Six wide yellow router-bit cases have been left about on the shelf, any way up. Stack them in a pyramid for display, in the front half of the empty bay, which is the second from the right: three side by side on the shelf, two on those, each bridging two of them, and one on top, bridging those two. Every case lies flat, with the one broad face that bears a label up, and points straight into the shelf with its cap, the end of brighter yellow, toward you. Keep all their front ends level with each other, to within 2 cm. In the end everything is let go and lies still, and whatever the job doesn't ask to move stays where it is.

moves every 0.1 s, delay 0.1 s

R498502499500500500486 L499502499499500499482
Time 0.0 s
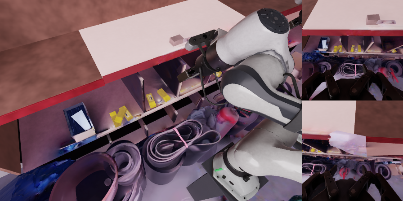C555 R666626442476588541585499553088e730579304 L536626362473588539586503552088e630580243

R497504497499500499486 L497505499499501498482
R493510494498500498487 L492512497497501495482
R488515490496501498500 L488519495496502492500
R482523485494501497500 L481529494494504489500
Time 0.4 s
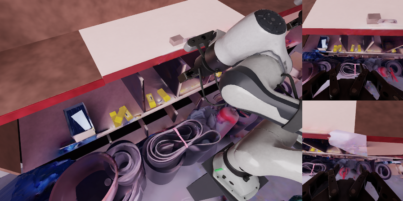C555 R665628441477589540585498553074e730579305 L535629362476589538586501552070e629577244

R478528481493501496500 L476536493492505487500
R480523483493501497500 L478528496493504489500
R480524483492502497500 L475528498493503489500
R480525482492502497500 L473529500493503490500
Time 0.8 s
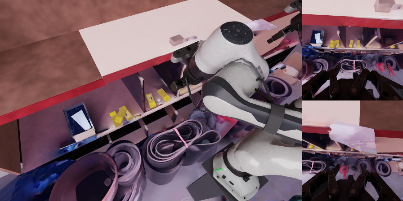C555 R661636437481592535585497552074e729577306 L530640358488593533587494550070e622570249

R479529481491502497500 L471532500493504489500
R478532480490502496500 L468535501493504489500
R479533480490502496500 L467537502493504489500
R479533481490502496500 L466538504494503490500
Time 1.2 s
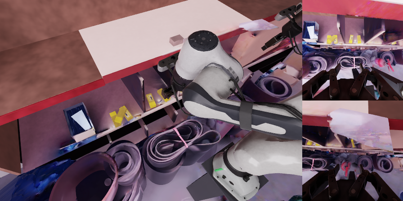C555 R656645432486595528586497552074e728573310 L523651356499596527587488548070e612561258

R483524486492502498500 L474527506495503493500
R484524488492502498500 L474527506496502494500
R483526489492503499500 L473528507497502494500
R481530488492503499500 L470531506498502493500
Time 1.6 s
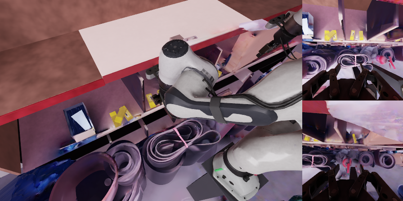C555 R653654427491598520586498551074e725568315 L515662356506597522586484548070e599554271

R483524491494503499500 L475525505499502495500
R483527493494502499500 L472528505498502496500
R483529494493503500500 L471530506499502497500
R482534494492503500500 L469533507499502497500
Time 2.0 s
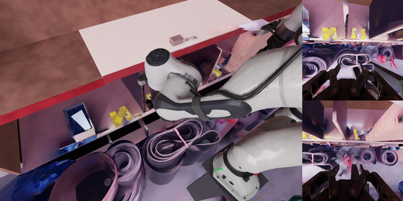C555 R650661426493599515587498550074e722563321 L509670356510597520586481547070e591552280

R484527495494503500500 L474527506499502497500
R485530498494503501500 L471529506
R485531500495503502500 L469530507500503499500
R485535501495503502500 L465534507500503500500
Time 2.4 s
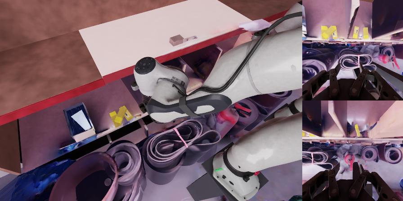C555 R648670425494599509588501548074e717558329 L503679356513597519586479546070e583552291

R487528500496503502500 L471527506
R488530503497503502500 L470529506500504502500
R488530507498503503500 L468531508501505503500
R488533510499503504500 L465534508503506503500
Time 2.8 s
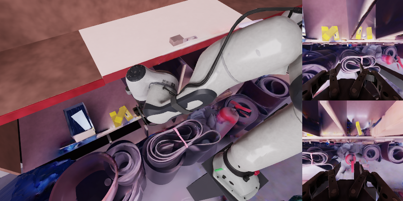C555 R646680427493600507588503547074e711554339 L495689358513597520588480543070e575554306

R491527508499502503500 L471527505502505503500
R493528511500502503500 L468529505501506504500
R494528516501501503500 L465530506502508504500
R494530521502501504500 L462533508504509505500
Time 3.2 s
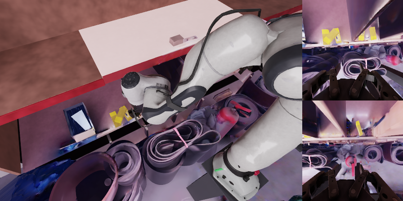C555 R644688430492599508589504545074e705551349 L487698359511597521591482537070e569558317

R496524516501500503500 L469526506503507504500
R497526519502500503500 L468529507504509504500
R497526524503499502500 L466529510505510504500
R496526529504499503500 L463531512506512505500
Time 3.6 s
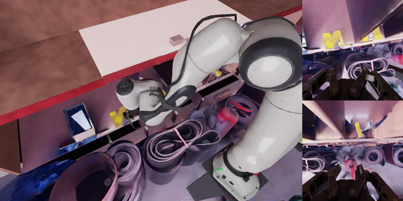C555 R644695434490599510589504545074e700551358 L481705360509597523594484529070e563563324

R497529534504499502500 L459534512507514505500
R497531539505499501500 L457536514507515505500
R497530539504499501500 L459533514507514505500
R497532541505498500500 L459532516508515505500
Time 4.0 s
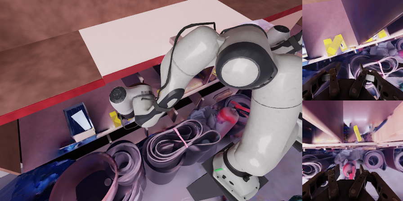C555 R643702442488598515589504545074e693552370 L471715363508596527598487515070e553571329

R498534543505497500500 L459530519509517504500
R498530539505497500500 L464525518509515504500
R498532538504497500500 L464523520509516503500
R497533537504497500500 L465520521510516503500
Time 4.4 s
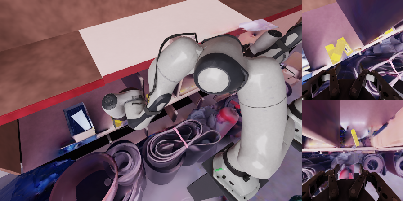C555 R643711452487597519589502546074e686556385 L461723366509595531600491498070e544580331

R497531535504497500500 L467517522510516503500
R498530530504497500500 L470514521509514503500
R498527524503497500500 L475511519508512503500
R498523519503497500500 L479508517508510502500
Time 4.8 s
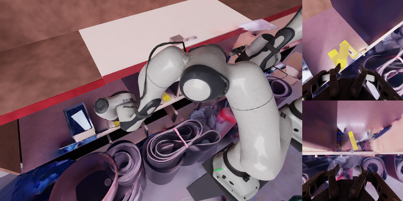C555 R643720459487597522589501546074e680562396 L454728370511593536598495483070e537588332

R498518516502497500500 L483506516507508502500
R499514514502497500500 L485503514506507501500
R499511513502498500500 L487502512506505501500
R499506511 L491501510505504500500
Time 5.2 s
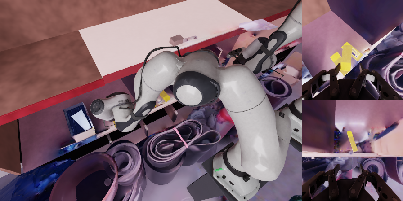C555 R642725461487597523588500547074e677566402 L450730373511592538597498476070e534592331

R499506509 L492501509505504500500
R499507508502497500500 L493501510505504500500
R499509507502497500500 L492501511505504501500
R499509507 L493501511505504501500
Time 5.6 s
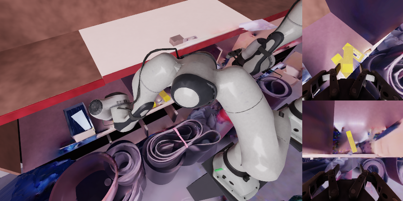C555 R642727462487596523588500547074e676568404 L449731375512591539596499473070e532594331

R499507507 L494500509504503500500
R499504507 L495500507504502500500
R499501507 L496499505504501500500
R499500506 L496498504504501499500
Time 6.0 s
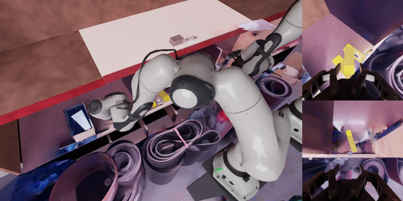C555 R642728463487596524588500547074e675570405 L448731376512591539596499472070e532595331

R499499505 L497498504503501499500
R500500503 L497498504503501500500
L497498504503501500500
L498499503
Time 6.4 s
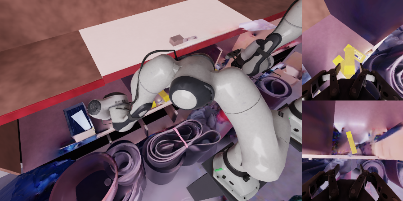C555 R642728464487596524587499549074e675570405 L447731376512590541596500471070e531596331

hold
hold
hold
hold
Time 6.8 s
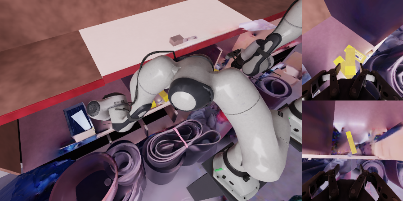C555 R642728464487596524587499549074e675570406 L447731377513590542596500471070e531596330

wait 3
L501503504
L502506509
L503511516499499500500
L504516521
L504518523
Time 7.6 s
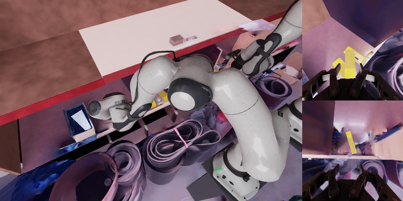C555 R642728464487596524587499549074e676570406 L449732380514589543595499470070e530598331

L503520524498497501500
L501517520498497501500
L500514516498497501500
L498509510498497501500
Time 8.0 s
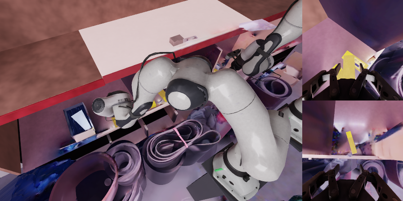C555 R642728464487596524587500549074e676570406 L451737387515589543595499470070e530601334

L497505506498497501500
L496503503498497501500
L496502501498497501500
L497502501498497501500
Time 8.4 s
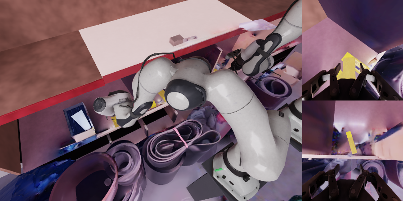C555 R642728464487596524587500549074e676570406 L451738388514589543595499470070e530602335

L497502500498497501500
L497502500498497501500
L498502501
L499501501498499501460
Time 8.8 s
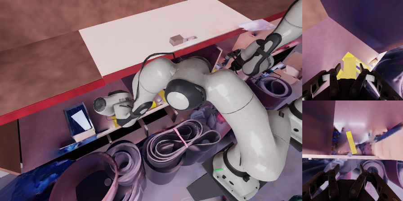C555 R642728464487596524587500549074e676570406 L450738388513589543596499472070e530602335

L500501500499500501460
L500500499499500500460
L500500497499500500460
R498500498499501501500 L500496496499500500460
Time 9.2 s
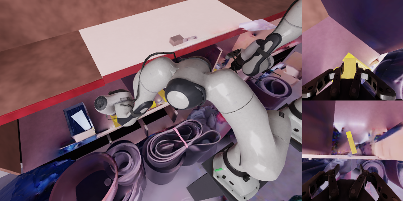C555 R642728464487596524587500549074e676570406 L450739389512590542596500473043e530603335

R497499497 L500492495499501500460
R493498492499502503500 L499482493499501500460
R489497488499503504500 L499471492
R483495482498505507500 L507462486501497495490
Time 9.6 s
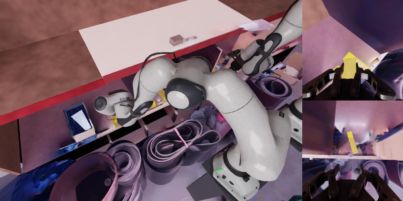C555 R640728463485596524587502549074e677570406 L449738388511590542596501473043e531601335

R480494475497507509500 L516457479502494489490
R477492468496509511500 L529457472503491483490
R475491464496509512500 L538459467504489479490
R474490462495509512500 L545462468504487477490
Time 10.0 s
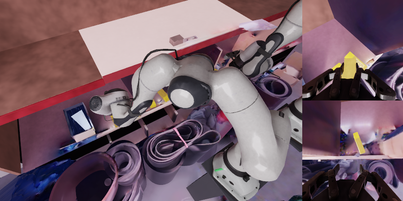C555 R631726457476594523589512543074e680570407 L451729384517587545598490482043e532596332

R473489461495509513500 L549464472504487476490
R473489461494508513500 L553466478504487476490
R473489461493508513500 L554468483504487476490
R473490461492508513500 L556470487503486476490
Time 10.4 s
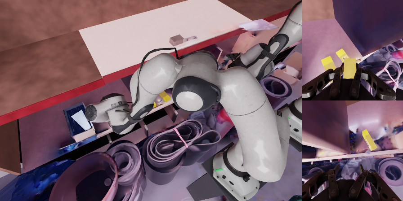C555 R621722448465591520589526536074e684570409 L462722377530580551594467496043e533590326

R473490462491507513500 L556470490503486476490
R472490462490506513500 L558471493503486476490
R472490462489506513500 L558471495504486476490
R473490462489506512500 L559472497503486476490
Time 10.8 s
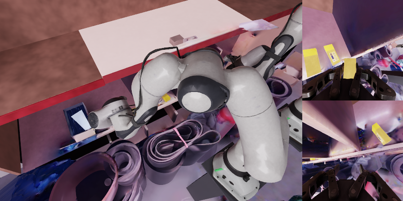C555 R611718438454587516587540530074e688571411 L476718374541572556583445509043e534585323

R473490462488505512500 L559473499503486476490
R482494470491504509500 L546476500503490483490
R483493471490503508500 L546476502503490483490
R482493470489503509500 L548475505503490482490
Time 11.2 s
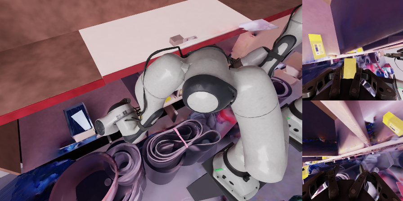C555 R603714431446583510583551524074e692573415 L489715374548563561569430518043e536582321

R485494473490503507500 L541477505503492485490
R483493471489503508500 L544477506503491483490
R481492469488502508500 L548476507503490481490
R484493472489502507500 L541477506503492484490
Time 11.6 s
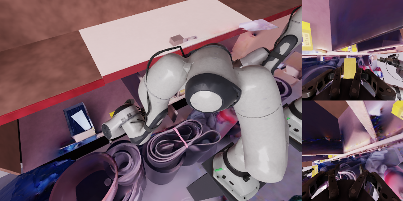C555 R596710425438579504578560517074e695576418 L501713376553553566553418524043e537580321

R483492471488502508500 L544478508502492483490
R481491470486502508500 L547477510502491481490
R484493474488502507500 L540478509502493484490
R482492472487502507500 L543478510502493482490
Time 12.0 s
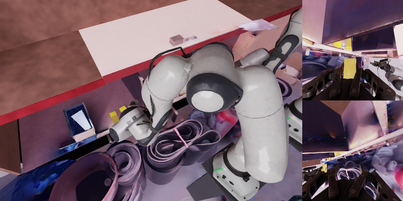C555 R591707420433574499574566512074e699579422 L511712378556546569538412527043e538579321

R480491471485501508500 L545478512502492480490
R483493475487501506500e516524518 L537478510502493484490
R481491474486501507500 L540480512502493482490
R479491472484501507500 L543480514501492479490
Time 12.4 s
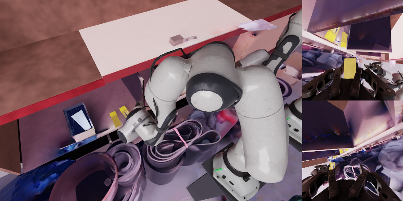C555 R586703414427568492568573504074e703586426 L522710382559536572519407531043e538579321

R483495475487500505500 L534481511502494483490
R481493473485500506500 L536483512502494482490
R479491471483500507500 L538484515501493479490
R477488468481500508500 L542484518501493475490
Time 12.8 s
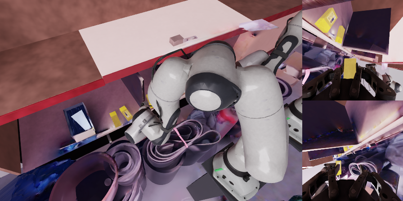C555 R581700410423563487563577497074e707592430 L530708385560527575503405532043e538580322

R475486466480500509500 L545486521501493473490
R476486466480500509500 L542487521501494473490
R478487467481500508500 L536488520502495475490
R482490471483499506500 L528488516502495479490
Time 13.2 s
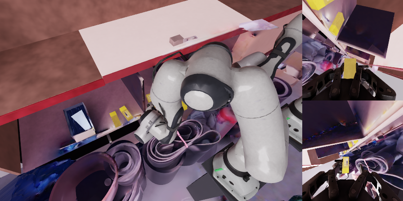C555 R575695404417553480556582484074e710602435 L542707392561513578477409534043e536583324

R485491473485499505500 L521487514502496482490
R488493476487498504500 L516486512502496484490
R490494477489498503500 L513485511503497486490
R492496478490498502500 L511485510503497488490
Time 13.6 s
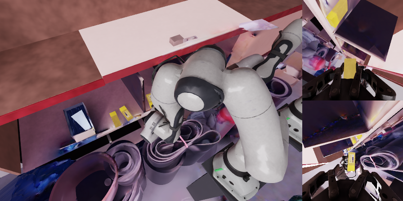C555 R571692400414546477550583477074e712610437 L548707396561505579463414534043e534587326

R493497478490498502500 L509486509503498490490
R494498479491497501500 L508486509503498491490
R494499479492497501500 L507486509504498492490
R494500480493497501500 L507486509504498493490
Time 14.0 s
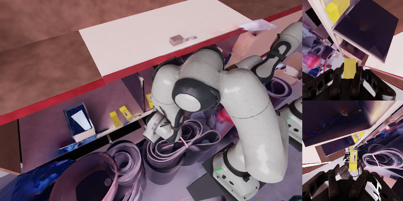C555 R569691399413542475548584474074e713615438 L550706398560501580456417534043e533589326

R495501480493497500500 L505487508504498494490
R496502481494497500500 L503488506504498495490
R498503482495497499500 L501488504503498496490
R498504482495497499500 L500488503503498497490
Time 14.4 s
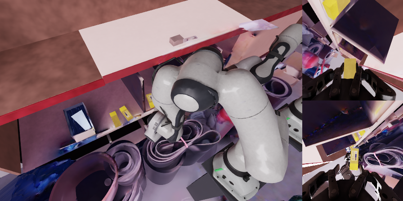C555 R568690398412540475546584472074e713617439 L551706399560499580454418533043e533589327

R499504483496497498500 L500488502503499497490
R499504483496497498500 L501488502503499497490
R499504484496497498500e498505501 L501490502503499498490
R499503488497498499500 L501493501
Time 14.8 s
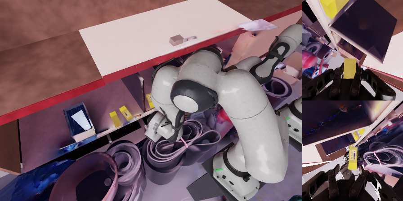C555 R568691396413540472548583471074e713618439 L551704400559496581452418531043e533589326

R500502492 L501496500
R500502496 L502498499
R501502498 L502499499
R501502499 L503500499
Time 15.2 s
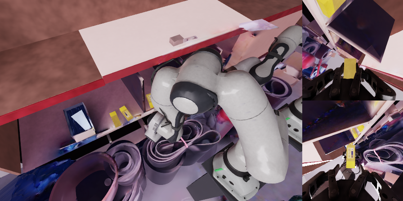C555 R567691394413540470548582469074e713620439 L551703400559494581451418530043e532589325

L502500498
R502501500 L502500498
R502500500 L502500498
R502500500 L502500499
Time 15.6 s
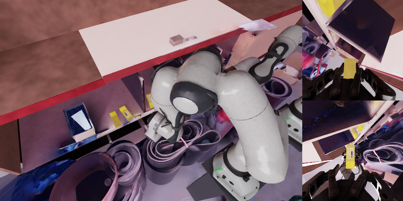C555 R567691394413540470548582470074e713620439 L551703400559494581451418530043e532589325

R502500500
R502499500
hold
R502499501
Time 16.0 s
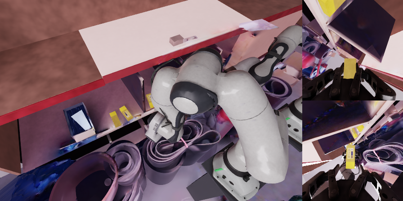C555 R567691394413540470548582470074e713620439 L552703400559494581451418530043e532589325

R502500501
R501500502
R501500502
R496501500
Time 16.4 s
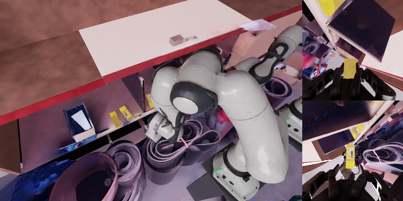C555 R567691393413540470548582470074e712620439 L552703400559494581451418530043e532589325

R490503499499502501500
R481506496
R473509492498502502500
R466513490498502502500
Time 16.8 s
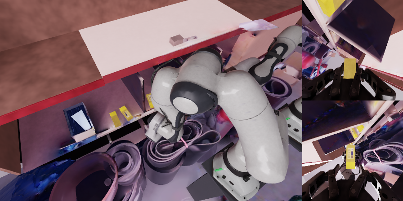C555 R566691392413540471548582469074e709621440 L552703400559494581451418530043e532589325

R462516492
R464517494
R469516497
R477513500
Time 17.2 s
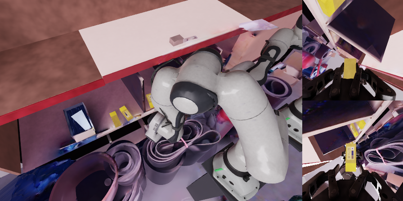C555 R558694389412539471547582468074e701624441 L552703400559494581451418530043e532589325

R483511502
R488509503500501500486
R491508503500501500486
R492507503500501500486e495511500
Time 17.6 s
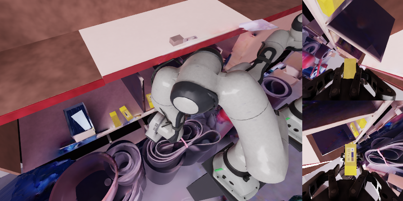C555 R556695389412539471547582468060e698626441 L552702400559494581452418530043e532589325

R492507502
R491505502
R491502501
R493502500499500501460
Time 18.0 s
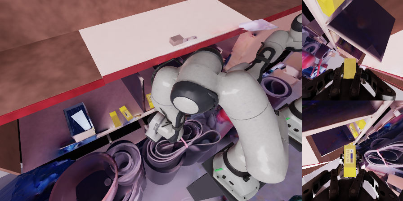C555 R555696390412539472547582468060e698627441 L552703400559495581452418530043e532589325

R495501500499500501460
R498500500500500500460
R499498501500500501460
R500498501500500500460
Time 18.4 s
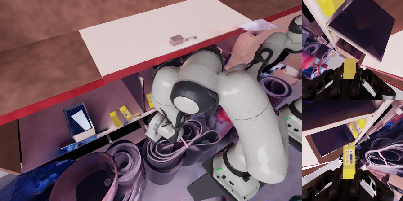C555 R554697389412538472547582467043e697629441 L551703400559495581452417530043e533589325

R500498501500500500460
R500498501 L501500499500500499523
R500498501 L501500499500500499523
R500498501 L499500496500500499523
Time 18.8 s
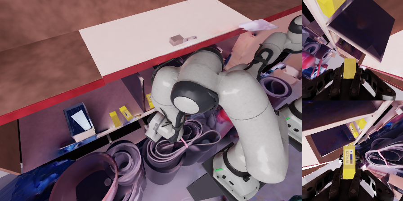C555 R554697390412538472546582467043e697629441 L551703400559495581452418530054e532589325

R500498501 L497501493500500499517
R503502500 L489501486
R505505500500500498490 L482501478
R508509503501500496490 L475501472498500499500
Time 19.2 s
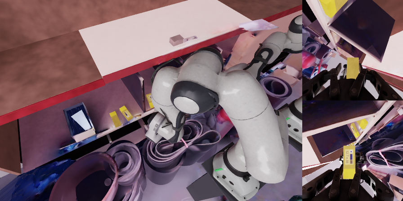C555 R553696390412538472546583467043e697629441 L551703398558496581452418531065e532589325

R511513506502500494490 L469501468495499498500
R514518510504500491490 L463501473489496495500
R518522514506499488490 L459501479484494493500
R521527518508499484490 L458502484480493492505
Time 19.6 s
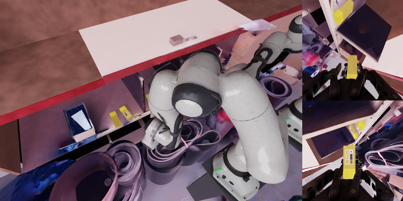C555 R555700393413542474549580466043e696625440 L540706389554503584446424537065e533586321

R522529520510498482490 L459504487478492492505
R522530521511498480490 L458505488478490492505
R521530522511498479490 L458506488478488491500
R519529525511498479490 L456507489478487491500
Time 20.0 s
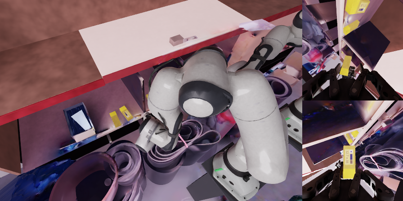C555 R559708398421556477561574472043e691614438 L529708385548518586437439548070e535582319

R517527527511499480490 L455509490478486491500
R516525530511498481490 L453509492479485491500
R515524531511498481490 L452509493479484491500
R514522533512497482490 L451510493480484492500
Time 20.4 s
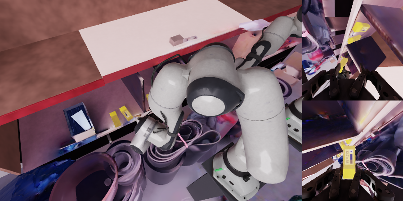C555 R562715403430568481571567479043e684602433 L518710381540532586427454551070e538578318

R513520534512496482490 L449510493480484492500
R512518535513495483490 L446510493480483492500
R511516535513495484490 L444510493481482492500
R510513536513494485490 L443511494481482493500
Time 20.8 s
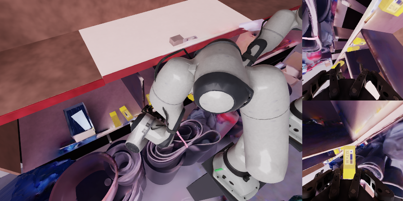C555 R564723411442580486582557492043e673592424 L504714377529549582415473546070e541575318

R509512535512494486490 L443511494482482493500
R508510535512493486490 L443511494483481493500
R508509536512492487490 L443511494483480493500
R507508536513492488490 L444512493483480493500
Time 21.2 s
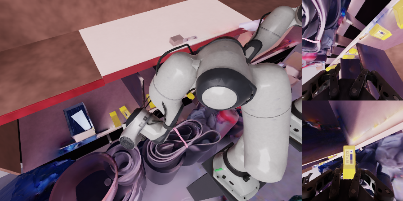C555 R565728417452587490587549503043e665587417 L492716375520561577408486536070e543575320

R507506536513491488490 L444513493484480494500
R506506535513490488490 L445514493484480494500
R506504534512490488490 L445516493484480494500
R504503534512489489490 L445518493484479494500
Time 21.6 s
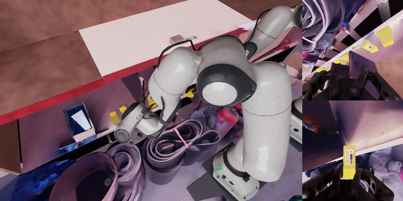C555 R565732424462592496591539516043e656585409 L478717372509572569402496517070e543575322

R504502534513489489490 L446521492484480494500
R505501535513489489490 L447523492484480494500
R505501535513488489490 L448524491484480495500
R504500535513488489490 L449524491484480495500
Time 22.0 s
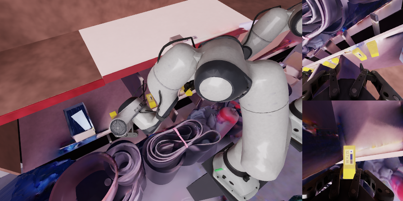C555 R565735430470595503591528529043e649585401 L466720369499581558400502495070e543577326

R504499536512489489490 L451524492485480496500
R504498531509492491490 L462520495489486497500
R503499530509493491490 L464520495490487498500
R503501530509494492490 L467519494490487498500
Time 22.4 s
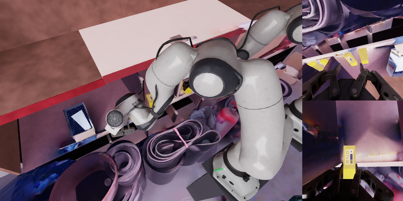C555 R564735435477597509590517541043e644586395 L456723367492588547403504475070e542582332

R504503531509494492490 L467518494490487498500
R503504530509495492490 L469517496490488499500
R502504529508496492490 L472517498491489499500
R502502529507497493490 L475517498492491500500
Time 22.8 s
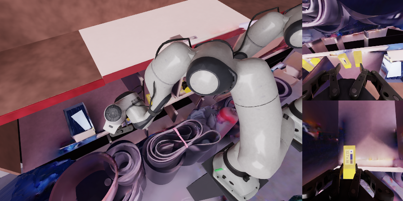C555 R563736438482597514587510548043e641587392 L450725366487591539407503462070e542585335

R502501528507499493490 L477517498493492500500
R503500527506500494490 L480516497494494500500
R503500527506501494490 L481516498494495500500
R503501527506501495490 L482516499494495500500
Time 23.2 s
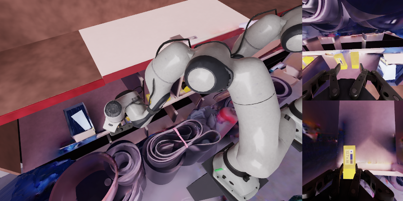C555 R562737440484597516587506550043e639589390 L448726366485593535410502456070e542587337

R503501526506502495490 L483515499495496500500
R504500524505502496490 L485514500496497500500
R505499522504502497490 L487513499497499500500
R506497521504502497490 L487512499497500500500
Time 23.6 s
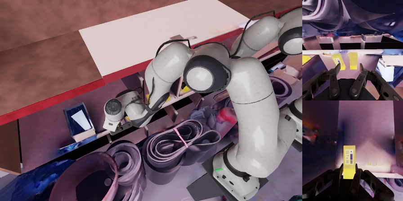C555 R562738441486597518587504550043e638590389 L446727366484593533412501453070e542588339

R506496520504502497490 L488511499
R506496520504502497490 L488511499
R505496517503501497490 L490510500
R503498510 L492508500
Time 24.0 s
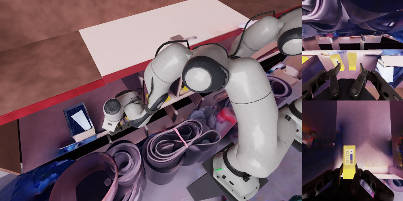C555 R563737446488597521587500549043e638590389 L444729366484594530412500453070e541591340

R501500504 L496504500
hold
R500501498 L500498500
L502496500
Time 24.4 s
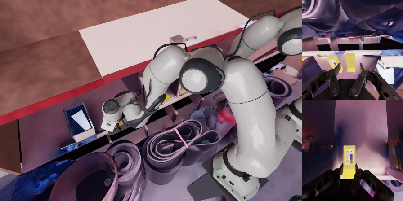C555 R563737447489597521587499549043e638591389 L443731366484594530412499453070e540593341

L502497500
L503497500
L503497500
L503497500
L503497500
L503497500
L503497500
R499501500 L502503503
R497503500500501501490 L502509505
R494504500 L501519508
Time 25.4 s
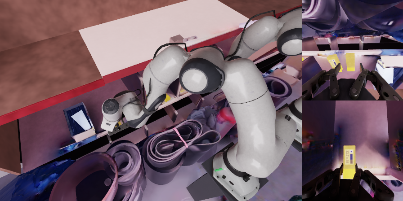C555 R563737447489597521587499549043e638591389 L443731366484594530411500454070e540593341

R492506500499501502490 L499528511501499499500
R490511500 L495536512
R490515499499501502490 L490540512
R491518499 L487538511
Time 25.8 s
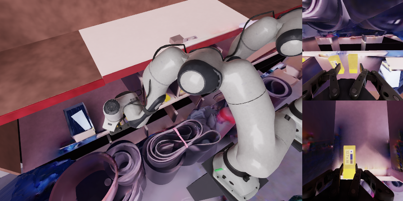C555 R562739447489597521588500548042e637593390 L445737369487594531411503454070e538596341

R493520499 L485534510
R494517499 L486526509500498503500
R494515499499501503490 L487519508500498503500
R493510499499501503490 L488514506501498503500
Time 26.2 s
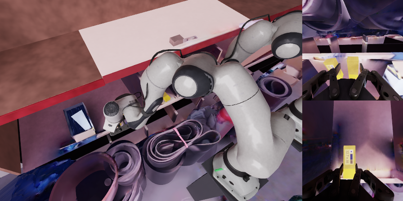C555 R562744447490597521588499548042e635596390 L444742370488595530411503455070e536601342

R493507499499501503490 L490511505501498503500
R494504499499501503490 L491510504501497503500
R494503499499501503490 L491510504501497503500
R495502499499500503490 L492511504501498503500
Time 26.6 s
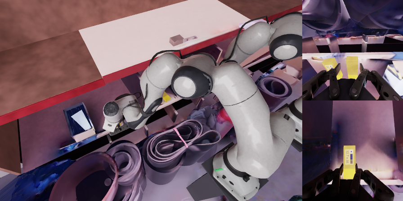C555 R561744447490597521588499547042e635597391 L443742370487594530411502454070e536602342

R495502499499500503490 L493510504
R496503499499500503490 L495508502500499502460
R498503500 L496505501500500501460
R499502501500500502518 L498501500500501501460
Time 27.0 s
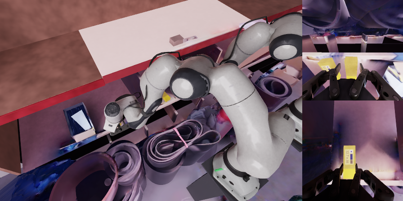C555 R560745447487597521588501547043e635597391 L442745371484594530412501452049e535604343

R500501500500500501518 L499498500500501501460
R501501499500500500518 L501491499500501500460
R501501498500500500513 L502487499500501500460
R502497499 L503477498500501500460
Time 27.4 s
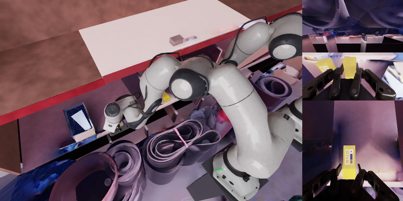C555 R560745447487597521588502547060e635598392 L441745372484594530412501452043e535604343

R502493499 L504467497
R505486499 L512455493501501500490
R507479499 L522448489501502499490
R508478499 L529453488501503498490
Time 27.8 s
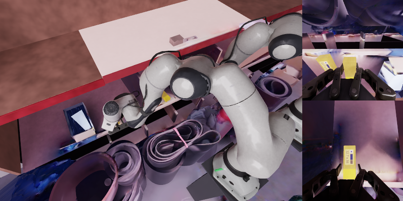C555 R559745447486597521588502547060e635597392 L439739372482593532412499452043e536601342

R513474496499502500500 L541456485503504498490
R519473493498504500500 L551459484505506498490
R524473489498506501500 L557460484508506498490
R526473484497509502500 L562461486511507498490
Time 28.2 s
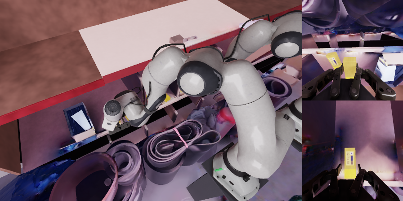C555 R560740448485596522589504545060e636594391 L445729368481592535411499455043e540590338

R526474480497512504500 L564460487513508498490
R526476477497513505500 L563460488514508498490
R525476473496514505514 L563460489515508498490
R524475470496514505514 L564461491517509498490
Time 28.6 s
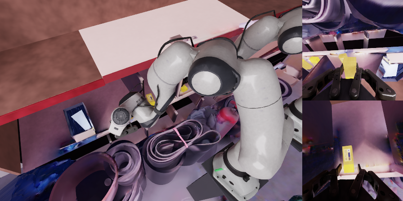C555 R564736445482596521593510535061e639589390 L457722365484587546408503461043e544579330

R522474470496514505513 L561463493516508499490
R520471468496514505500 L561464494517508499490
R520469466496515504500 L562464494518509500490
R519470467496513504500 L558467496517508500490
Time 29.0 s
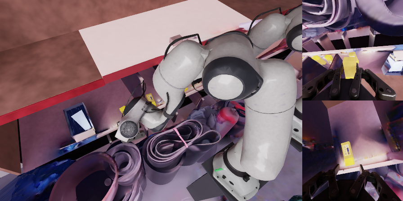C555 R566730438478596520596518520074e642582386 L471715362488578561405509471043e548570321

R518468465494513503500 L559467496518508500490
R519466464493514503500 L561466496519508500490
R518468467493512502500 L556468498517507500490
R518465464491512501500 L557467497518507500490
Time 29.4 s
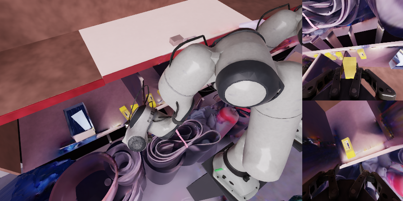C555 R567725431476595518597522509074e646577383 L482710361492569572403511479043e551566315

R518463460489512500500 L558466497519507501490
R517467463490510499500 L552469498517506500490
R517464462489510498500 L554469497518506500490
R518462461488510497500 L557468498520507500490
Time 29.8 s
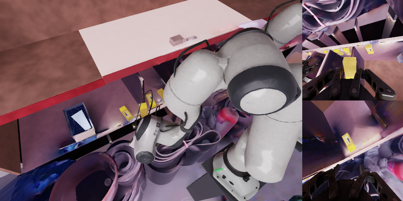C555 R567717423476596512597524498074e652571380 L492705360496556582402512487043e553564310

R518467466489508497500 L552471498518506500490
R517464464488508497500 L554472497518507500490
R517463462487508497500 L557471497519508500490
R517467466489506497500 L553473498517508499490
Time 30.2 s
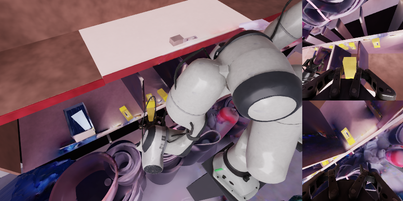C555 R568709414478597504597522488074e658565377 L502700360499541591401510494043e552563306

R516464464488505496500 L555475496517508499490
R516463462487505496500 L557477496518509499490
R515467466488504496500 L553480497517509498490
R513464466488503497500 L554481496518509498490
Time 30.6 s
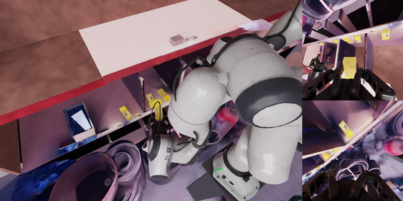C555 R568700405480598494597519482074e664561374 L512694360503525597400508501043e550565304

R511462465487502497500 L556481496519509498490
R511466469488501498500 L551483497517508498490
R508463467487499499500 L552482496519508498490
R507461466485498500500 L555480497521509498490
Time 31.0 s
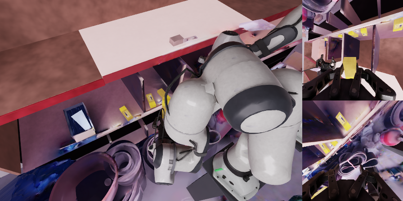C555 R568692396481597483596515478074e670558372 L521691360508510599400505507043e544569303

R507466471487498500500 L549480498518508497490
R506463470486497501500 L550480498519508497490
R505461468484497501500 L551478498521508498490
R506467472487497501500 L544479498519508498490
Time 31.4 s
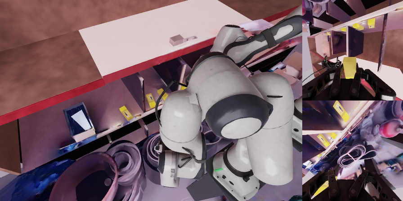C555 R568683388480593470596513477074e674556370 L532688360512493599401501512043e536576302

R505464471486496502500 L545479496520508498490
R505462468484496503500 L547478495523509499490
R506469473487497503500 L540479495519508498490
R506465473486496504500 L541479495521507498490
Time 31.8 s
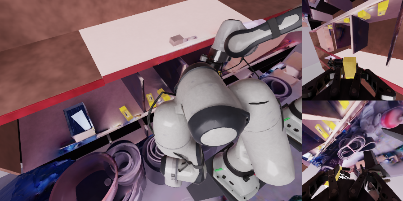C555 R567675381479588457597513477074e677555369 L540684360517476596401495516043e529584301

R506462469484496504500 L544477493523508498490
R506459466482495505500 L547474492526508498490
R505460468482496505500 L544475491525508498490
R506465474485496505500 L538478491522507497490
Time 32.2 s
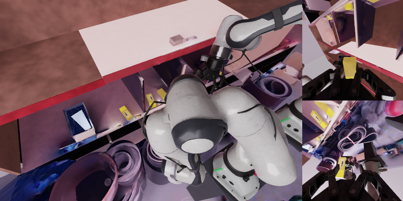C555 R566666373476579444597513478074e679554368 L550681360521458588402488518043e523594301

R506470477487497504500 L533479489519506497490
R507474479489497503500 L530478488516506497490
R507477481491497503500 L527478488514506497490
R507479483492497503500 L524478488512506496490
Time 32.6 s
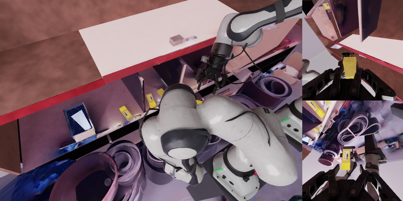C555 R566661368475572435597514478074e680554368 L556680360523446581403484518043e518603301

R507481485493497502500 L522478488511506496490
R507483488494498502500 L520480488509505496490
R507485489495498502500 L520480488508505496490
R507486489495498502500 L520480487507505496490
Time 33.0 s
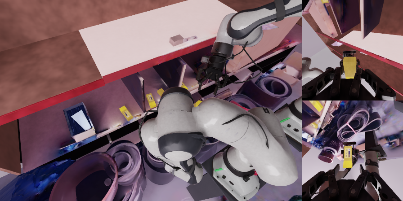C555 R566659365474568432596515478074e680554368 L558678359524441577403483517043e517607301

R507486488495498501500 L521479487507506496490
R507487489495498501500 L520479487507506496490
R507488490496498501500 L518480488506505496490
R507489492497498501500 L516481489505505496490
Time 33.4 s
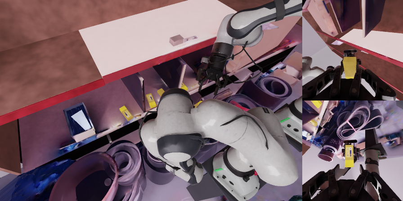C555 R566658364474566430597515479074e680554368 L560677359524439575403482517043e517608301

R507490493497499501500 L515482489504505496490
R507490494 L514482488504505496490
R507490494 L514482488504505496490
R507492496 L514482488504505496490
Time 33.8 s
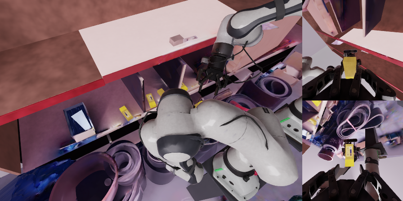C555 R566657363474565429597515479074e681554368 L561676358525438574403482518043e517608300

R506494497 L512485491503504497490
R505497498 L509489495501503497490
R504500498 L506493498
R504502498 L503495500
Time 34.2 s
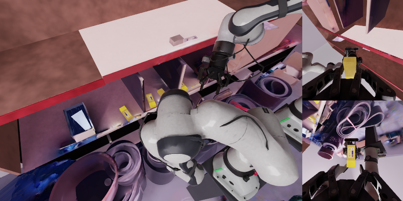C555 R567654362474564428597516479074e682553368 L563674356525435572403485520043e517608300

R503503499 L501497500
R501503500
hold
hold
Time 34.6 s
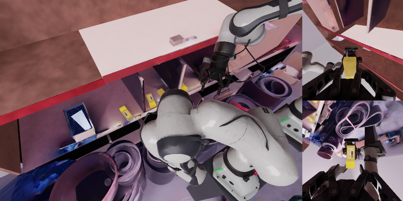C555 R568655362475564428597515479074e682553367 L564673356525435572403485520043e517608300

R498500501
R498500501
hold
hold
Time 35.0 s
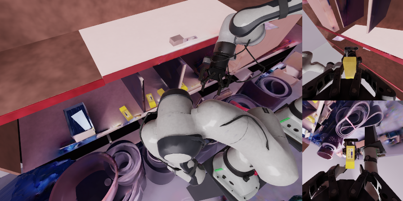C555 R568655362475564428597515479074e682553367 L563673356526435572403485521043e517607300

hold
hold
L501502500
L501502500
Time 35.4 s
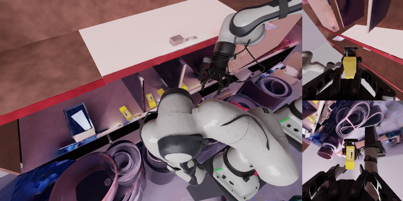C555 R568655362474564428597515479074e682553367 L564672356526435572403485521043e517607300

L501502500
L500502500
R497503495 L500502500
R495506490501502499500
R492511483501503499500
R491516477501504498500
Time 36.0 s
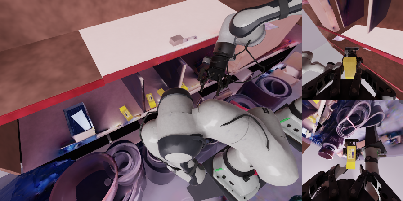C555 R566655360473565429596517478074e682553367 L564673356526435572403485521043e517607300

R492521474501503498500
R493523474500502497500
R494522479500501497500
R494520484499501497500
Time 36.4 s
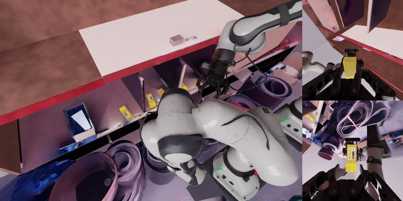C555 R564660353471566430596517477074e681553366 L564673356526435572403485521043e517607300

R494516490499501497500
R495513493
R496510495499501498486
R496508496499501498486
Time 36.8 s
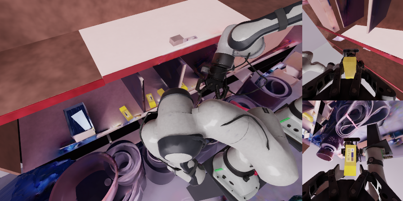C555 R563662352471566430596516476073e680553366 L564673356526435572403485521043e517607300

R497507496499500498487
R497507496
R497507496
R497507497
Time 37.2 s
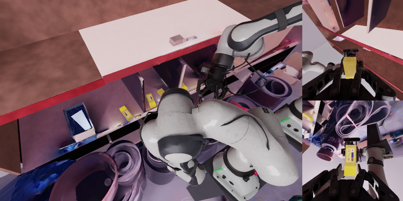C555 R563663351472566430596516476060e680554366 L564673356526435572403485521043e517607300

R497505498499500499460
R497502500499501499460
R496499502499501500460
R497497502500500500460
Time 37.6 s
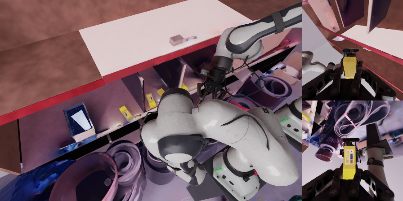C555 R563665350472566430596515476043e678554366 L564673356526436572403485521043e517607300

R497497502500500500460
R497497502500500500460
R497497502 L500500501501499500523
R497497502 L500500500501499500523
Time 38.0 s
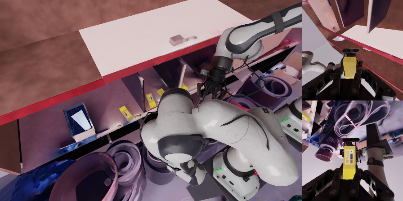C555 R563665350472566430596515476043e678554366 L564673356526436572403485521043e517607300

R497497502 L499503498501499500523
R498497502 L498505495501500500518
R502502501 L495512488501500500505
R506507501501499499490 L493519480
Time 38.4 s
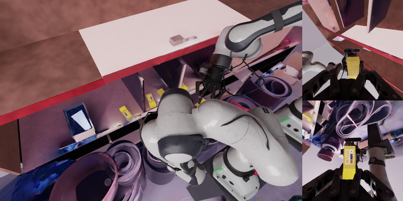C555 R561663351471566430595516475043e678554367 L563673356526436572403485521066e517607299

R508512508504499498490 L487528474498499499500
R508517516507499498490 L483534472495497498500
R509525526512499497490 L476535480488495496500
R510531534515499497490 L472534490483494494500
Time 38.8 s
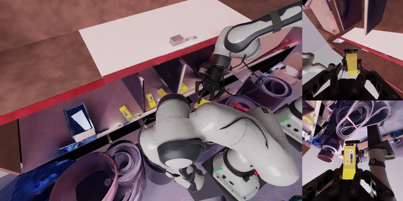C555 R561666355471569433596515475043e677555367 L559680350523440577403486519066e516610296

R511535537516499497490 L469531500481493493500
R512536539516500497490 L467527509480493493500
R512533534514500497490 L472520512482494495500
R514533535514500496490 L472517514482495495500
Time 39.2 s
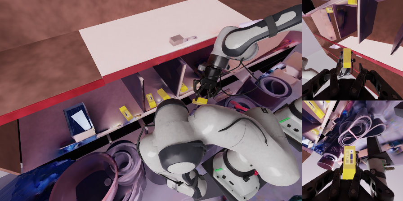C555 R561675366472578444595517476043e674556369 L550689349513453587401496513066e516609294

R515534536515500496490 L472515516481494495500
R516531533514500497490 L474513515482495496500
R516532534514500497490 L472513517481495496500
R518533535515500497490 L470514518481494495500
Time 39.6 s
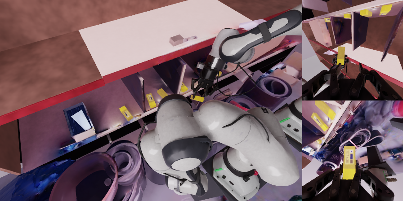C555 R562684376473585455595518476043e671557371 L541695352506467594400502507066e518603295

R518531533514500497490 L471513517482494496500
R519531534515498498490 L469514517482494496500
R519532535516497498490 L466515517482493495500
R519529533515497499490 L468514516483494495500
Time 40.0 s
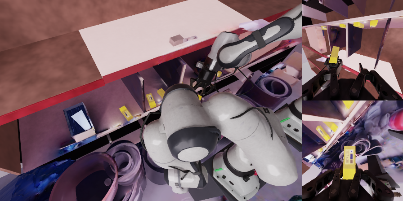C555 R563693387473591467595520478043e668559374 L532701357498483599400507499066e522595299

R519529533515496499490 L466513517483493496500
R519530534515495499490 L464514518483493496500
R518527531514494499490 L467512517484493496500
R517527532514493499490 L465512519485493496500
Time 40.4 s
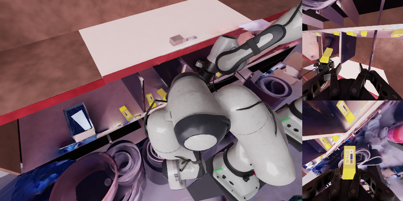C555 R565701397474594480596523482043e664562376 L521707361491500600401510491066e526588303

R517527533515491498490 L463512520484492496500
R516524531514491498490e489507502 L465511519486492496500
R515525531514490498490e487508501 L464511520485492496500
R513525531515488499490 L462511520485492496500
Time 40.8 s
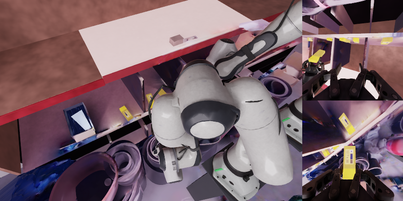C555 R568709408476597490597523489043e659565379 L510712365483515597402512481066e531582308

R510522527514488499490 L464509518486492496500
R510523530514487498490 L461509519486492496500
R509523533514485497490 L457510520485491496500
R507519529513486498490 L460509519487492496500
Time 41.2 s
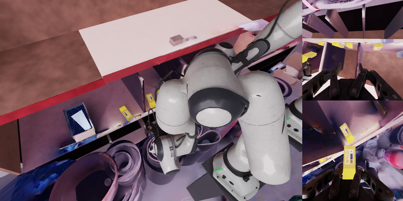C555 R570716418478598501598522500043e654569380 L500717368476532592405512471066e536578312

R506520531513485497490 L458509520487492496500
R506521533514484497490 L456510520486491496500
R505517528512485497490 L461509518488492496500
R505518530512484496490 L459509519486491496500
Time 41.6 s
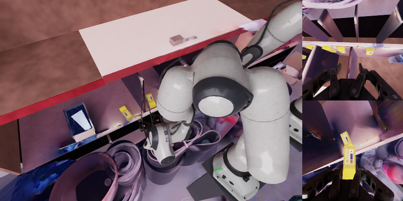C555 R571721428480597511597519512043e649573381 L489722371470546583408511461066e540576317

R505519533512482496490 L456510519485490495500
R505515527510485496490 L463507518488492496500
R505515529511484496490 L462506519488492497500
R505515528511484495490 L462508517487491497500
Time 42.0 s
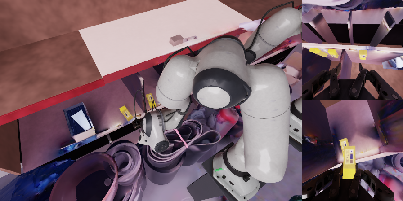C555 R572727438482597519596513525043e645578382 L479725374466560573412508453066e543575322

R504513525510484495490 L464510515488491497500
R503512522509485495490 L467511517489493497500
R502509519508486496490 L471513516491494497500
R503507516507488497490 L474515515492495498500
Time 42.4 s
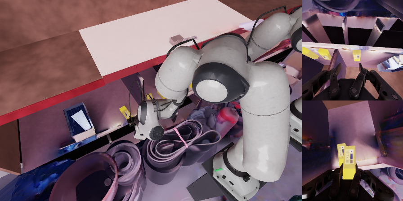C555 R572730446483595525593507536043e641583383 L471725374463570561416504445066e544576325

R503506513506489497490 L477515514494495498500
R504505510504490497490 L480514514495496499500
R504503507504491497490 L484512514496497499500
R503502506503492498490 L486512514497497499500
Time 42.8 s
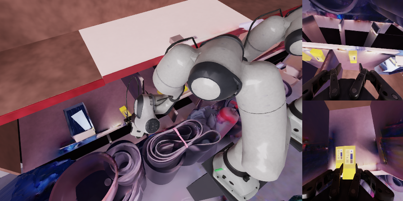C555 R572732450484595528591503541043e639586384 L467727375462574555418502442066e543579328

R504503506503493498490 L487511514497498499500
R504503506503493498490 L487511515497498499500
R504504505503493498490 L488511515
R504502503502494498490 L490509515
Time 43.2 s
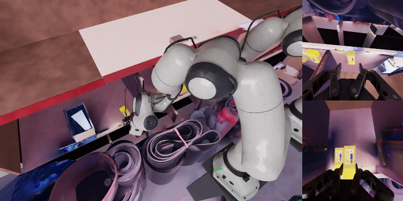C555 R572733452484594529590502543043e638587384 L464729375462577552420500440066e542581330

R504501501502494498490 L492508514
R504500500501494498490 L494507513
R505499499501495498490 L495506513
R505499498501495499490 L495505513
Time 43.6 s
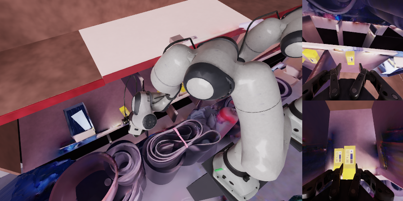C555 R572734453484594530589501545043e638588385 L463730375462577551420500440066e541582331

R505499498501496499490 L495505513
R505499498 L496505512
R506499498 L498505508
R505500498 L499504504
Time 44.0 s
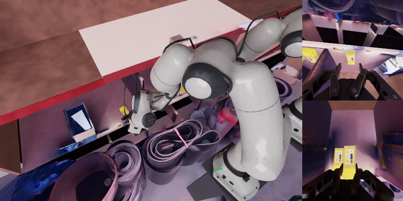C555 R572734453484594530588500548043e638588385 L462730379462577552420500440066e541583332

R504499497
R503498498 L499499498
R501498498 L500497498
R501497499 L500497498
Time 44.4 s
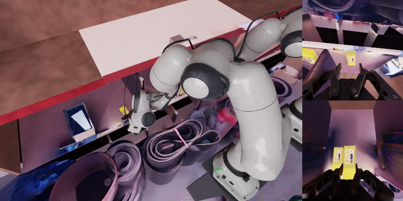C555 R573734453484594530588499548043e638588385 L462732379462577551420500440066e540584333

R500497499 L500497498
R500497499 L500497498
R500497499 L500497498
R500497499 L500497498
R501498499 L500497498
R501499499 L500497499
L501497499
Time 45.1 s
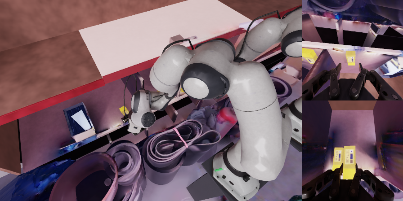C555 R573733452483594530588500548043e638587385 L462732379462577551420500440066e540584332

L501497500
L502497500
L502498500
L502499500
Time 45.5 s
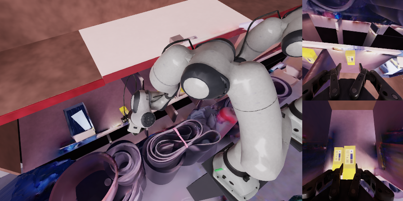C555 R573733452483594530588500548043e638587384 L462731379462577551420500440066e541584332

L503499500
L503500500
L502500500
hold
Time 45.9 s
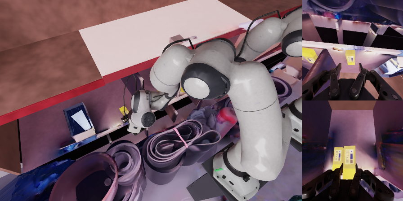C555 R573733452483594530588500548043e638587385 L462731378462577551420500440066e541584332

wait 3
R499505501 L498505505
R498510503501500501490 L496511509
R497517505 L492520514
R496524507502501502490 L489529519
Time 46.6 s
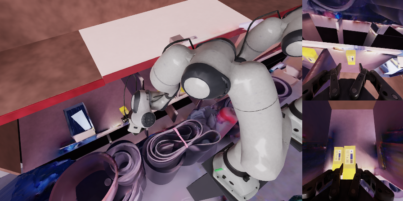C555 R574734452484594530588500548043e638588385 L462731379462576552420501440066e540585333

R495529508503500503490 L484536522
R492531509503500503490 L481541523
R491529509503500503490 L481539521
R489525509502501503490 L483535518
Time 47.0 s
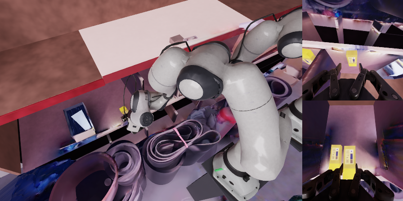C555 R575740452484594530587500548043e636591386 L460737384463576553419501442066e538589335

R488519509502501503490 L486527513499497501500
R488515509502501503490 L488521509499497501500
R488511509502501503490 L491515506499497501500
R489509508502501503490 L491512504
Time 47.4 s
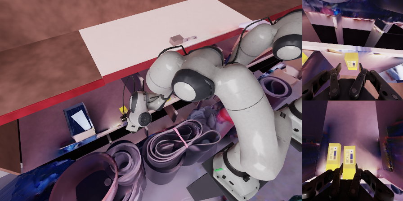C555 R575743452484594530587500549043e635594387 L458741387463576553419502441066e536594337

R490508508502501503490 L492511503
R491508508502501503490 L492512503
R491508507503501502490 L494512502
R492508506502501502490 L496510500
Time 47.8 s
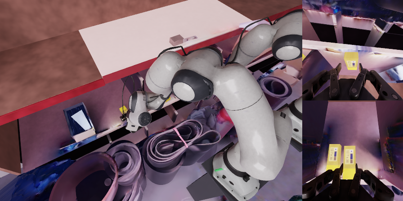C555 R574743453482594530587501549043e635595388 L457742388462576553420501440066e536596338

R494507505502501501514 L497507499498500500460
R496504503501501501505 L498502499498500500460
R499500502501501500505 L499498499499500500460
L500496499500500500460
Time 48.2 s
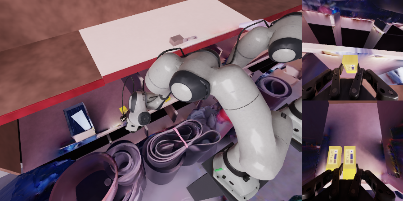C555 R572745454481593532587501548048e633597388 L456745388461577551420500440043e535598340

R503497499 L503494498500500500460
R503493499 L505492496500500500460
R504490498 L508485490500501500460
R504487497 L512477485
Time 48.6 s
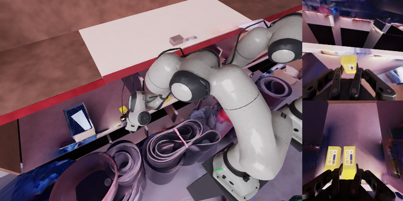C555 R572745455481593532588501548047e633597388 L456745387461577551420499439043e536598339

R505484496 L517470480496505503490
R506480494 L522464476493508505490
R507478493 L527460473490512506490
R509477491 L532459473488515506490
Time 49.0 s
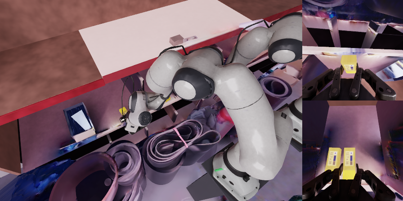C555 R571743456481592533587501548047e633597387 L457740381460578547418491444043e538593338

R512474487497503499500 L537462473487518504490
R515470483496504499500 L540465473486521503490
R516469475492509500500 L542468473487522501490
R516470467490513500500 L543470473488523499490
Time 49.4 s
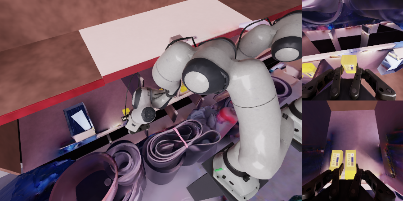C555 R570739455480592533589503545047e635593386 L464732374463583541410480461043e544583336

R515470458487517501526 L545471474490524497490
R514470450485519502526 L547472476491524496490
R513470445484520502525 L550472477493524494490
R513470444483521502512 L551473478494523494490
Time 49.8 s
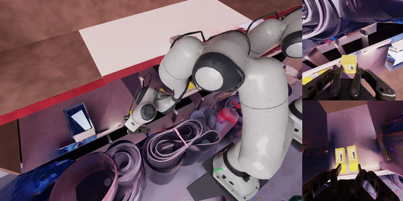C555 R570733447482595526596511527074e638586383 L473727367474589537403478487043e549576332

R514469443483521501500 L553473478497523493490
R513469443483521501500 L555474480499524492490
R513468442484521501500 L556475481501524490490
R513468441484521501500 L556476480502524490490
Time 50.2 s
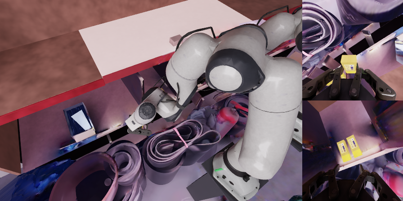C555 R570726434484597516599516503074e643579379 L484722361488592537402482512043e554569326

R514475453488515500500 L545480484502517492490
R514475453487514499500 L545481485503516492490
R514475452487515499500 L547482486503518491490
R514478459489512499500 L541484488503516492490
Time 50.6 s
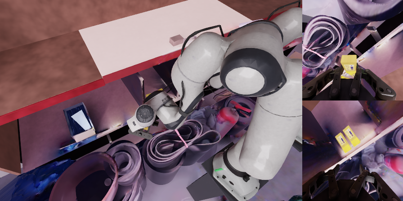C555 R569721423485598509597516484074e647573374 L494719358500592539405488529043e558564321

R512475455488513499500 L542483486504517492490
R513473451487515499500 L545483486505518491490
R513476457489512499500 L541484487504516492490
R512473454488513499500 L543484486505517492490
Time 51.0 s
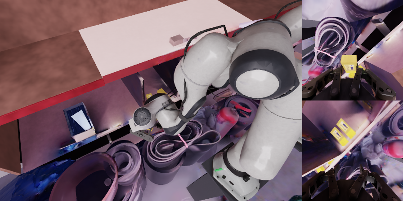C555 R569717413485599502594515468074e650570371 L502717355513591540410494543043e560562317

R513472450487515498500 L546483486505519492490
R513476457489513498500 L542484488505516492490
R513474454489513498500 L545484487505517491490
R513473451488515497500 L548484486506518490490
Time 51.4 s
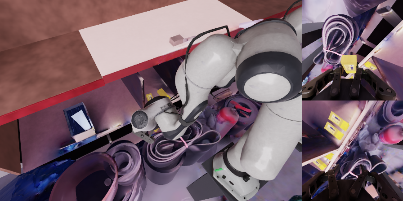C555 R568712403486599495588510454074e654566368 L510716354524588541417497556043e561561315

R514476458489512497500 L542485487505515492490
R513474456489514497500 L545485487505516491490
R513472454488516496500 L550484487505518489490
R514477462490513497500 L543485488504515490490
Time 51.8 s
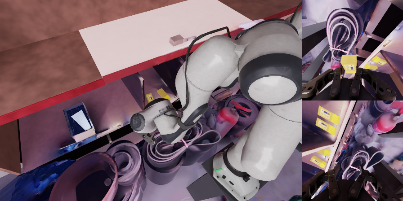C555 R567707392487598489580504440074e657564366 L520714352538583540426500568043e561560313

R513475459490514496500 L547485488503515489490
R513474456489516495500 L551485487503516487490
R513473451488519494500 L559485488501518483490
R512471448487521494500 L562487489500518481490
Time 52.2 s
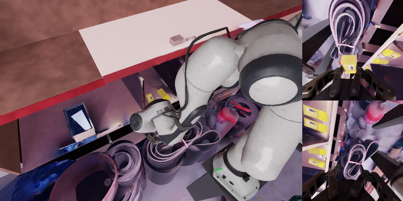C555 R566702382488598483568495427074e660562364 L531712351552577537437506577043e561560313

R511471451487520493500 L560490492498517480490
R511474456488518494500 L555493494496516481490
R511477464490515494500 L545497495495514484490
R510481470492512495500 L537498496494512486490
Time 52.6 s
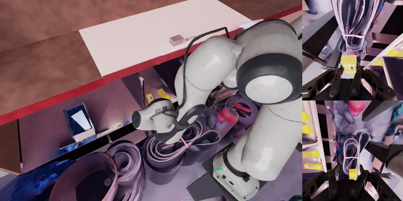C555 R566697371489596476551484415074e663560362 L546709352568567529450514585043e560561315

R509484474493510496500 L530498496494510488490
R508486476493508496500 L526497495494509489490
R508487478493507497500 L523496494494508490490
R508487480494506497500 L521496493494508491490
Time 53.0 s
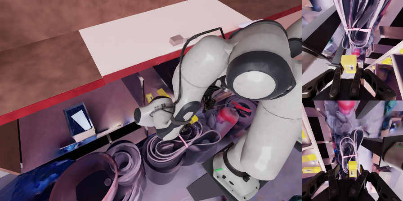C555 R566695366490596473540479411074e665559361 L553710353576561523457519588043e558564319

R508487483495504498500 L517496493495507492490
R508487484495503498500 L517495492495506493490
R507488484495502498500 L517494492495506493490
R507490484495502498500 L518494491495506493490
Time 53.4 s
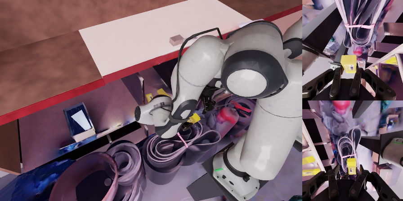C555 R566695364490596472536477410074e665559361 L555710354578559521460521589043e557565320

R507490484495502498500 L516494491495505494490
R507490486496501499500 L513495490495505495490
R507491487496500499500 L511495490495504496490
R507491489496500499500 L510494490496504496490
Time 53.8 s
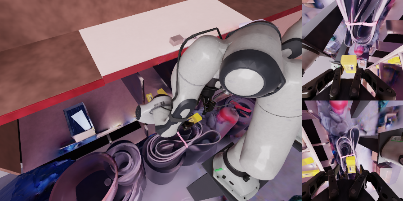C555 R566695363490595471534476409074e665559361 L557710354579558519462522590043e556565321

R507491489496499499500 L509494490496504496490
R507491490497499499500 L509494490496504496490
R506491492 L507495492497503497490
R505492494 L504497495498502498490
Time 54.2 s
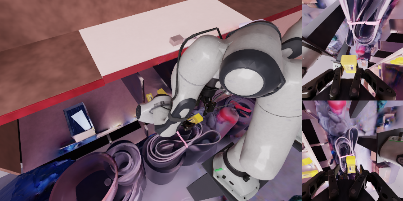C555 R567694361491595469534474410074e666559361 L558709353581556515465526590043e556565321

R504495497 L502498497
R504498499 L500499498
R504502501
R504503501
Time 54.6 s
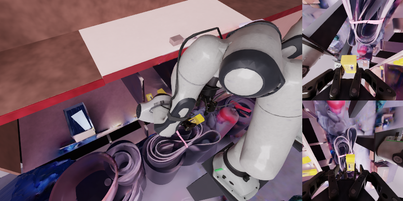C555 R567692360491594468535473410074e667558361 L559708352582556514466527590043e556565321

R504503501
R502501502
hold
R499499502
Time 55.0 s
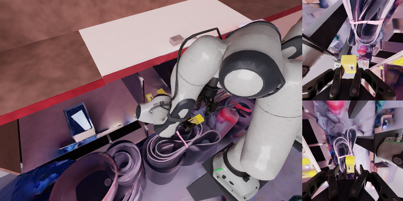C555 R568692360492594468535473410074e667558361 L559708352582556514466527590043e556565321

R498499502
R499500502
R499501502
hold
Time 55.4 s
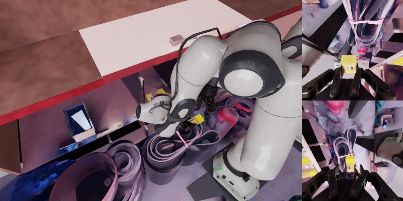C555 R568692360492594468534473410074e667558361 L559708352582556514466527590043e556565321

hold
hold
hold
hold
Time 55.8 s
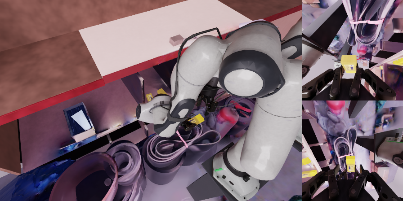C555 R568692360491594468534473410074e667558361 L559708352582556514466527590043e556565321

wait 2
R498506499
R496512497
R494521494499501500500
R492529493
R491535493
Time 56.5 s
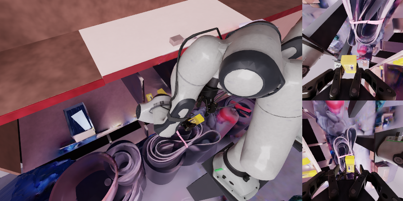C555 R568694359490594468533473410074e666559360 L559708352582556514466527590043e556565321

R491538493
R491534494
R490528495
R489519498
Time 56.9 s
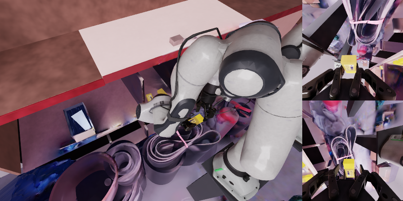C555 R568703356491594468532473409074e661561359 L559708352582556514466527590043e556565321

R488513499
R487508500499498501486
R488506501499498501486
R488506501499498501487
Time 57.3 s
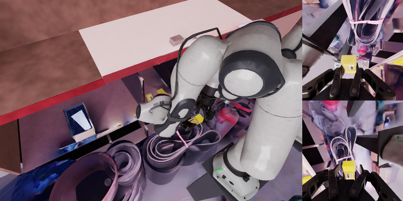C555 R568705356491594468532473409060e659562359 L559708352582556514466527590043e556565321

R489506500
R489506500
R490506500
R493505500500499500460
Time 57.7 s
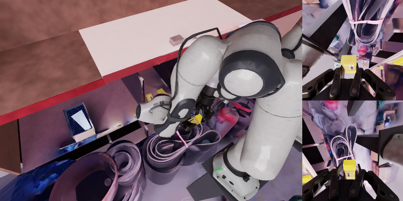C555 R566706356490594468533473410059e658563359 L559708352582556514466527590043e556565321

R497503500500499500460
R500501499500499500460
R501499502500500500460 L503499499
R501499502500500500460 L503499500
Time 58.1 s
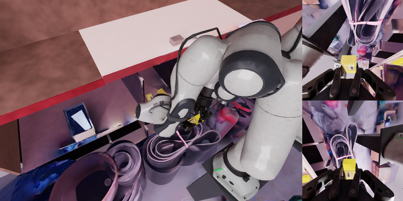C555 R565707356491594468533472410043e656564359 L558709352581556514466527590043e556565321

R502499502500500500460 L503499500
R501499502 L503499500500500499523
R502499502 L503499500500500499523
R502499502 L500497499500500499523
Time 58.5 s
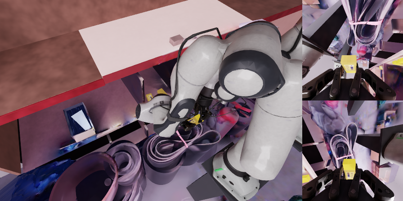C555 R565707356490594468534473410043e656564359 L559708352582555514466527590054e556565321

R502499502 L496495499500500500518
R504501501 L484492497500499501505
R506503501501500499490 L474487496
R511507506502503497490 L465484496502501504500
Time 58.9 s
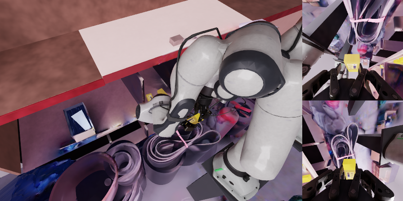C555 R565707357490594468534473410043e656564359 L558706352583554514467527590066e556565320

R516512513503505496490 L460483498504503507500
R520516522505510494490 L464489504509507511500
R523518529507514493490 L470495510514509514500
R522518536509518493490 L477501515516511515500
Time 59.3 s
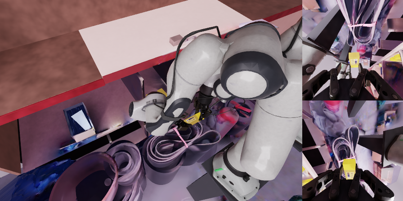C555 R569710363492595470526473407043e655565360 L549704352581557514471518594066e556565320

R522518540511519493490 L480507517516512517500
R517513529510515494490 L485507515512509514500
R515511530510516495490 L486509518512509514500
R513510532510518495490 L486511522513510515500
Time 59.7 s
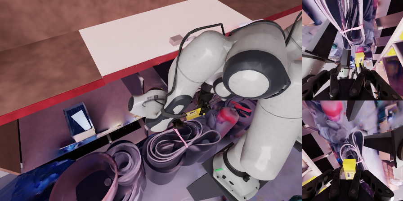C555 R573716376493597478506479402043e653566361 L545707357575565513482500598066e558564320

R511508526509514496490 L487509519511507514500
R511509531509515496490 L488511524511507514500
R511509535508517496490 L488513528513508515500
R509507530508515497490 L490511526512506513500
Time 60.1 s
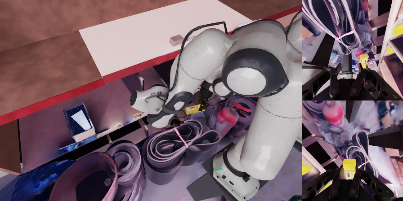C555 R575718384493598484492483402043e652567361 L543710361570571512493490599066e558564321

R509507533507516497490 L491515529512506513500
R507507536507518498490 L490518532512507514500
R505506530506516498490 L490517529510506513500
R504506534506517499490 L490520533510507513500
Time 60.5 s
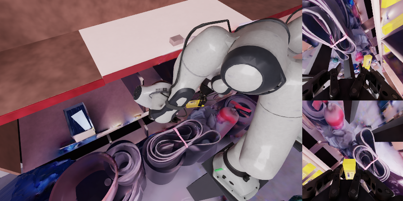C555 R578720395493599489476488404043e650569362 L541714368563577513505479598066e559564323

R502507538506519499490e488510494 L489524536511508514500
R500505533505516500490e488510492 L489521533509507512500
R498506537505518501490 L488523536509508512500
R496507537506519501490 L485524541509509513500
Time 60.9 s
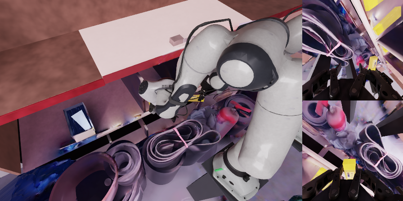C555 R581722407492599493461491408043e648571363 L541719376556582513519473594066e560566327

R495506530505517501490 L484521539509507511500
R496506534507518502490 L485521542509509512500
R496507538508519503490e483517489 L484522544509510513500
R496505533507516503490e484516487 L485518539508508511500
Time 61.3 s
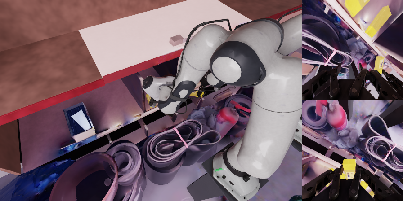C555 R582724417490600499446494416043e644574363 L539725385548587512534469589066e559569332

R497506537509517504490 L485518541508510511500
R497506540511517505490 L484518543508512512500
R496505532510513504490 L484515536507510511500
R499506535511514504490e483520489 L484515538507512512500
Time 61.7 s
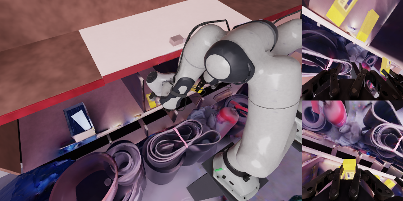C555 R583726428487599508433497425043e640578362 L537729395542590513548467581066e558572337

R499506539512517506490e482522491 L483516540507514513500
R498504533511513505490 L483512533506511511500
R499505534512512505490 L483511535506512511500
R499506534512512506490 L483510534506513512500
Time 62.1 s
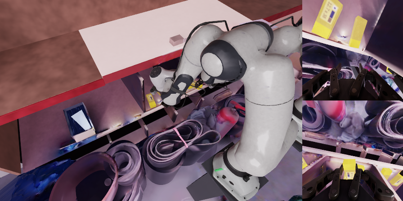C555 R584728438484597518423500436043e636583362 L536733404535593512561467572066e559576341

R498505531511511506490 L482508532506512511500
R499506529510509506490e489516512 L484506531505510510500
R498505526508508505490e491515515 L484505528505509509500
R497503523508506505490 L484504525504507508500
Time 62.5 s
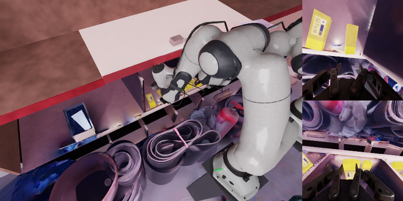C555 R586731447481594530416501445043e633587365 L534734411529595512573470561066e559579345

R496502520507506504490 L485503522504506507500
R496500516506505504490 L485502520504505507500
R495498514505504503490 L486502517503503506500
R495499512504503502490 L486502516503502505500
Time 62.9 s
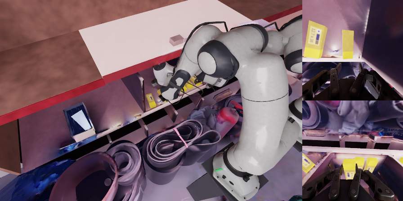C555 R587733450480592534414500449043e632590369 L533735414526596512577472557066e559580346

R495500511504502502490 L486502516503502505500
R496501510504503502490e492512495 L485502516503502505500
R496501510505502501490 L486502515503502505500
R496499509504501501490 L487501513503501505500
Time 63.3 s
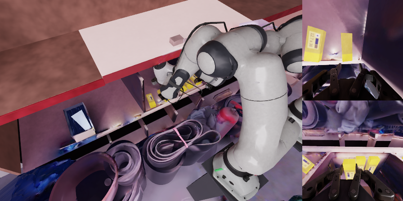C555 R587734453479591536413499452043e631592370 L532735416525596512579472554066e559581347

R495498506504500500490 L488501511502500504500
R494496502 L489500510502500504500
R494495500 L489500509502499504500
R495494500 L489500509502499503500
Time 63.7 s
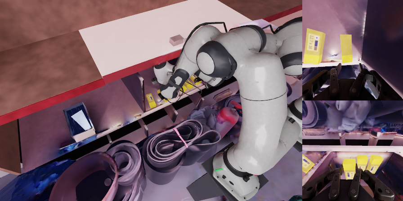C555 R587735454479591537413500452043e630594370 L531736417524596513580473553066e559581348

R495494501 L491500507501499503500
R496495501 L494500505
R498497500 L496501502
L499500501
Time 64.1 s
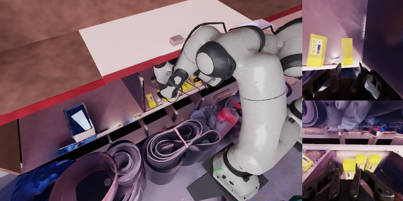C555 R585733454479590538413500451043e630594368 L529736419522597514581474552066e559582348

L500500499
R502501501
R501501502
R500500501
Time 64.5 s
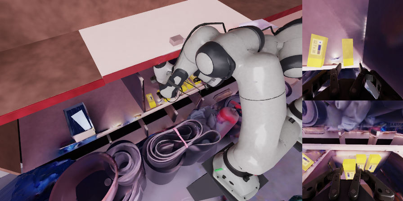C555 R586733454479590539413500451043e630594368 L529736419521597514581474553066e559582348

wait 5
R501501502 L497503503
R501502503499501500490 L494506507500499500500
R501503507498501500490 L489511513
R501504510497502500490 L485517519501499499500
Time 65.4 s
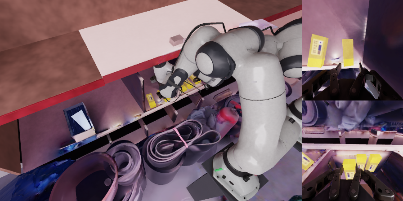C555 R586733455479590539412500452043e630594369 L528736420521597514580475554066e558584349

R501508511497502499490 L484520523
R501511510497501499490 L484522524
R501516506 L487520521
R500521502 L490516518
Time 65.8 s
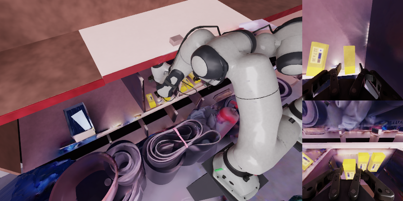C555 R587735458480590538411500454043e629595371 L524741426520597515580475554066e556589352

R498523500 L493511513
R497524499 L496507509
R497522500 L498503505
R497518500 L500501503
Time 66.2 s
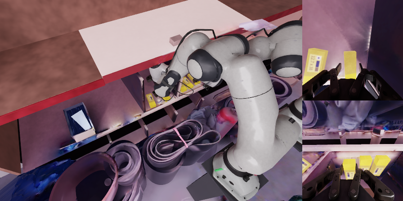C555 R587741458482591538411501454043e628599372 L522744429520597515580475554066e555593354

R497513500
R496509500
R496505500
R496502499
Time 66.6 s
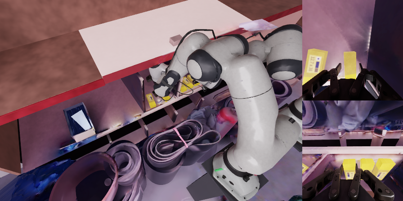C555 R587744458482591538411502454043e626603372 L522744429521597515580474554066e554593354

R497502499 L500501501499500499460
R498501499 L500501500499500500460
R499501499 L500501500500500500460
L500501500500500500460
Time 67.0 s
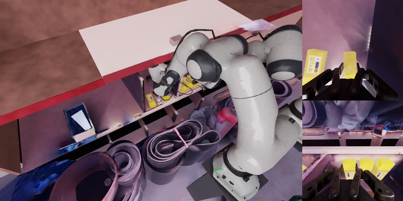C555 R586744458481591538411501453043e626603373 L522744429522597514580474554044e554593354

R499501499499500501514 L501498499500500500460
R500500498499500501505 L501495499500499500460
R500500498499500501505 L502488498500499500460
L502480496
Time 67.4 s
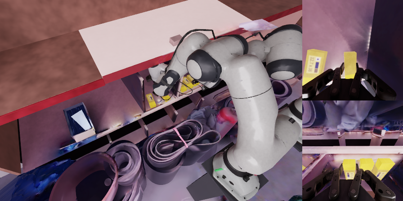C555 R586745458480591536412499453048e626603373 L522744429522597514580474555044e554593354

R501496499 L506473493501497499490
R502494499 L509468489502494497490
R503490499 L515468483504490494490
R504487498 L520470478505486492490
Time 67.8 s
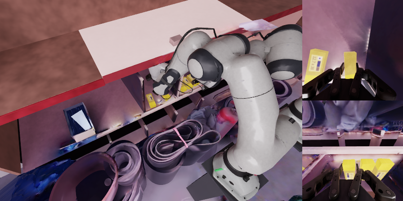C555 R586745458480591536412499453047e626603373 L522740429522596516577473558044e555591352

R504484497 L522471475507483489490
R506481495 L522472475508483489490
R508480494 L520472475508483490490
R510480493 L519471475508483490490
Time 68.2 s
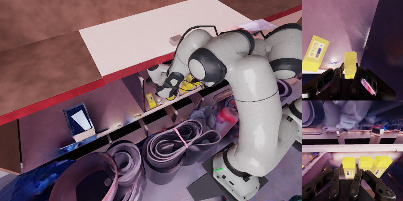C555 R585742459479591537412498453047e627601373 L527735424529592524562462568044e553585347

R510475491500498498500 L518471475508484490490
R510470489499495497500 L518470474508484490490
R506466483498490497500e523459502 L517469474508485490490
R502464477496486498500 L517468473507485490490
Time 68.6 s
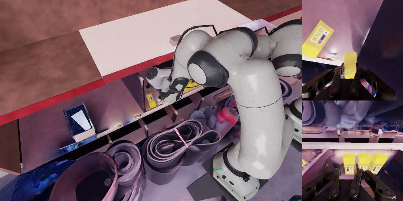C555 R584737458478591536414499449047e630596373 L530731420535587535545452575044e550580339

R498462470494482499526 L517467473507486489490
R495461465493477500526 L518466472507486488490
R495461461493474500526 L518466472507487487490
R495461459493473501512 L517466472507487487490
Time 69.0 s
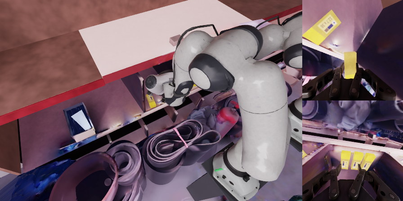C555 R580726451470592526428496431074e637584373 L534724413541579546524442578044e549575331

R496461457494473502500 L517466473507487487490
R497462456494473503500 L516465473507487487490
R498463456495473504500 L516465474507488486490
R498463456495473505500 L516465474506488486490
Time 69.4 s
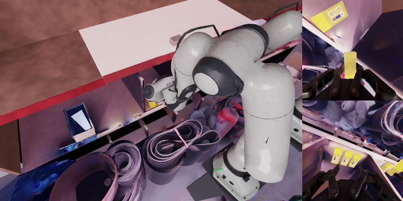C555 R575717443462591514446490416074e644575372 L537718408547571553507437577044e549572326

R499464455496474507500 L515465475506488486490
R499464455496474508500 L514466475506488485490
R500464455497475509500 L514466475505488485490
R500464455498475510500 L513466475505487484490
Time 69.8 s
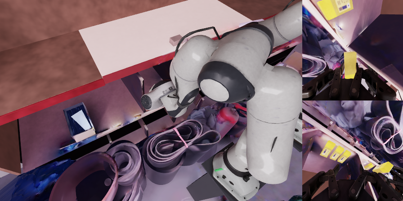C555 R571707432452588500471484406074e654567372 L540711402553559561490433574044e549569320

R501464455499476511500 L511466476504487484490
R501464455499477512500 L511466477504487484490
R502465456499478513500 L510466478504488484490
R502465456500479514500 L510467479504488484490
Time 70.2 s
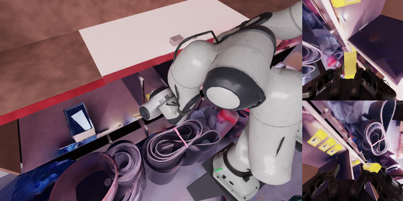C555 R568697422443581487498482402074e662562372 L543704396557547567471435570044e549567315

R503466457501480515500 L509467479504488484490
R503467457501480515500 L509467480503488484490
R504468457501480515500 L509468480503489483490
R504468458502481515500 L509468481503489483490
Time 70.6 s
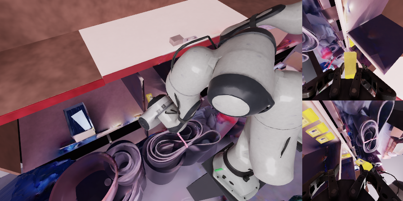C555 R565687412434571475522486403074e670558372 L545697391559534573453441565044e549566310

R505469460503481515500 L509468481503489483490
R506469460503481515500 L509469480503489483490
R506470460503482516500 L508469481503490484490
R507470461503482516500 L508470481503490484490
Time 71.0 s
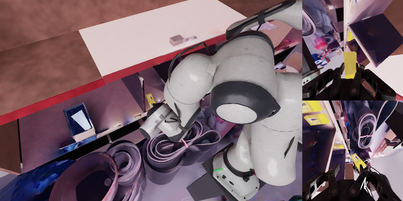C555 R563677402429560463544497410074e676555371 L547690386559520578438450560044e548566307

R508472462503482516500 L508470482504491483490
R508472463503483516500 L509471482504491483490
R509474465503484515500 L508473483504492484490
R509478469503486513500 L508477484503493486490
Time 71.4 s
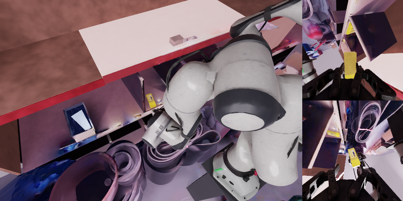C555 R562667392426546451561513421074e680554371 L548682381556505583424462553044e547567303

R510483473503488510500 L507481487503494488490
R510484474503488510500 L508482487504494488490
R511484473503487511500 L508481487505494487490
R511489476502489509500 L508483488505494489490
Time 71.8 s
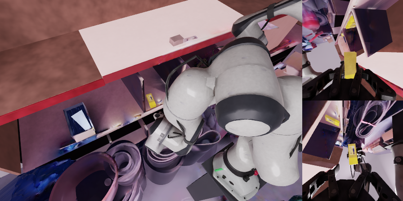C555 R561661387427539445566524429074e682554371 L549678378553497585419470550044e546567301

R510495480501492505500 L507486489505495492490
R510500485500495502500 L506490491504496496490
R510503488499497499500 L505492494502497498490
R510505490499498498500 L505494496502497500490
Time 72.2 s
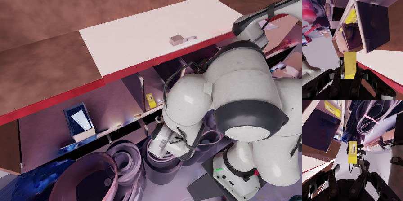C555 R561658384427535441568531434074e682554371 L550675376551490586416474547044e545568300

R511506491498499497500 L505495497
R511506492498499497500 L505496497
R511506492498499496500 L505496497
R510505493499499497500 L504496497
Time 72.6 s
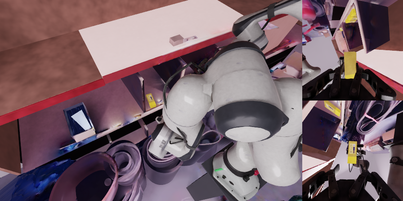C555 R561658383428535440569531434074e682554371 L550675376550489586415475547044e545568299

R508503494499499497500 L503496498
R506500496 L502497500
R503499497 L501497501
R502499498 L500497502
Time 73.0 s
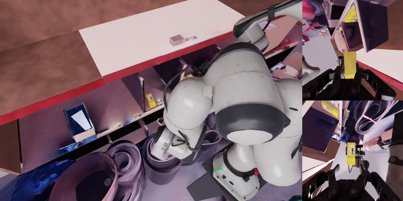C555 R563659382428535440569529434074e683553371 L551674375548488587414474544044e545567298

L499498502
L499498502
hold
R499502501
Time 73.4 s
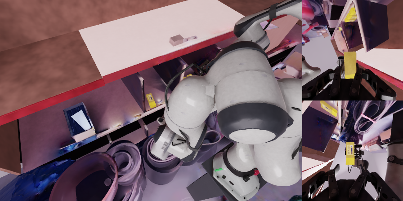C555 R564659381429535439570528435074e684553370 L551673375549489586415472545044e546567298

R499502501 L499502501
R499502501 L499502501
R499502501 L498502501
R499502501 L498502501
R499502501 L498502501
R499501501 L498502501
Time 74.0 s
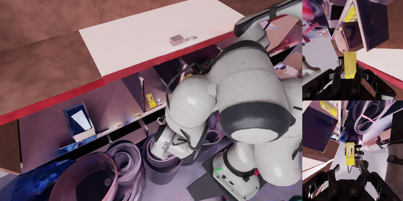C555 R564659381429536439570528435074e684553370 L551674375549489586415472545044e546566298

L499502501
L499501501
hold
hold
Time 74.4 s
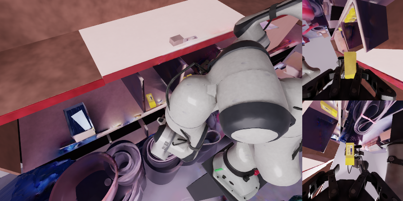C555 R564659381429536439570528435074e683553370 L551674375549489587415473544044e546566298

hold
R494503498
R488506496
R480510492500499499500
R472514490
R467517488
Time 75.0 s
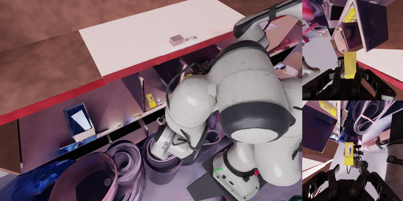C555 R562660378431537438572528436074e681554370 L551674375548489587415473544044e546566298

R463519486
R466518487
R470516490
R476511495
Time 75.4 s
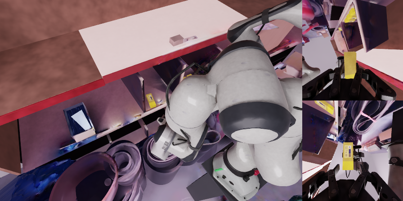C555 R556664374432538437573526437074e677555370 L551674376548489587415473544044e546566298

R480507499
R484505502500502502486
R486504502500502502486
R487504502500502502487
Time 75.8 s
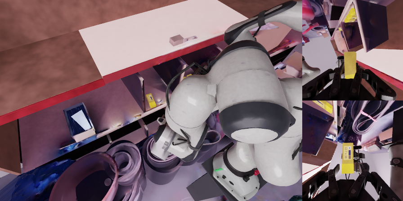C555 R555665373432538437573526437060e674556370 L551674376549489587415473545044e546566298

R487504502
R487504502
R489505502
R492505502501500502460
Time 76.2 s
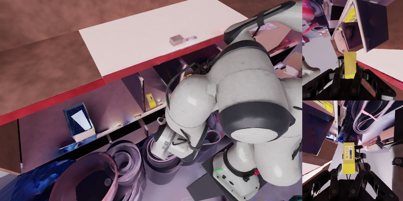C555 R552665373431537438572526435059e673556370 L551674376549489587415473545044e546566298

R496503502501500501460
R499500502501500501460
R500497502501500501460
R501496502501500501460
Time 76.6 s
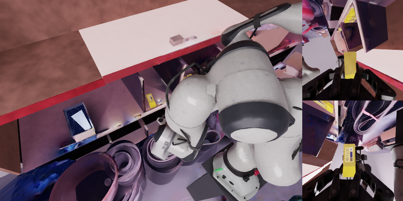C555 R551666373431537438572527436043e671557370 L550674376548490587414473544044e546566298

R501496502501500501460
R501496502 L502499499500501500523
R501496502 L501499499500501500523
R501496502 L500500496500501500523
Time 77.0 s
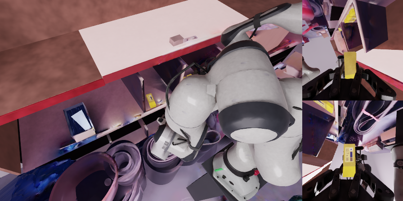C555 R551666373431537438572527436043e671557370 L550674376548490587414473544049e546567298

R501497501 L498500492500501500518
R502499499 L492501483500501500505
R504501498500500498490 L487502474
R506504501502500497490 L483504469499501503500
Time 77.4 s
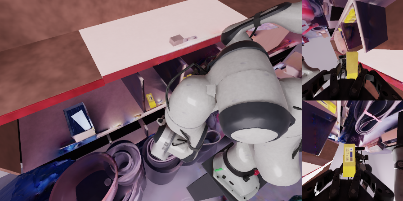C555 R551666375430537439571529436043e671557370 L550674374548490587414473544067e546567298

R508507504504500496490 L479506468497500507500
R511510507508499496490 L481507478495500513500
R513513509511498495490 L484508487493500520500
R517516512514496494490 L489509496491500525491
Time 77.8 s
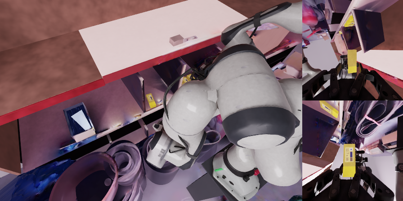C555 R551669379430543443570532436043e671557370 L543677368547496588415469543067e547566296

R518518514515495494490 L492507500489501529491
R519519516516495494490 L495505504489502530492
R519521517517495494490 L497504507489502530500
R519522517517494494490 L497505510489502530500
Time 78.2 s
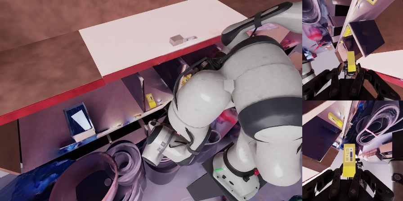C555 R555675386433555450573538444043e672557370 L540681369548516587427452549058e555561298

R519523517517494494490 L496506511490501530500
R520524517516493494490 L495507512490502530500
R520526518516493493490 L494507511490502530500
R520529519516493493490 L493507512490503529500
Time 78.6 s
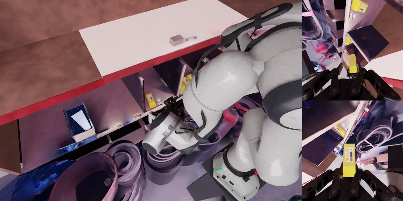C555 R558680393437566458577544454043e671557370 L538685373544536582443440556058e566556301

R520532519517493492490 L492507512491504529500
R520534519517493492490 L491508512491505529500
R520535519517493491490 L490508512491505529500
R520535520516493491490 L490509512491506528500
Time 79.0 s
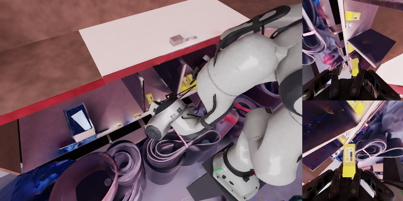C555 R562687400442575468581547465043e669558369 L536689378537554576464433565058e574554304

R519534521516493491490 L489508512490507528500
R519534523516492491490 L488508513490508528500
R518533524516492491490 L487508514491509527500
R516533524516492491490 L484507516491510527500
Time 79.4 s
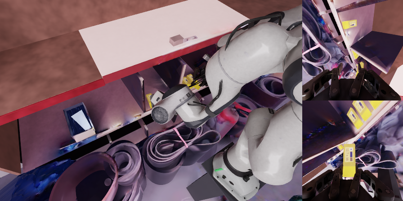C555 R566694407449583479585547477043e666559369 L534694383529570566487435575058e579553306

R515533525516492491490 L482507518491510526500
R513533525515492491490 L479508521491511525500
R512532526515492490490 L479510523491512524500
R511532528515491490490 L478514524491514523500
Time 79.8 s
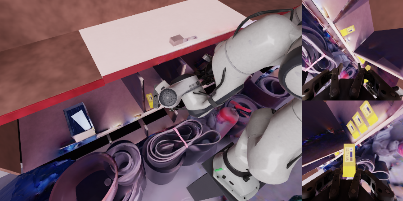C555 R571702415456589490589543489043e661562369 L531697388517582555511443581058e580553310

R510531529515491490490 L476519525491516522500
R509531529515491490490 L474522525491517521500
R510531529515491490490 L472523527491518520500
R509531529515490490490e474520505 L471524528492519519500
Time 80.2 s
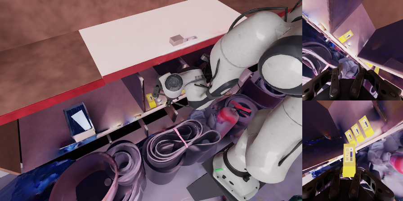C555 R574709424463593501593537502043e655566369 L527703394507589545535456583058e575556315

R509530529514489489490e474521505 L470523529493520519500
R509529529514489489490 L469523530495520518500
R509528529513490490490 L467523529496520518500
R509527531512490490490 L466523528499521517500
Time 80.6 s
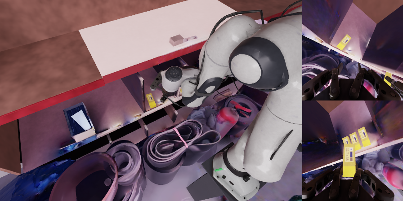C555 R576715432471595512595527516043e649570370 L522710401500593537558469576058e566561323

R509527531512489490490 L464523527500522517500
R508525532512488489490 L462523526501523517500
R508524531512487489490 L461523526501523517500
R507523530512487489490 L460522525502523516500
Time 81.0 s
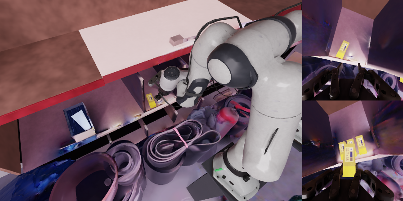C555 R579720441478595521595516528043e644575370 L515718407494593537577481560058e557569329

R506521527511487490490 L462520523502521515500
R505518522508490492490 L467514519503516512500
R504515518506491493490 L470511517503513511500
R503513516504492494490 L474507515503511509500
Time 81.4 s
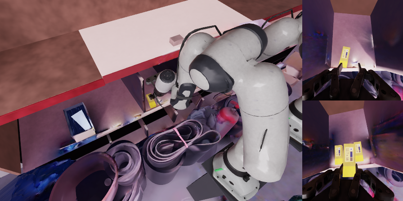C555 R580724448482594528592506539043e639580370 L507726411491592538589491544058e548577333

R503511514504492495490 L476504514502510509500
R503510513503493495490 L478502513502508508500
R504510511502494496490 L479500511502507507500
R504510510501495496490 L481499509502505506500
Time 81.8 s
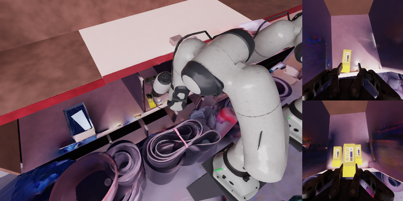C555 R580724450482594530590503544043e638582370 L505728413489591539593495538058e545581334

R504511509501496497490 L481499507502505506500
R504511509500496497490 L480500507502504506500
R504512509500496497490 L480501506502504505500
R503512508500496497490 L481500506502504505500
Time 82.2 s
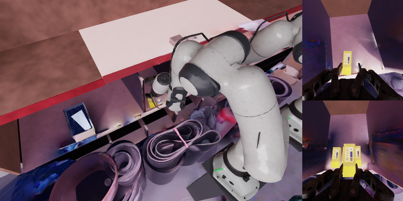C555 R580725453483594531589501546043e637583371 L503730414489591539594497534058e543583334

R502512505500497498490 L482498505502503504500
R502511503499498498490 L484496505502502504500
R502511502 L485494505502501504500
R503510502 L486493505502501504500
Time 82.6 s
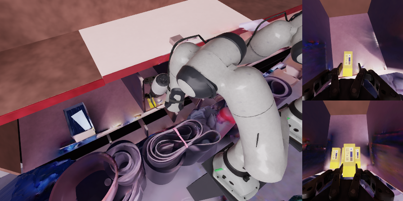C555 R580725453483593531588501547043e637583372 L502731414489591540594497533058e542584334

R503510502 L487493504502501504500
R503509502 L489495503502501503500
R502506501 L493497502
R500503500 L498499502
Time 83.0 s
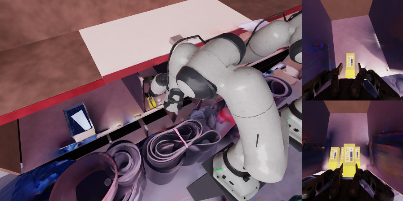C555 R581728454484594530588500548043e637584374 L499729415486590541595500532058e541584334

R499501498 L500499502
R499499497
R499499498
hold
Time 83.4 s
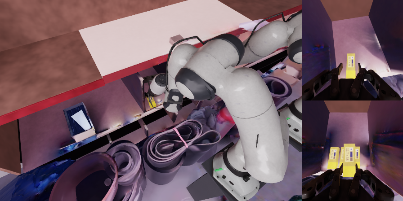C555 R581728454484594530587500549043e636585374 L498729415486590541595500532058e540585333

hold
hold
hold
hold
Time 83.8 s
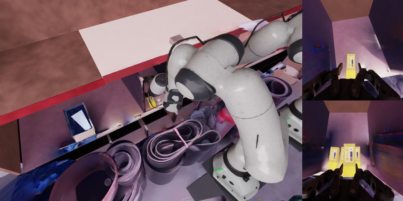C555 R580728454484594530588500548043e636585374 L499729416486590542595500532058e540585333

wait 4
R499503501 L500507502
R497508503501501500490 L498513504
R495516505502501500490 L496522508
R493523507503502500490 L494529512
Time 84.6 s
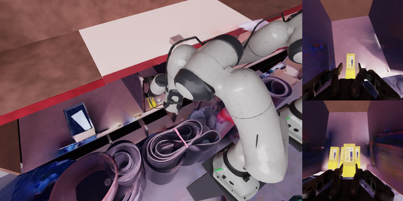C555 R580728454484594530588500548043e636586374 L499731416486590542595500532058e539587334

R494528507502502500490 L493533515
R495531507503502501490 L492535516
R497527507503501501490 L492530514
R498522508502501502490 L493525512
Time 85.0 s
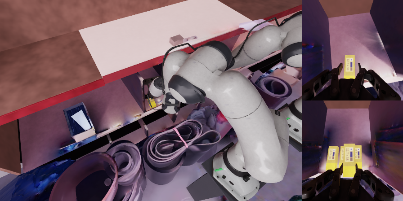C555 R579735454485594530588499547043e633590376 L498740419487590542595498532058e536594337

R498515507502501502490 L494516509
R497510507502501502490 L495509506
R497506506 L495503504
R498504505 L496501502
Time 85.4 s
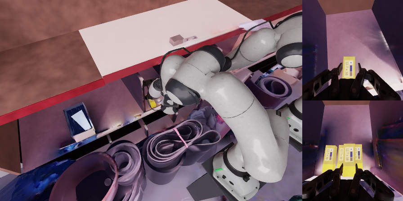C555 R579738455485594530589499547043e632593378 L497744422487590543595498533058e534599339

R499504504 L497500501
R499504504
R500504504
R500503503
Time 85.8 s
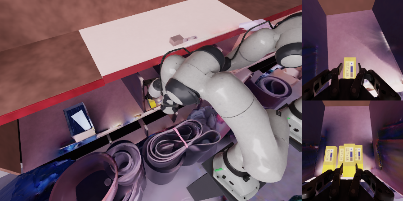C555 R579739455484594531589500546043e632593378 L496745422486590542595499532058e535600339

R500502502501500500517 L500499500499500500460
R500500501500500500517 L500499500499499499460
R500499500500499500517 L500498499499499499460
R500499500500499500512 L501498499500499498460
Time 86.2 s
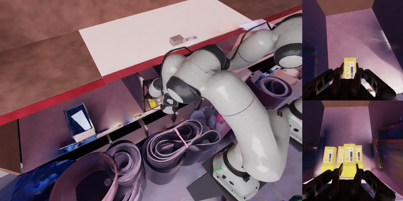C555 R579739456484593532589500546060e632594379 L496745422485590541595501531043e536600341

R501497499 L502495498500499498460
R502495498 L502491497500499498460
R503487497 L502481496
R504480496 L502470495
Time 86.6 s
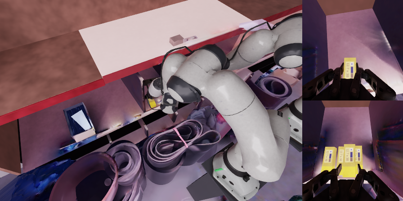C555 R579739456484593533589499546060e632593378 L495744423486590542595500532043e537597340

R508470490500499500500 L510461485498500498490
R512463483500497499500 L520455473496501498490
R519464473501494498500 L531458462494501497490
R526469465501491497500 L539463456493501497490
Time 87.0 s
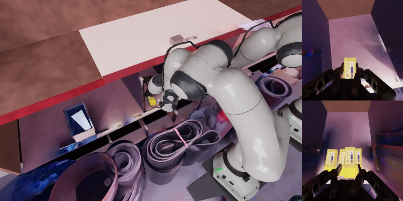C555 R578733457482592534588499548060e633590377 L497735421487590541595500531043e540591338

R530474462502490496500 L542469454493500497490
R533479463502489496500 L545474456492500497490
R533482465502489496500 L546477458492500497490
R532483467502488496500 L546478461492501497490
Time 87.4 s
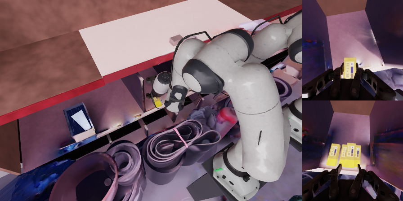C555 R584729449482591536582494557060e637584375 L508729410491593535596499530043e548579335

R532484471502488496500 L548477464493501498490
R533485475502487497500 L548478466493501498490
R532485476502487497500 L549478468493500498490
R534486478501486497500 L550479471494500498490
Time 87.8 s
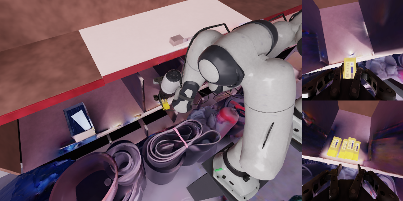C555 R590727444481590539575488565060e641580376 L521725402494596528596498528043e558571334

R535486480501486496500 L551480475495500499490
R535487480501486497500 L551481477495500499490
R536488481500486497500 L551482481496500500490
R538489481500486497500e528478509 L551483485
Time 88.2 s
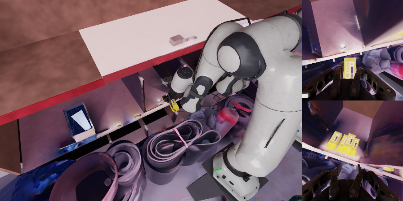C555 R598726442479589540567483573060e646577382 L536722398496597523596498527043e570565334

R540490483500487496500e527479507 L551484489
R542491485499489497500 L550485495
R542492486498491497500 L546487499501499503490
R542493488497491497500 L544487504503498504490
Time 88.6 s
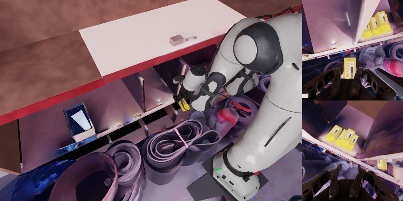C555 R608726441479590539558479579060e650575387 L551720398496598521596498527043e579562334

R542494493496493498500 L541489512505497505490
R541495496496495499500 L539491518506496505490
R540495497495496499500 L534493522506496505490
R538497499495499500500 L527497528506495505490
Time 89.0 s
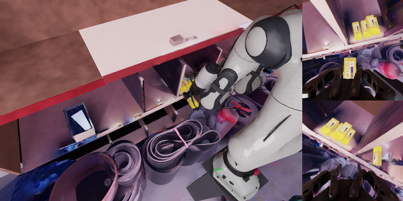C555 R619728445480591537554479581060e656574393 L565718404492596525596500529043e588562335

R536497500494500501500 L522501535507495505490
R534497501494502501500 L517505542507494505490
R532498502493504502500 L509510547506494504490
R529499503493506503500 L502513550505493504490
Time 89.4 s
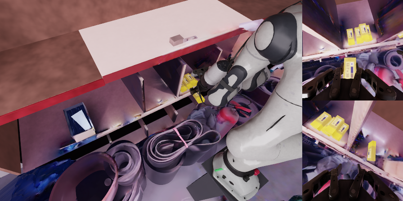C555 R629729451481592535556481580060e662573401 L574717414489594531594500533043e596564340

R527501502492507503500 L498513552505493504490
R524503502491508504500 L494514552505493504490
R520505504491509504500 L492515552504494503490
R517506506491510504500 L490515551504494503490
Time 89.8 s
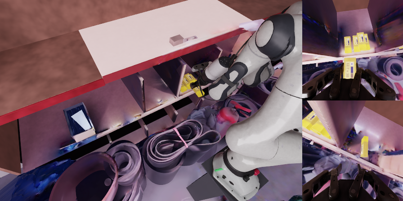C555 R639730458481592533564486576060e671574407 L574719431484592535592501539043e603571348

R513507509491511504500 L485515550503494502490
R509508511491511505500 L482515550503494502490
R506510510492510505500 L482515548503494501490
R503510504493508504500 L485513536502496501490
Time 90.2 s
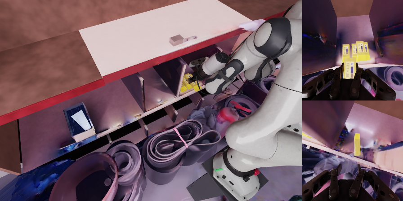C555 R643730464481593532571491570060e676574411 L570721443482591537590500543043e606578354

R501511501493507503500 L486514530501496501490
R498511499493506503500 L486513525501497501490
R497510498494505503500 L487511523501497501490
R497508498494505503500 L488510521
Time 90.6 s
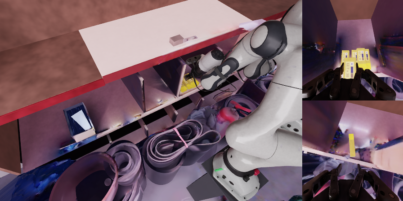C555 R644732469480593532576494564060e679576414 L566723452481591538589500546043e607583359

R498508496494504502500 L489510518
R498508494494504502500 L491509516
R497507492495502502500 L493508512
R496507491495502502500 L493509510501499501490
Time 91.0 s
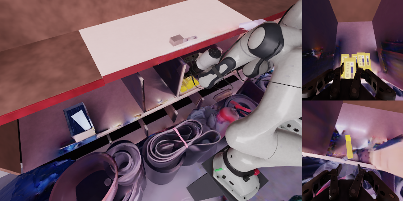C555 R645732472480593531578496562060e680577416 L564724455480590538588500547043e608586361

R496507491495502502500 L493509509
R495507492495502501500 L492509508
R495507493495502501500 L490510509
R495506492495502501500 L490509507
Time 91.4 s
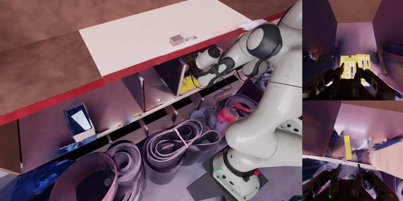C555 R644733473480593531580496561060e681577416 L564725457480590538588500547043e608588362

R496506490495501501500 L492508506
R497506488495501501500 L493507504
R497506487495500501500 L495506503
R497505486495500501500 L495506502
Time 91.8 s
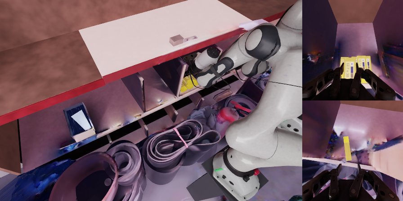C555 R644733474480593531580497560060e681578417 L563726458480590539588500547043e607589363

R497505487495500501500 L495506501
R497503489496500501500 L496505501
R498502492 L497504501
R499500494 L499502501
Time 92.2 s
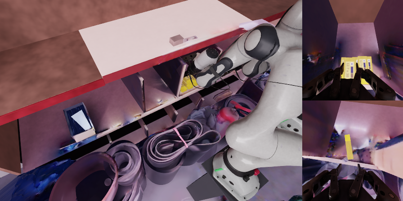C555 R643734471479594528580500560060e681578417 L562727458479590538588500548043e607590363

R500500496
R501499497 L502500500
R501499498 L502499500
R501499498 L502499500
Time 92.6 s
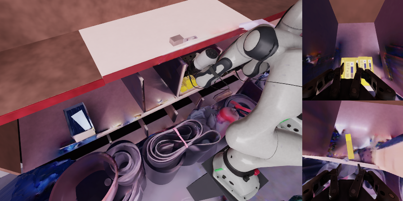C555 R643735471479594527580500560060e682578417 L562727459479590538588500547043e607590363

R501499498
R501499498
R501499498
hold
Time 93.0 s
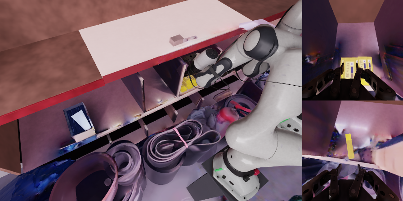C555 R643735471479594527580500560060e682578417 L562727459479590538588500547043e607590363

hold
hold
hold
hold
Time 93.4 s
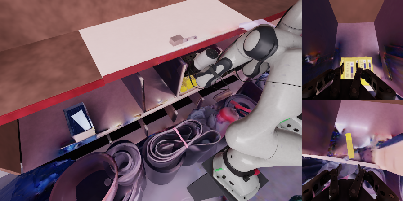C555 R643735470479594527580500560060e682578417 L562727459479590538588500548043e607590364

R497501505 L499501500
R494504509 L498504501
R490509515 L496506503501501501490
R485514522 L494508506
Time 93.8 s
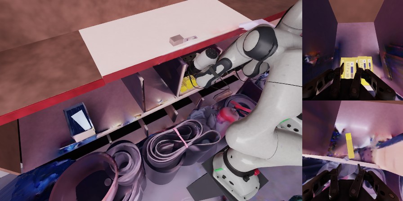C555 R643735471479594527580500560060e682579418 L562728459480590538588500547043e606591364

R482519526 L493515507502501503490
R479524528 L493522507502501503490
R480525525 L494527506502501503490
R482524522 L495529505
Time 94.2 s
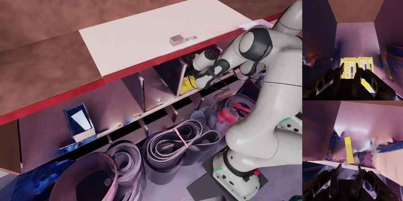C555 R640737476478594527580501560060e681581420 L561731460480590540589500546043e604593365

R486520516 L495525505
R490515513 L496521505
R493512509 L497514505
R494509508 L499510504
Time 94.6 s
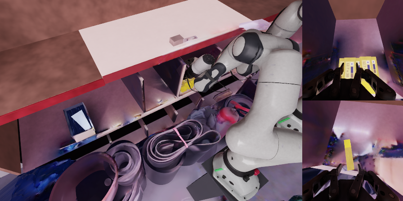C555 R637740479478594527580501560060e679585422 L560737460479589540589500546043e601597368

R495508507 L499507504
R495508506 L499505503
R496508506 L498504503
R498507505 L498504502
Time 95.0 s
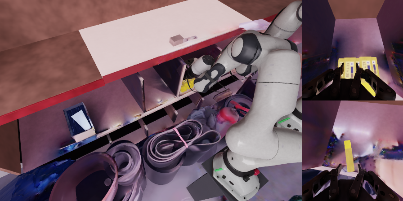C555 R636741480478594527579501561060e678586422 L560738460479589540589500546043e601598368

R500505503500502499460 L498504502
R501502502500502499460 L498505502
R502499500500501499460 L498504501500501502514
R501498500500500499460 L499504501500501501505
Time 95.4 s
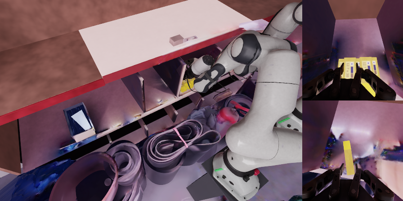C555 R636743481480594527580500559026e676587423 L560738461478589540589500546045e601599369

R502494499500500500474 L500502501500501501505
R502491498500500500476
R503482497500500500476 L500498499
R504472496500500500476 L500495498
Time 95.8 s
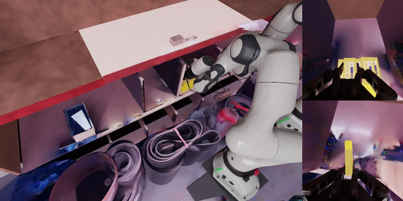C555 R636743481480594527580500559025e676586422 L560739461478589541589501545047e601600369

R507464486496501500490 L499492497
R510459476492501500490 L500489496
R512461462485502501490 L500485494
R514465453481503502490 L500482493
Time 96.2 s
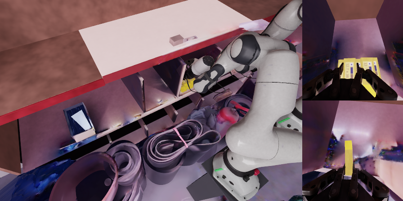C555 R635737478481596521581504558025e681581419 L560738461478588541589501545047e601600369

R516472449479504502490 L501479492
R516478449479504503490 L501478490
R513483449479504504490 L505475483497501499500
R510486450480503505490 L508472477496503499500
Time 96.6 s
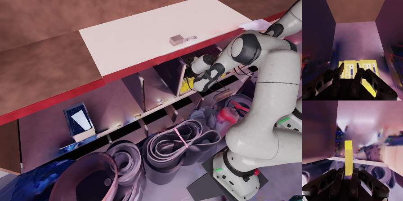C555 R638732465478598499584519551024e693574416 L559735463477588543589501545047e601597368

R508487450480501506490 L516472467493508499500
R507487451481500507490 L522472459491513499500
R506487452482500509490 L527472450490518499527
R504489453482500511490 L530471445489521498527
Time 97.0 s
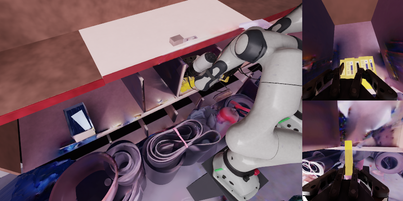C555 R639729451472594478584535542024e703573416 L562729458480589541593505535048e601591364

R503492466488499509490 L525477453491516497526
R501494466488498511490 L524476452491516496514
R498494463487498513490 L524475450490519497500
R497494470490498511490 L520480458492515497500
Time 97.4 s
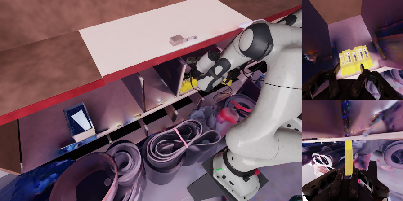C555 R639728440465586464581547535024e710574416 L569725449487592537598507517074e599581358

R497493468490498513490 L522477455492516496500
R497492465489497514490 L525475452491518496500
R497492471492497512490 L520479458493515496500
R496491469492496514490 L521476455493516496500
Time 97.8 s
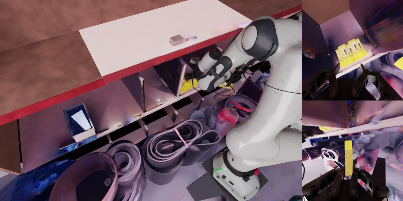C555 R639727431457576452574560529024e717578418 L575720440495594533600506499074e595573351

R495490466491495516490 L523474451492519496500
R495490472493496513490 L519478457493515496500
R495489470492495515490 L520475455493516495500
R493488468491494516490e531521505 L522473452493519495500
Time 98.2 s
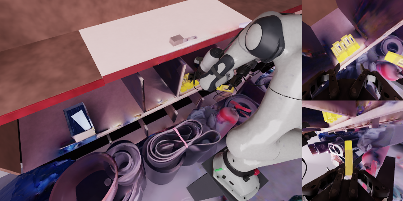C555 R638726423452568444567569526024e722582420 L579716433501596529599503484074e593568344

R494488475493495514490 L518478458494515496500
R492487475492494515490 L518475455495516495500
R492486474491492516490 L521473451494518494500
R494488481494493513490 L517478458495515495500
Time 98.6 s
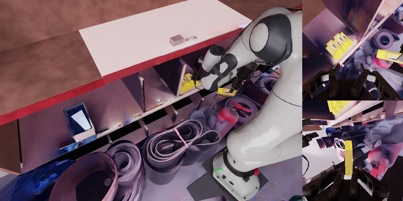C555 R636723414448555434557579521024e727587422 L584711425510597523594499467074e591562336

R494488480493492513490 L518474456496516494500
R495488477492490514490 L521472453496518493500
R496486473490486515490 L525470448496520491500
R496487472489485515490 L526468446496521490500
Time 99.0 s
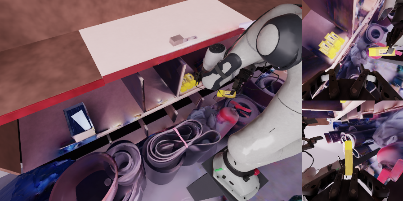C555 R634718406448541425546587516024e729593425 L589706416518597516586493449074e591558327

R494487473488484513490 L526466446497522489500
R493488473488483512490 L526466447498522488500
R493488474487482510490 L525467449500522487500
R493488475487481509490 L525468451501521487500
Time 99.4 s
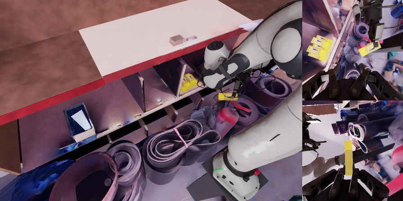C555 R631712397456522413534594507024e727601430 L594699405530595507569483430074e592554316

R494487477487481507490 L524470453502521487500
R495486478486482506490 L523470454502521487500
R495485480486483504490 L522472457503520486500
R497486483487484502490e478529513 L521474461503518486500
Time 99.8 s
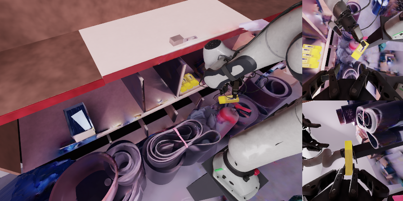C555 R628706390470504405527596496024e721609435 L599692394540592499548478415074e593552308

R499490488490487501490e482524510 L518478468503514488500
R500491491492489501490 L517482473503511489500
R500491493493491500490 L517485477503509490500
R500491494494493500490 L516487479503507491500
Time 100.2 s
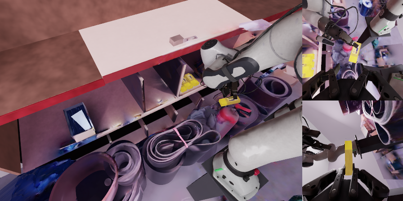C555 R626702386481493402527596488024e715615438 L601689388546588494533476409074e594551304

R500491495495494500490 L515487481502506491500
R500492496496495500490 L515487483502505492500
R500492496497496500490 L515488484502504492500
R499492495497496500490 L515490485502503493500
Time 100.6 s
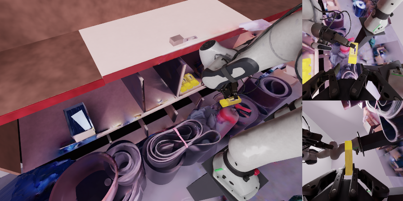C555 R626700384486488402528595484024e712618439 L602688386549587491525476406074e594551303

R498492494498496500490 L515491486502502493500
R498493496498497500490 L514491487502501493500
R498494498 L514491489502500494500
R498495500 L513490490501499494500
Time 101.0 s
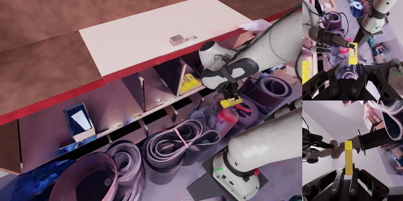C555 R626699383488486402529594483024e711619439 L603688385550586490522477405074e594551303

R498496500 L513490490501498494500
R498496500 L513490490501498494500
R499497500 L512490491501498494500
R500498500 L510492492501498496500
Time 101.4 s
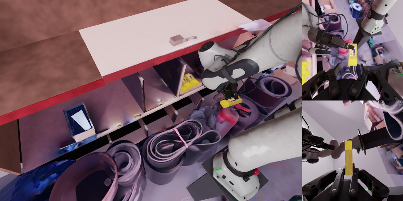C555 R626698383489485402529594483024e711619439 L604687384553584490521476405074e594551302

L507493494
R502500501 L505496496
R503500501 L503498498
R503500500
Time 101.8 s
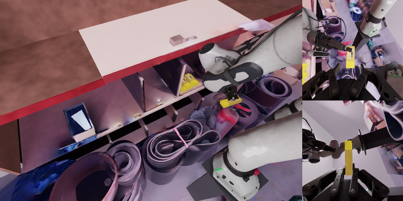C555 R625698383489485402529594482024e711619439 L606685382555583492522477405074e594551299

R503501500 L500502502
R502501499 L499502502
R502501498 L499502502
R501501498 L499502502
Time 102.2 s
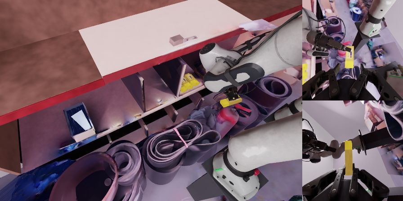C555 R626698384488485402529594482024e712620439 L606685382555583492522477405074e595551298

R501501498 L499502502
L499502502
L499502502
L499502502
L500506503500500499500
L502510503500500497500
L502515503500500494500
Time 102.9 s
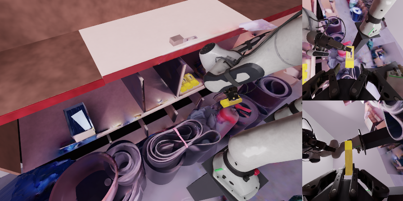C555 R626698383489485402529594483024e712620439 L607686381556583492523476406074e594551300

L501520504501501492500
L505527504501502492500
L510532504501502493500
L515534504500502495500
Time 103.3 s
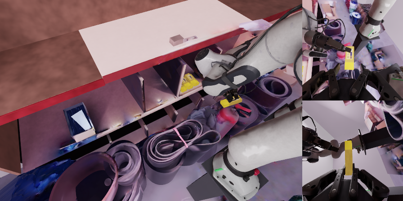C555 R626698383489485402529594483024e712620439 L608691381562578493521475405074e592551306

L518533504500502498500
L516527504
L514521504
L510513504
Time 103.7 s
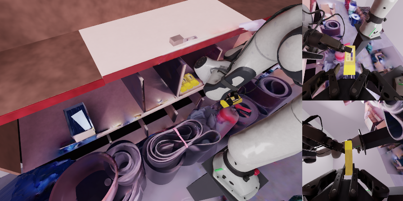C555 R626698383489485402529594482024e712620439 L613699381564577492520473406074e591553314

L506508504
L503505504502501500486
L501503504502501500486
L501503503502501500486
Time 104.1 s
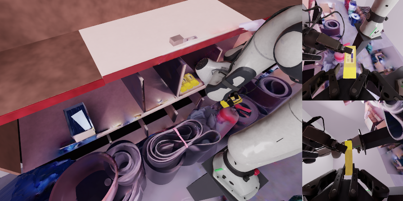C555 R626698383489485402529594482024e712620439 L615701381564577492520473406061e591553316

L501503503
L501503503
L501503502
L500502501501501500460
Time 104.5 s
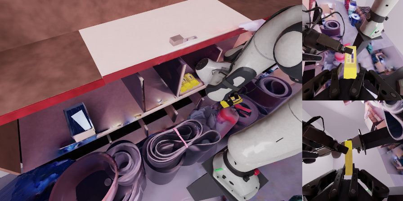C555 R626698383489485402529594482024e712620439 L615701382564577492519474405060e591554317

L499501501500501500460
L498500501500500500460
L498500501500500500460
L498499501500500500460
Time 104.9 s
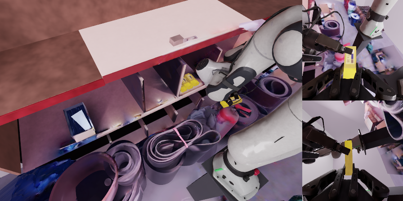C555 R626698383489485402529594482024e712620439 L615701382563577492519475405043e591554317

L498499501500500500460
R500499500501500500523 L498499501500500500460
R500499500501500500523 L498499501
R500500503501500500523 L498499501
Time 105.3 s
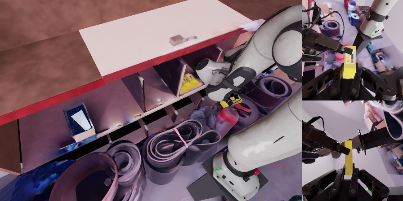C555 R626698383489485402529594483032e712620439 L615701382564577492519475405043e591554317

R500500505501500500515
R501501513 L498501498499499500490
R502502520 L497503497
R504504531 L491505499497496502490
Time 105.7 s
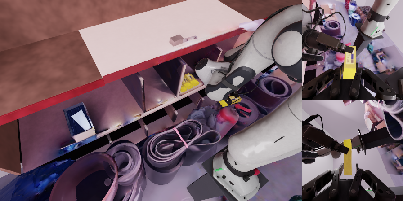C555 R626698384489486402529594483047e712620439 L614701383564577493520475405043e591554317

R506505540 L487507501496493503490
R516507534499499494500 L482509505495489506490
R523510523498498489500 L479510509494486508490
R529512510497498484500 L478509514493482510490
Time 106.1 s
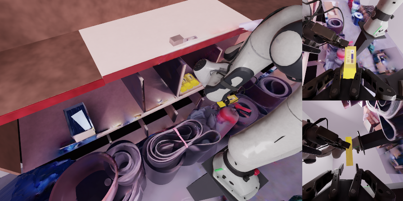C555 R628700392487487402532593483047e713620439 L609704384561579496529473408043e590554318

R533512501497497483500 L478509518493480511490
R535511497497497482500 L479508522493478511490
R537509493498497482500 L481508525493478511490
R540507490498498482500 L484507527493477511490
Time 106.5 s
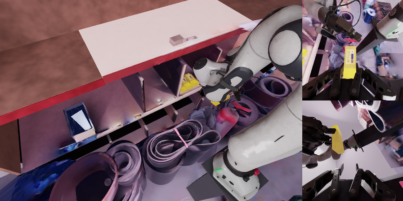C555 R636706391486486402548585481047e714619439 L601706391552586504551472419043e590555320

R542507489499498482500 L487507530493477511490
R543507488501498482500e503472494 L488507532493478511490
R544509487503498482500e502469493 L488507533493478511490
R544510486506497483500 L488507535494478511490
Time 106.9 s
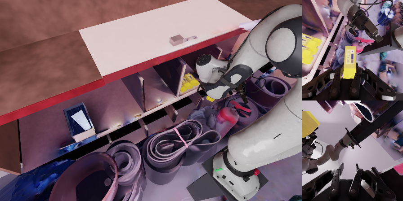C555 R648709388485487402563575480047e715615438 L596708400541591510572474435043e590556323

R544510485508496484500 L487507536494478511490
R543509485511495485500 L488506538495477511490
R542508486512494486500 L488506539496477511490
R541507486513493486500 L488506540498477511490
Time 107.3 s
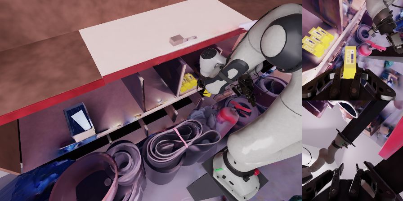C555 R660713384488497401574567489047e716607436 L592709411529595513588480456043e591558329

R540506487514492487500 L487506540499477510490
R537505488514492488500 L486506540500476510490
R536504490514491488500 L486506540501476509490
R534502491514490488500 L486506541503476509490
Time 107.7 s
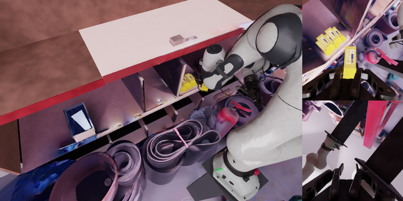C555 R670716381495511401581558502047e715597432 L588711423516597518597488480043e593561335

R532501492514489488500 L487506541504476508490
R530500494514489489500 L487507540505477508490
R528500495514488489500 L487507539506477508490
R527499497514487490500 L486507538507477508490
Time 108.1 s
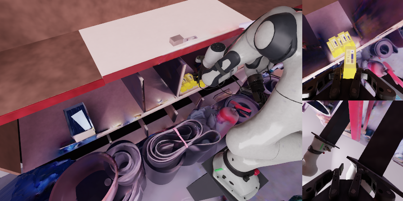C555 R679717378508524403586547519047e710588427 L583714435502597525600495508043e599567343

R526498498514487490500 L486507538508477508490
R523496500513487492500 L486508536509478507490
R520495502512487493500 L487507533509480507490
R516495503510489495500e480475479 L489505527508484505490
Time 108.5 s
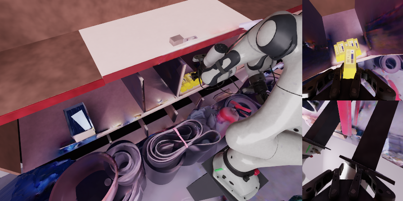C555 R684717377521533408586539533047e706581423 L579717443492595531596499527043e604572349

R513495503508490496500 L490504523507486504490
R511495504507492497500 L492502520507488503490
R510496504506493498500 L492500517507489503490
R509497504506494498500 L494499515506491503490
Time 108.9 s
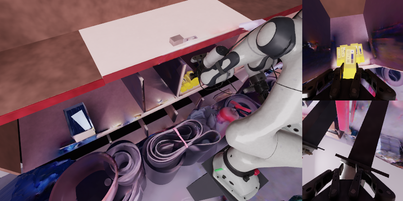C555 R687716378530538412583535543047e701576419 L575720448484593534592501540043e609578354

R508497504505495498500 L496498513506492502490
R507497504505495498500 L498498512505493502490
R507497505504496499500 L498498512505494502490
R507497505504496499500 L497498511505494502490
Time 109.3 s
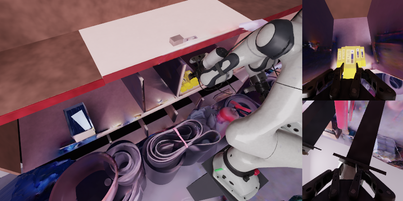C555 R688716378533540414582533547047e700575417 L574722450482592536590500544043e610581356

R506498504504497499500 L499497510504496502490
R504498504503497499500 L500495508504497502490
R503498504503498499500 L501493506503498501490
R503498504502498499500 L502491505503498501490
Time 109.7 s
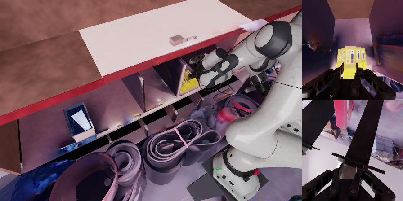C555 R689715378534541415581533548047e700573416 L573723451480591536589501546043e611583357

R503498504502498499500 L502491505503498501490
R502498503 L502491505503498501490
R501499502 L503492504
L503495502
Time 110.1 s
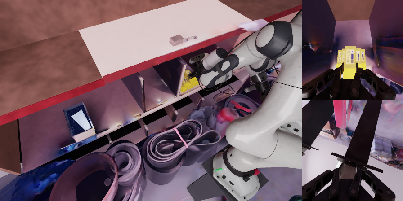C555 R689715379535542416581532550047e700573416 L573722452479590538588500547043e612583357

L501497500
hold
L498500498
L498500498
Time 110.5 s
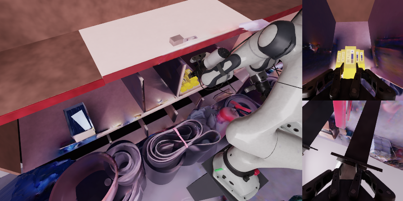C555 R689715379536542417581531550047e699572415 L574721453479590539588500548043e613583357

L499500498
L500501498
L500501498
L500501498
L500501498
L500501498
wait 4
L500501501
L499504502
L498506505500500498490
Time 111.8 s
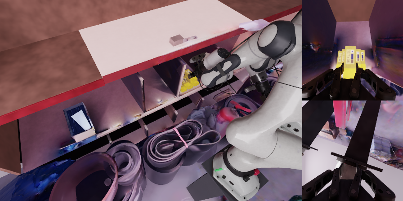C555 R689715379536542417581531550047e699572415 L573721452479590538588500548043e612583357

L496508507
L495513509
L495518512501501499490
L496522512
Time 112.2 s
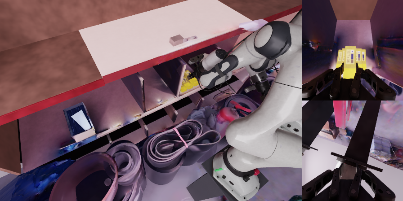C555 R689715379536542417581531550047e699572415 L572724452480590538587498550043e609584359

L498525512
L499523511
L500520511
L500514511
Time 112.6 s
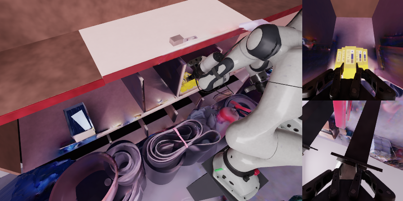C555 R689715379536542417581531550047e699572415 L571730452480590538586498550043e607587361

L500510510
L500506509
L500504509
L500503509
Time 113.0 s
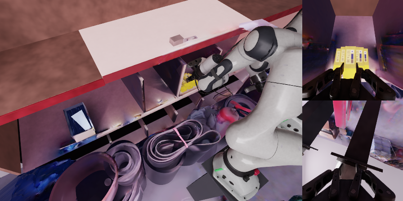C555 R689715379536542417581531550047e699573415 L571732453480590538586498550043e607589363

L500503508
L500503508
L500503508
L500503507500502500518
L500502505500502500518
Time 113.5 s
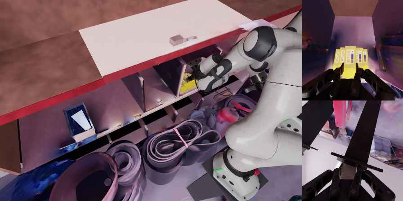C555 R689715379536542417581531550047e699573415 L572732454481590539587498549043e607590363

L500502503500501500518
L500501501500501500513
L501497498
L501494497
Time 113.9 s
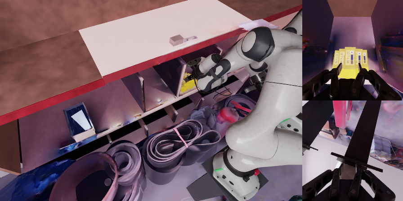C555 R689715379536542417581531550047e699573415 L571732455481590539588498548060e606590364

L501484494
L501476491
L505463485499502502500
L509454476499504503500
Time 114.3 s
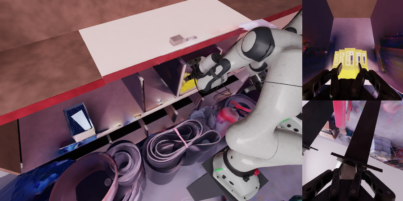C555 R689715379536542417581531550047e699573415 L571730456480589540588498548060e607588362

L515455467495510504500
L519460460492515504500
L519464455492510501500
L517466452494502498500
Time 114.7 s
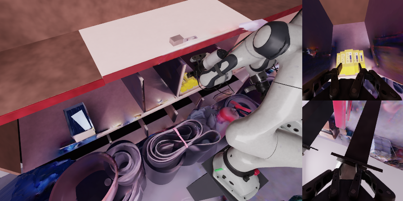C555 R689715379536542417581531550047e699573415 L574719452480589541593504537060e611581356

L515471455497494495500
L516475460500488493500
L514479465501487493500
L512481470501488494500
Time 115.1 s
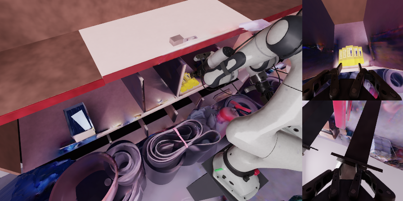C555 R689715379536542417581531550047e699573415 L578713445480590540591502541060e613574349

L508486475501491495500
L506489479500493496500
L504492482500494496500
L502493484500495496500
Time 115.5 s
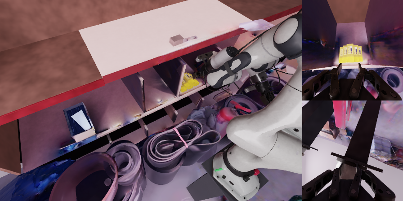C555 R689715379536542417581531550047e699573415 L579711443480589540589501545060e615572346

L503493485500495496500
L503493485500495496500
L504493487500497497500
L505494490
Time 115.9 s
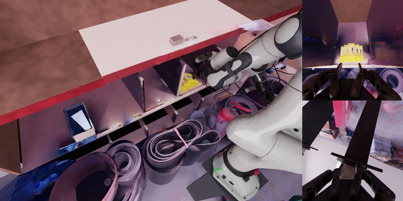C555 R689715379536542417581531550047e699573415 L579709440480590539588498548060e615571344

L504497494
L501499498
hold
L498502503
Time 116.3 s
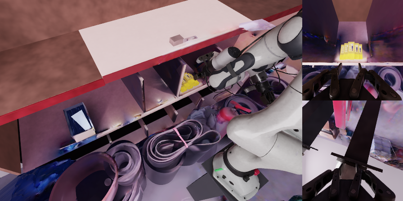C555 R689715379536542417581531550047e699573415 L580708438481590539588497548060e614569342

L499502503
L499502503
L499502504
L499502504
L499502504
L499502504
L499502504
L499502503
L499503502
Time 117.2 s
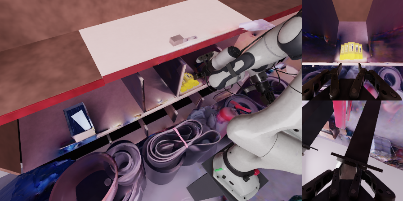C555 R689715379536542417581531550047e699573415 L580708439481590539588497548060e614569342

L499503502
L499502501
hold
hold
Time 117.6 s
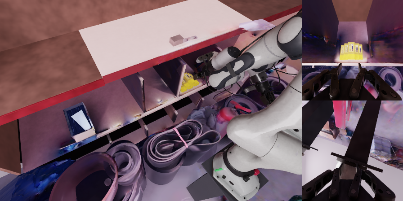C555 R689715379536542417581531550047e699573415 L580709439481590539588498548060e615570343

hold
hold
hold
hold
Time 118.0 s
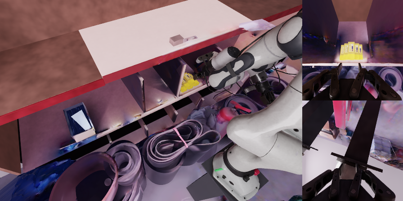C555 R689715379536542417581531550047e699573415 L580709439481590539588498548060e615570343

hold
hold
hold
hold
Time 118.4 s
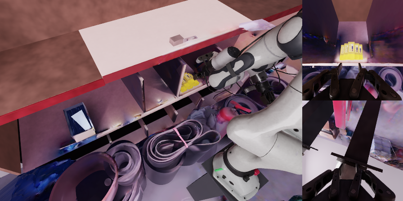C555 R689715379536542417581531550047e699573415 L580709439481590539588498548060e615570343

hold
hold
hold
hold
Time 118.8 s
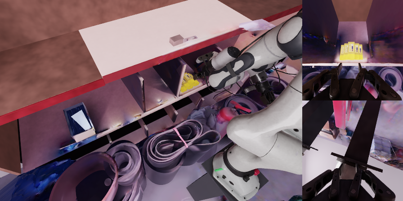C555 R689715379536542417581531550047e699573415 L580709439481590539588498548060e615570343

done
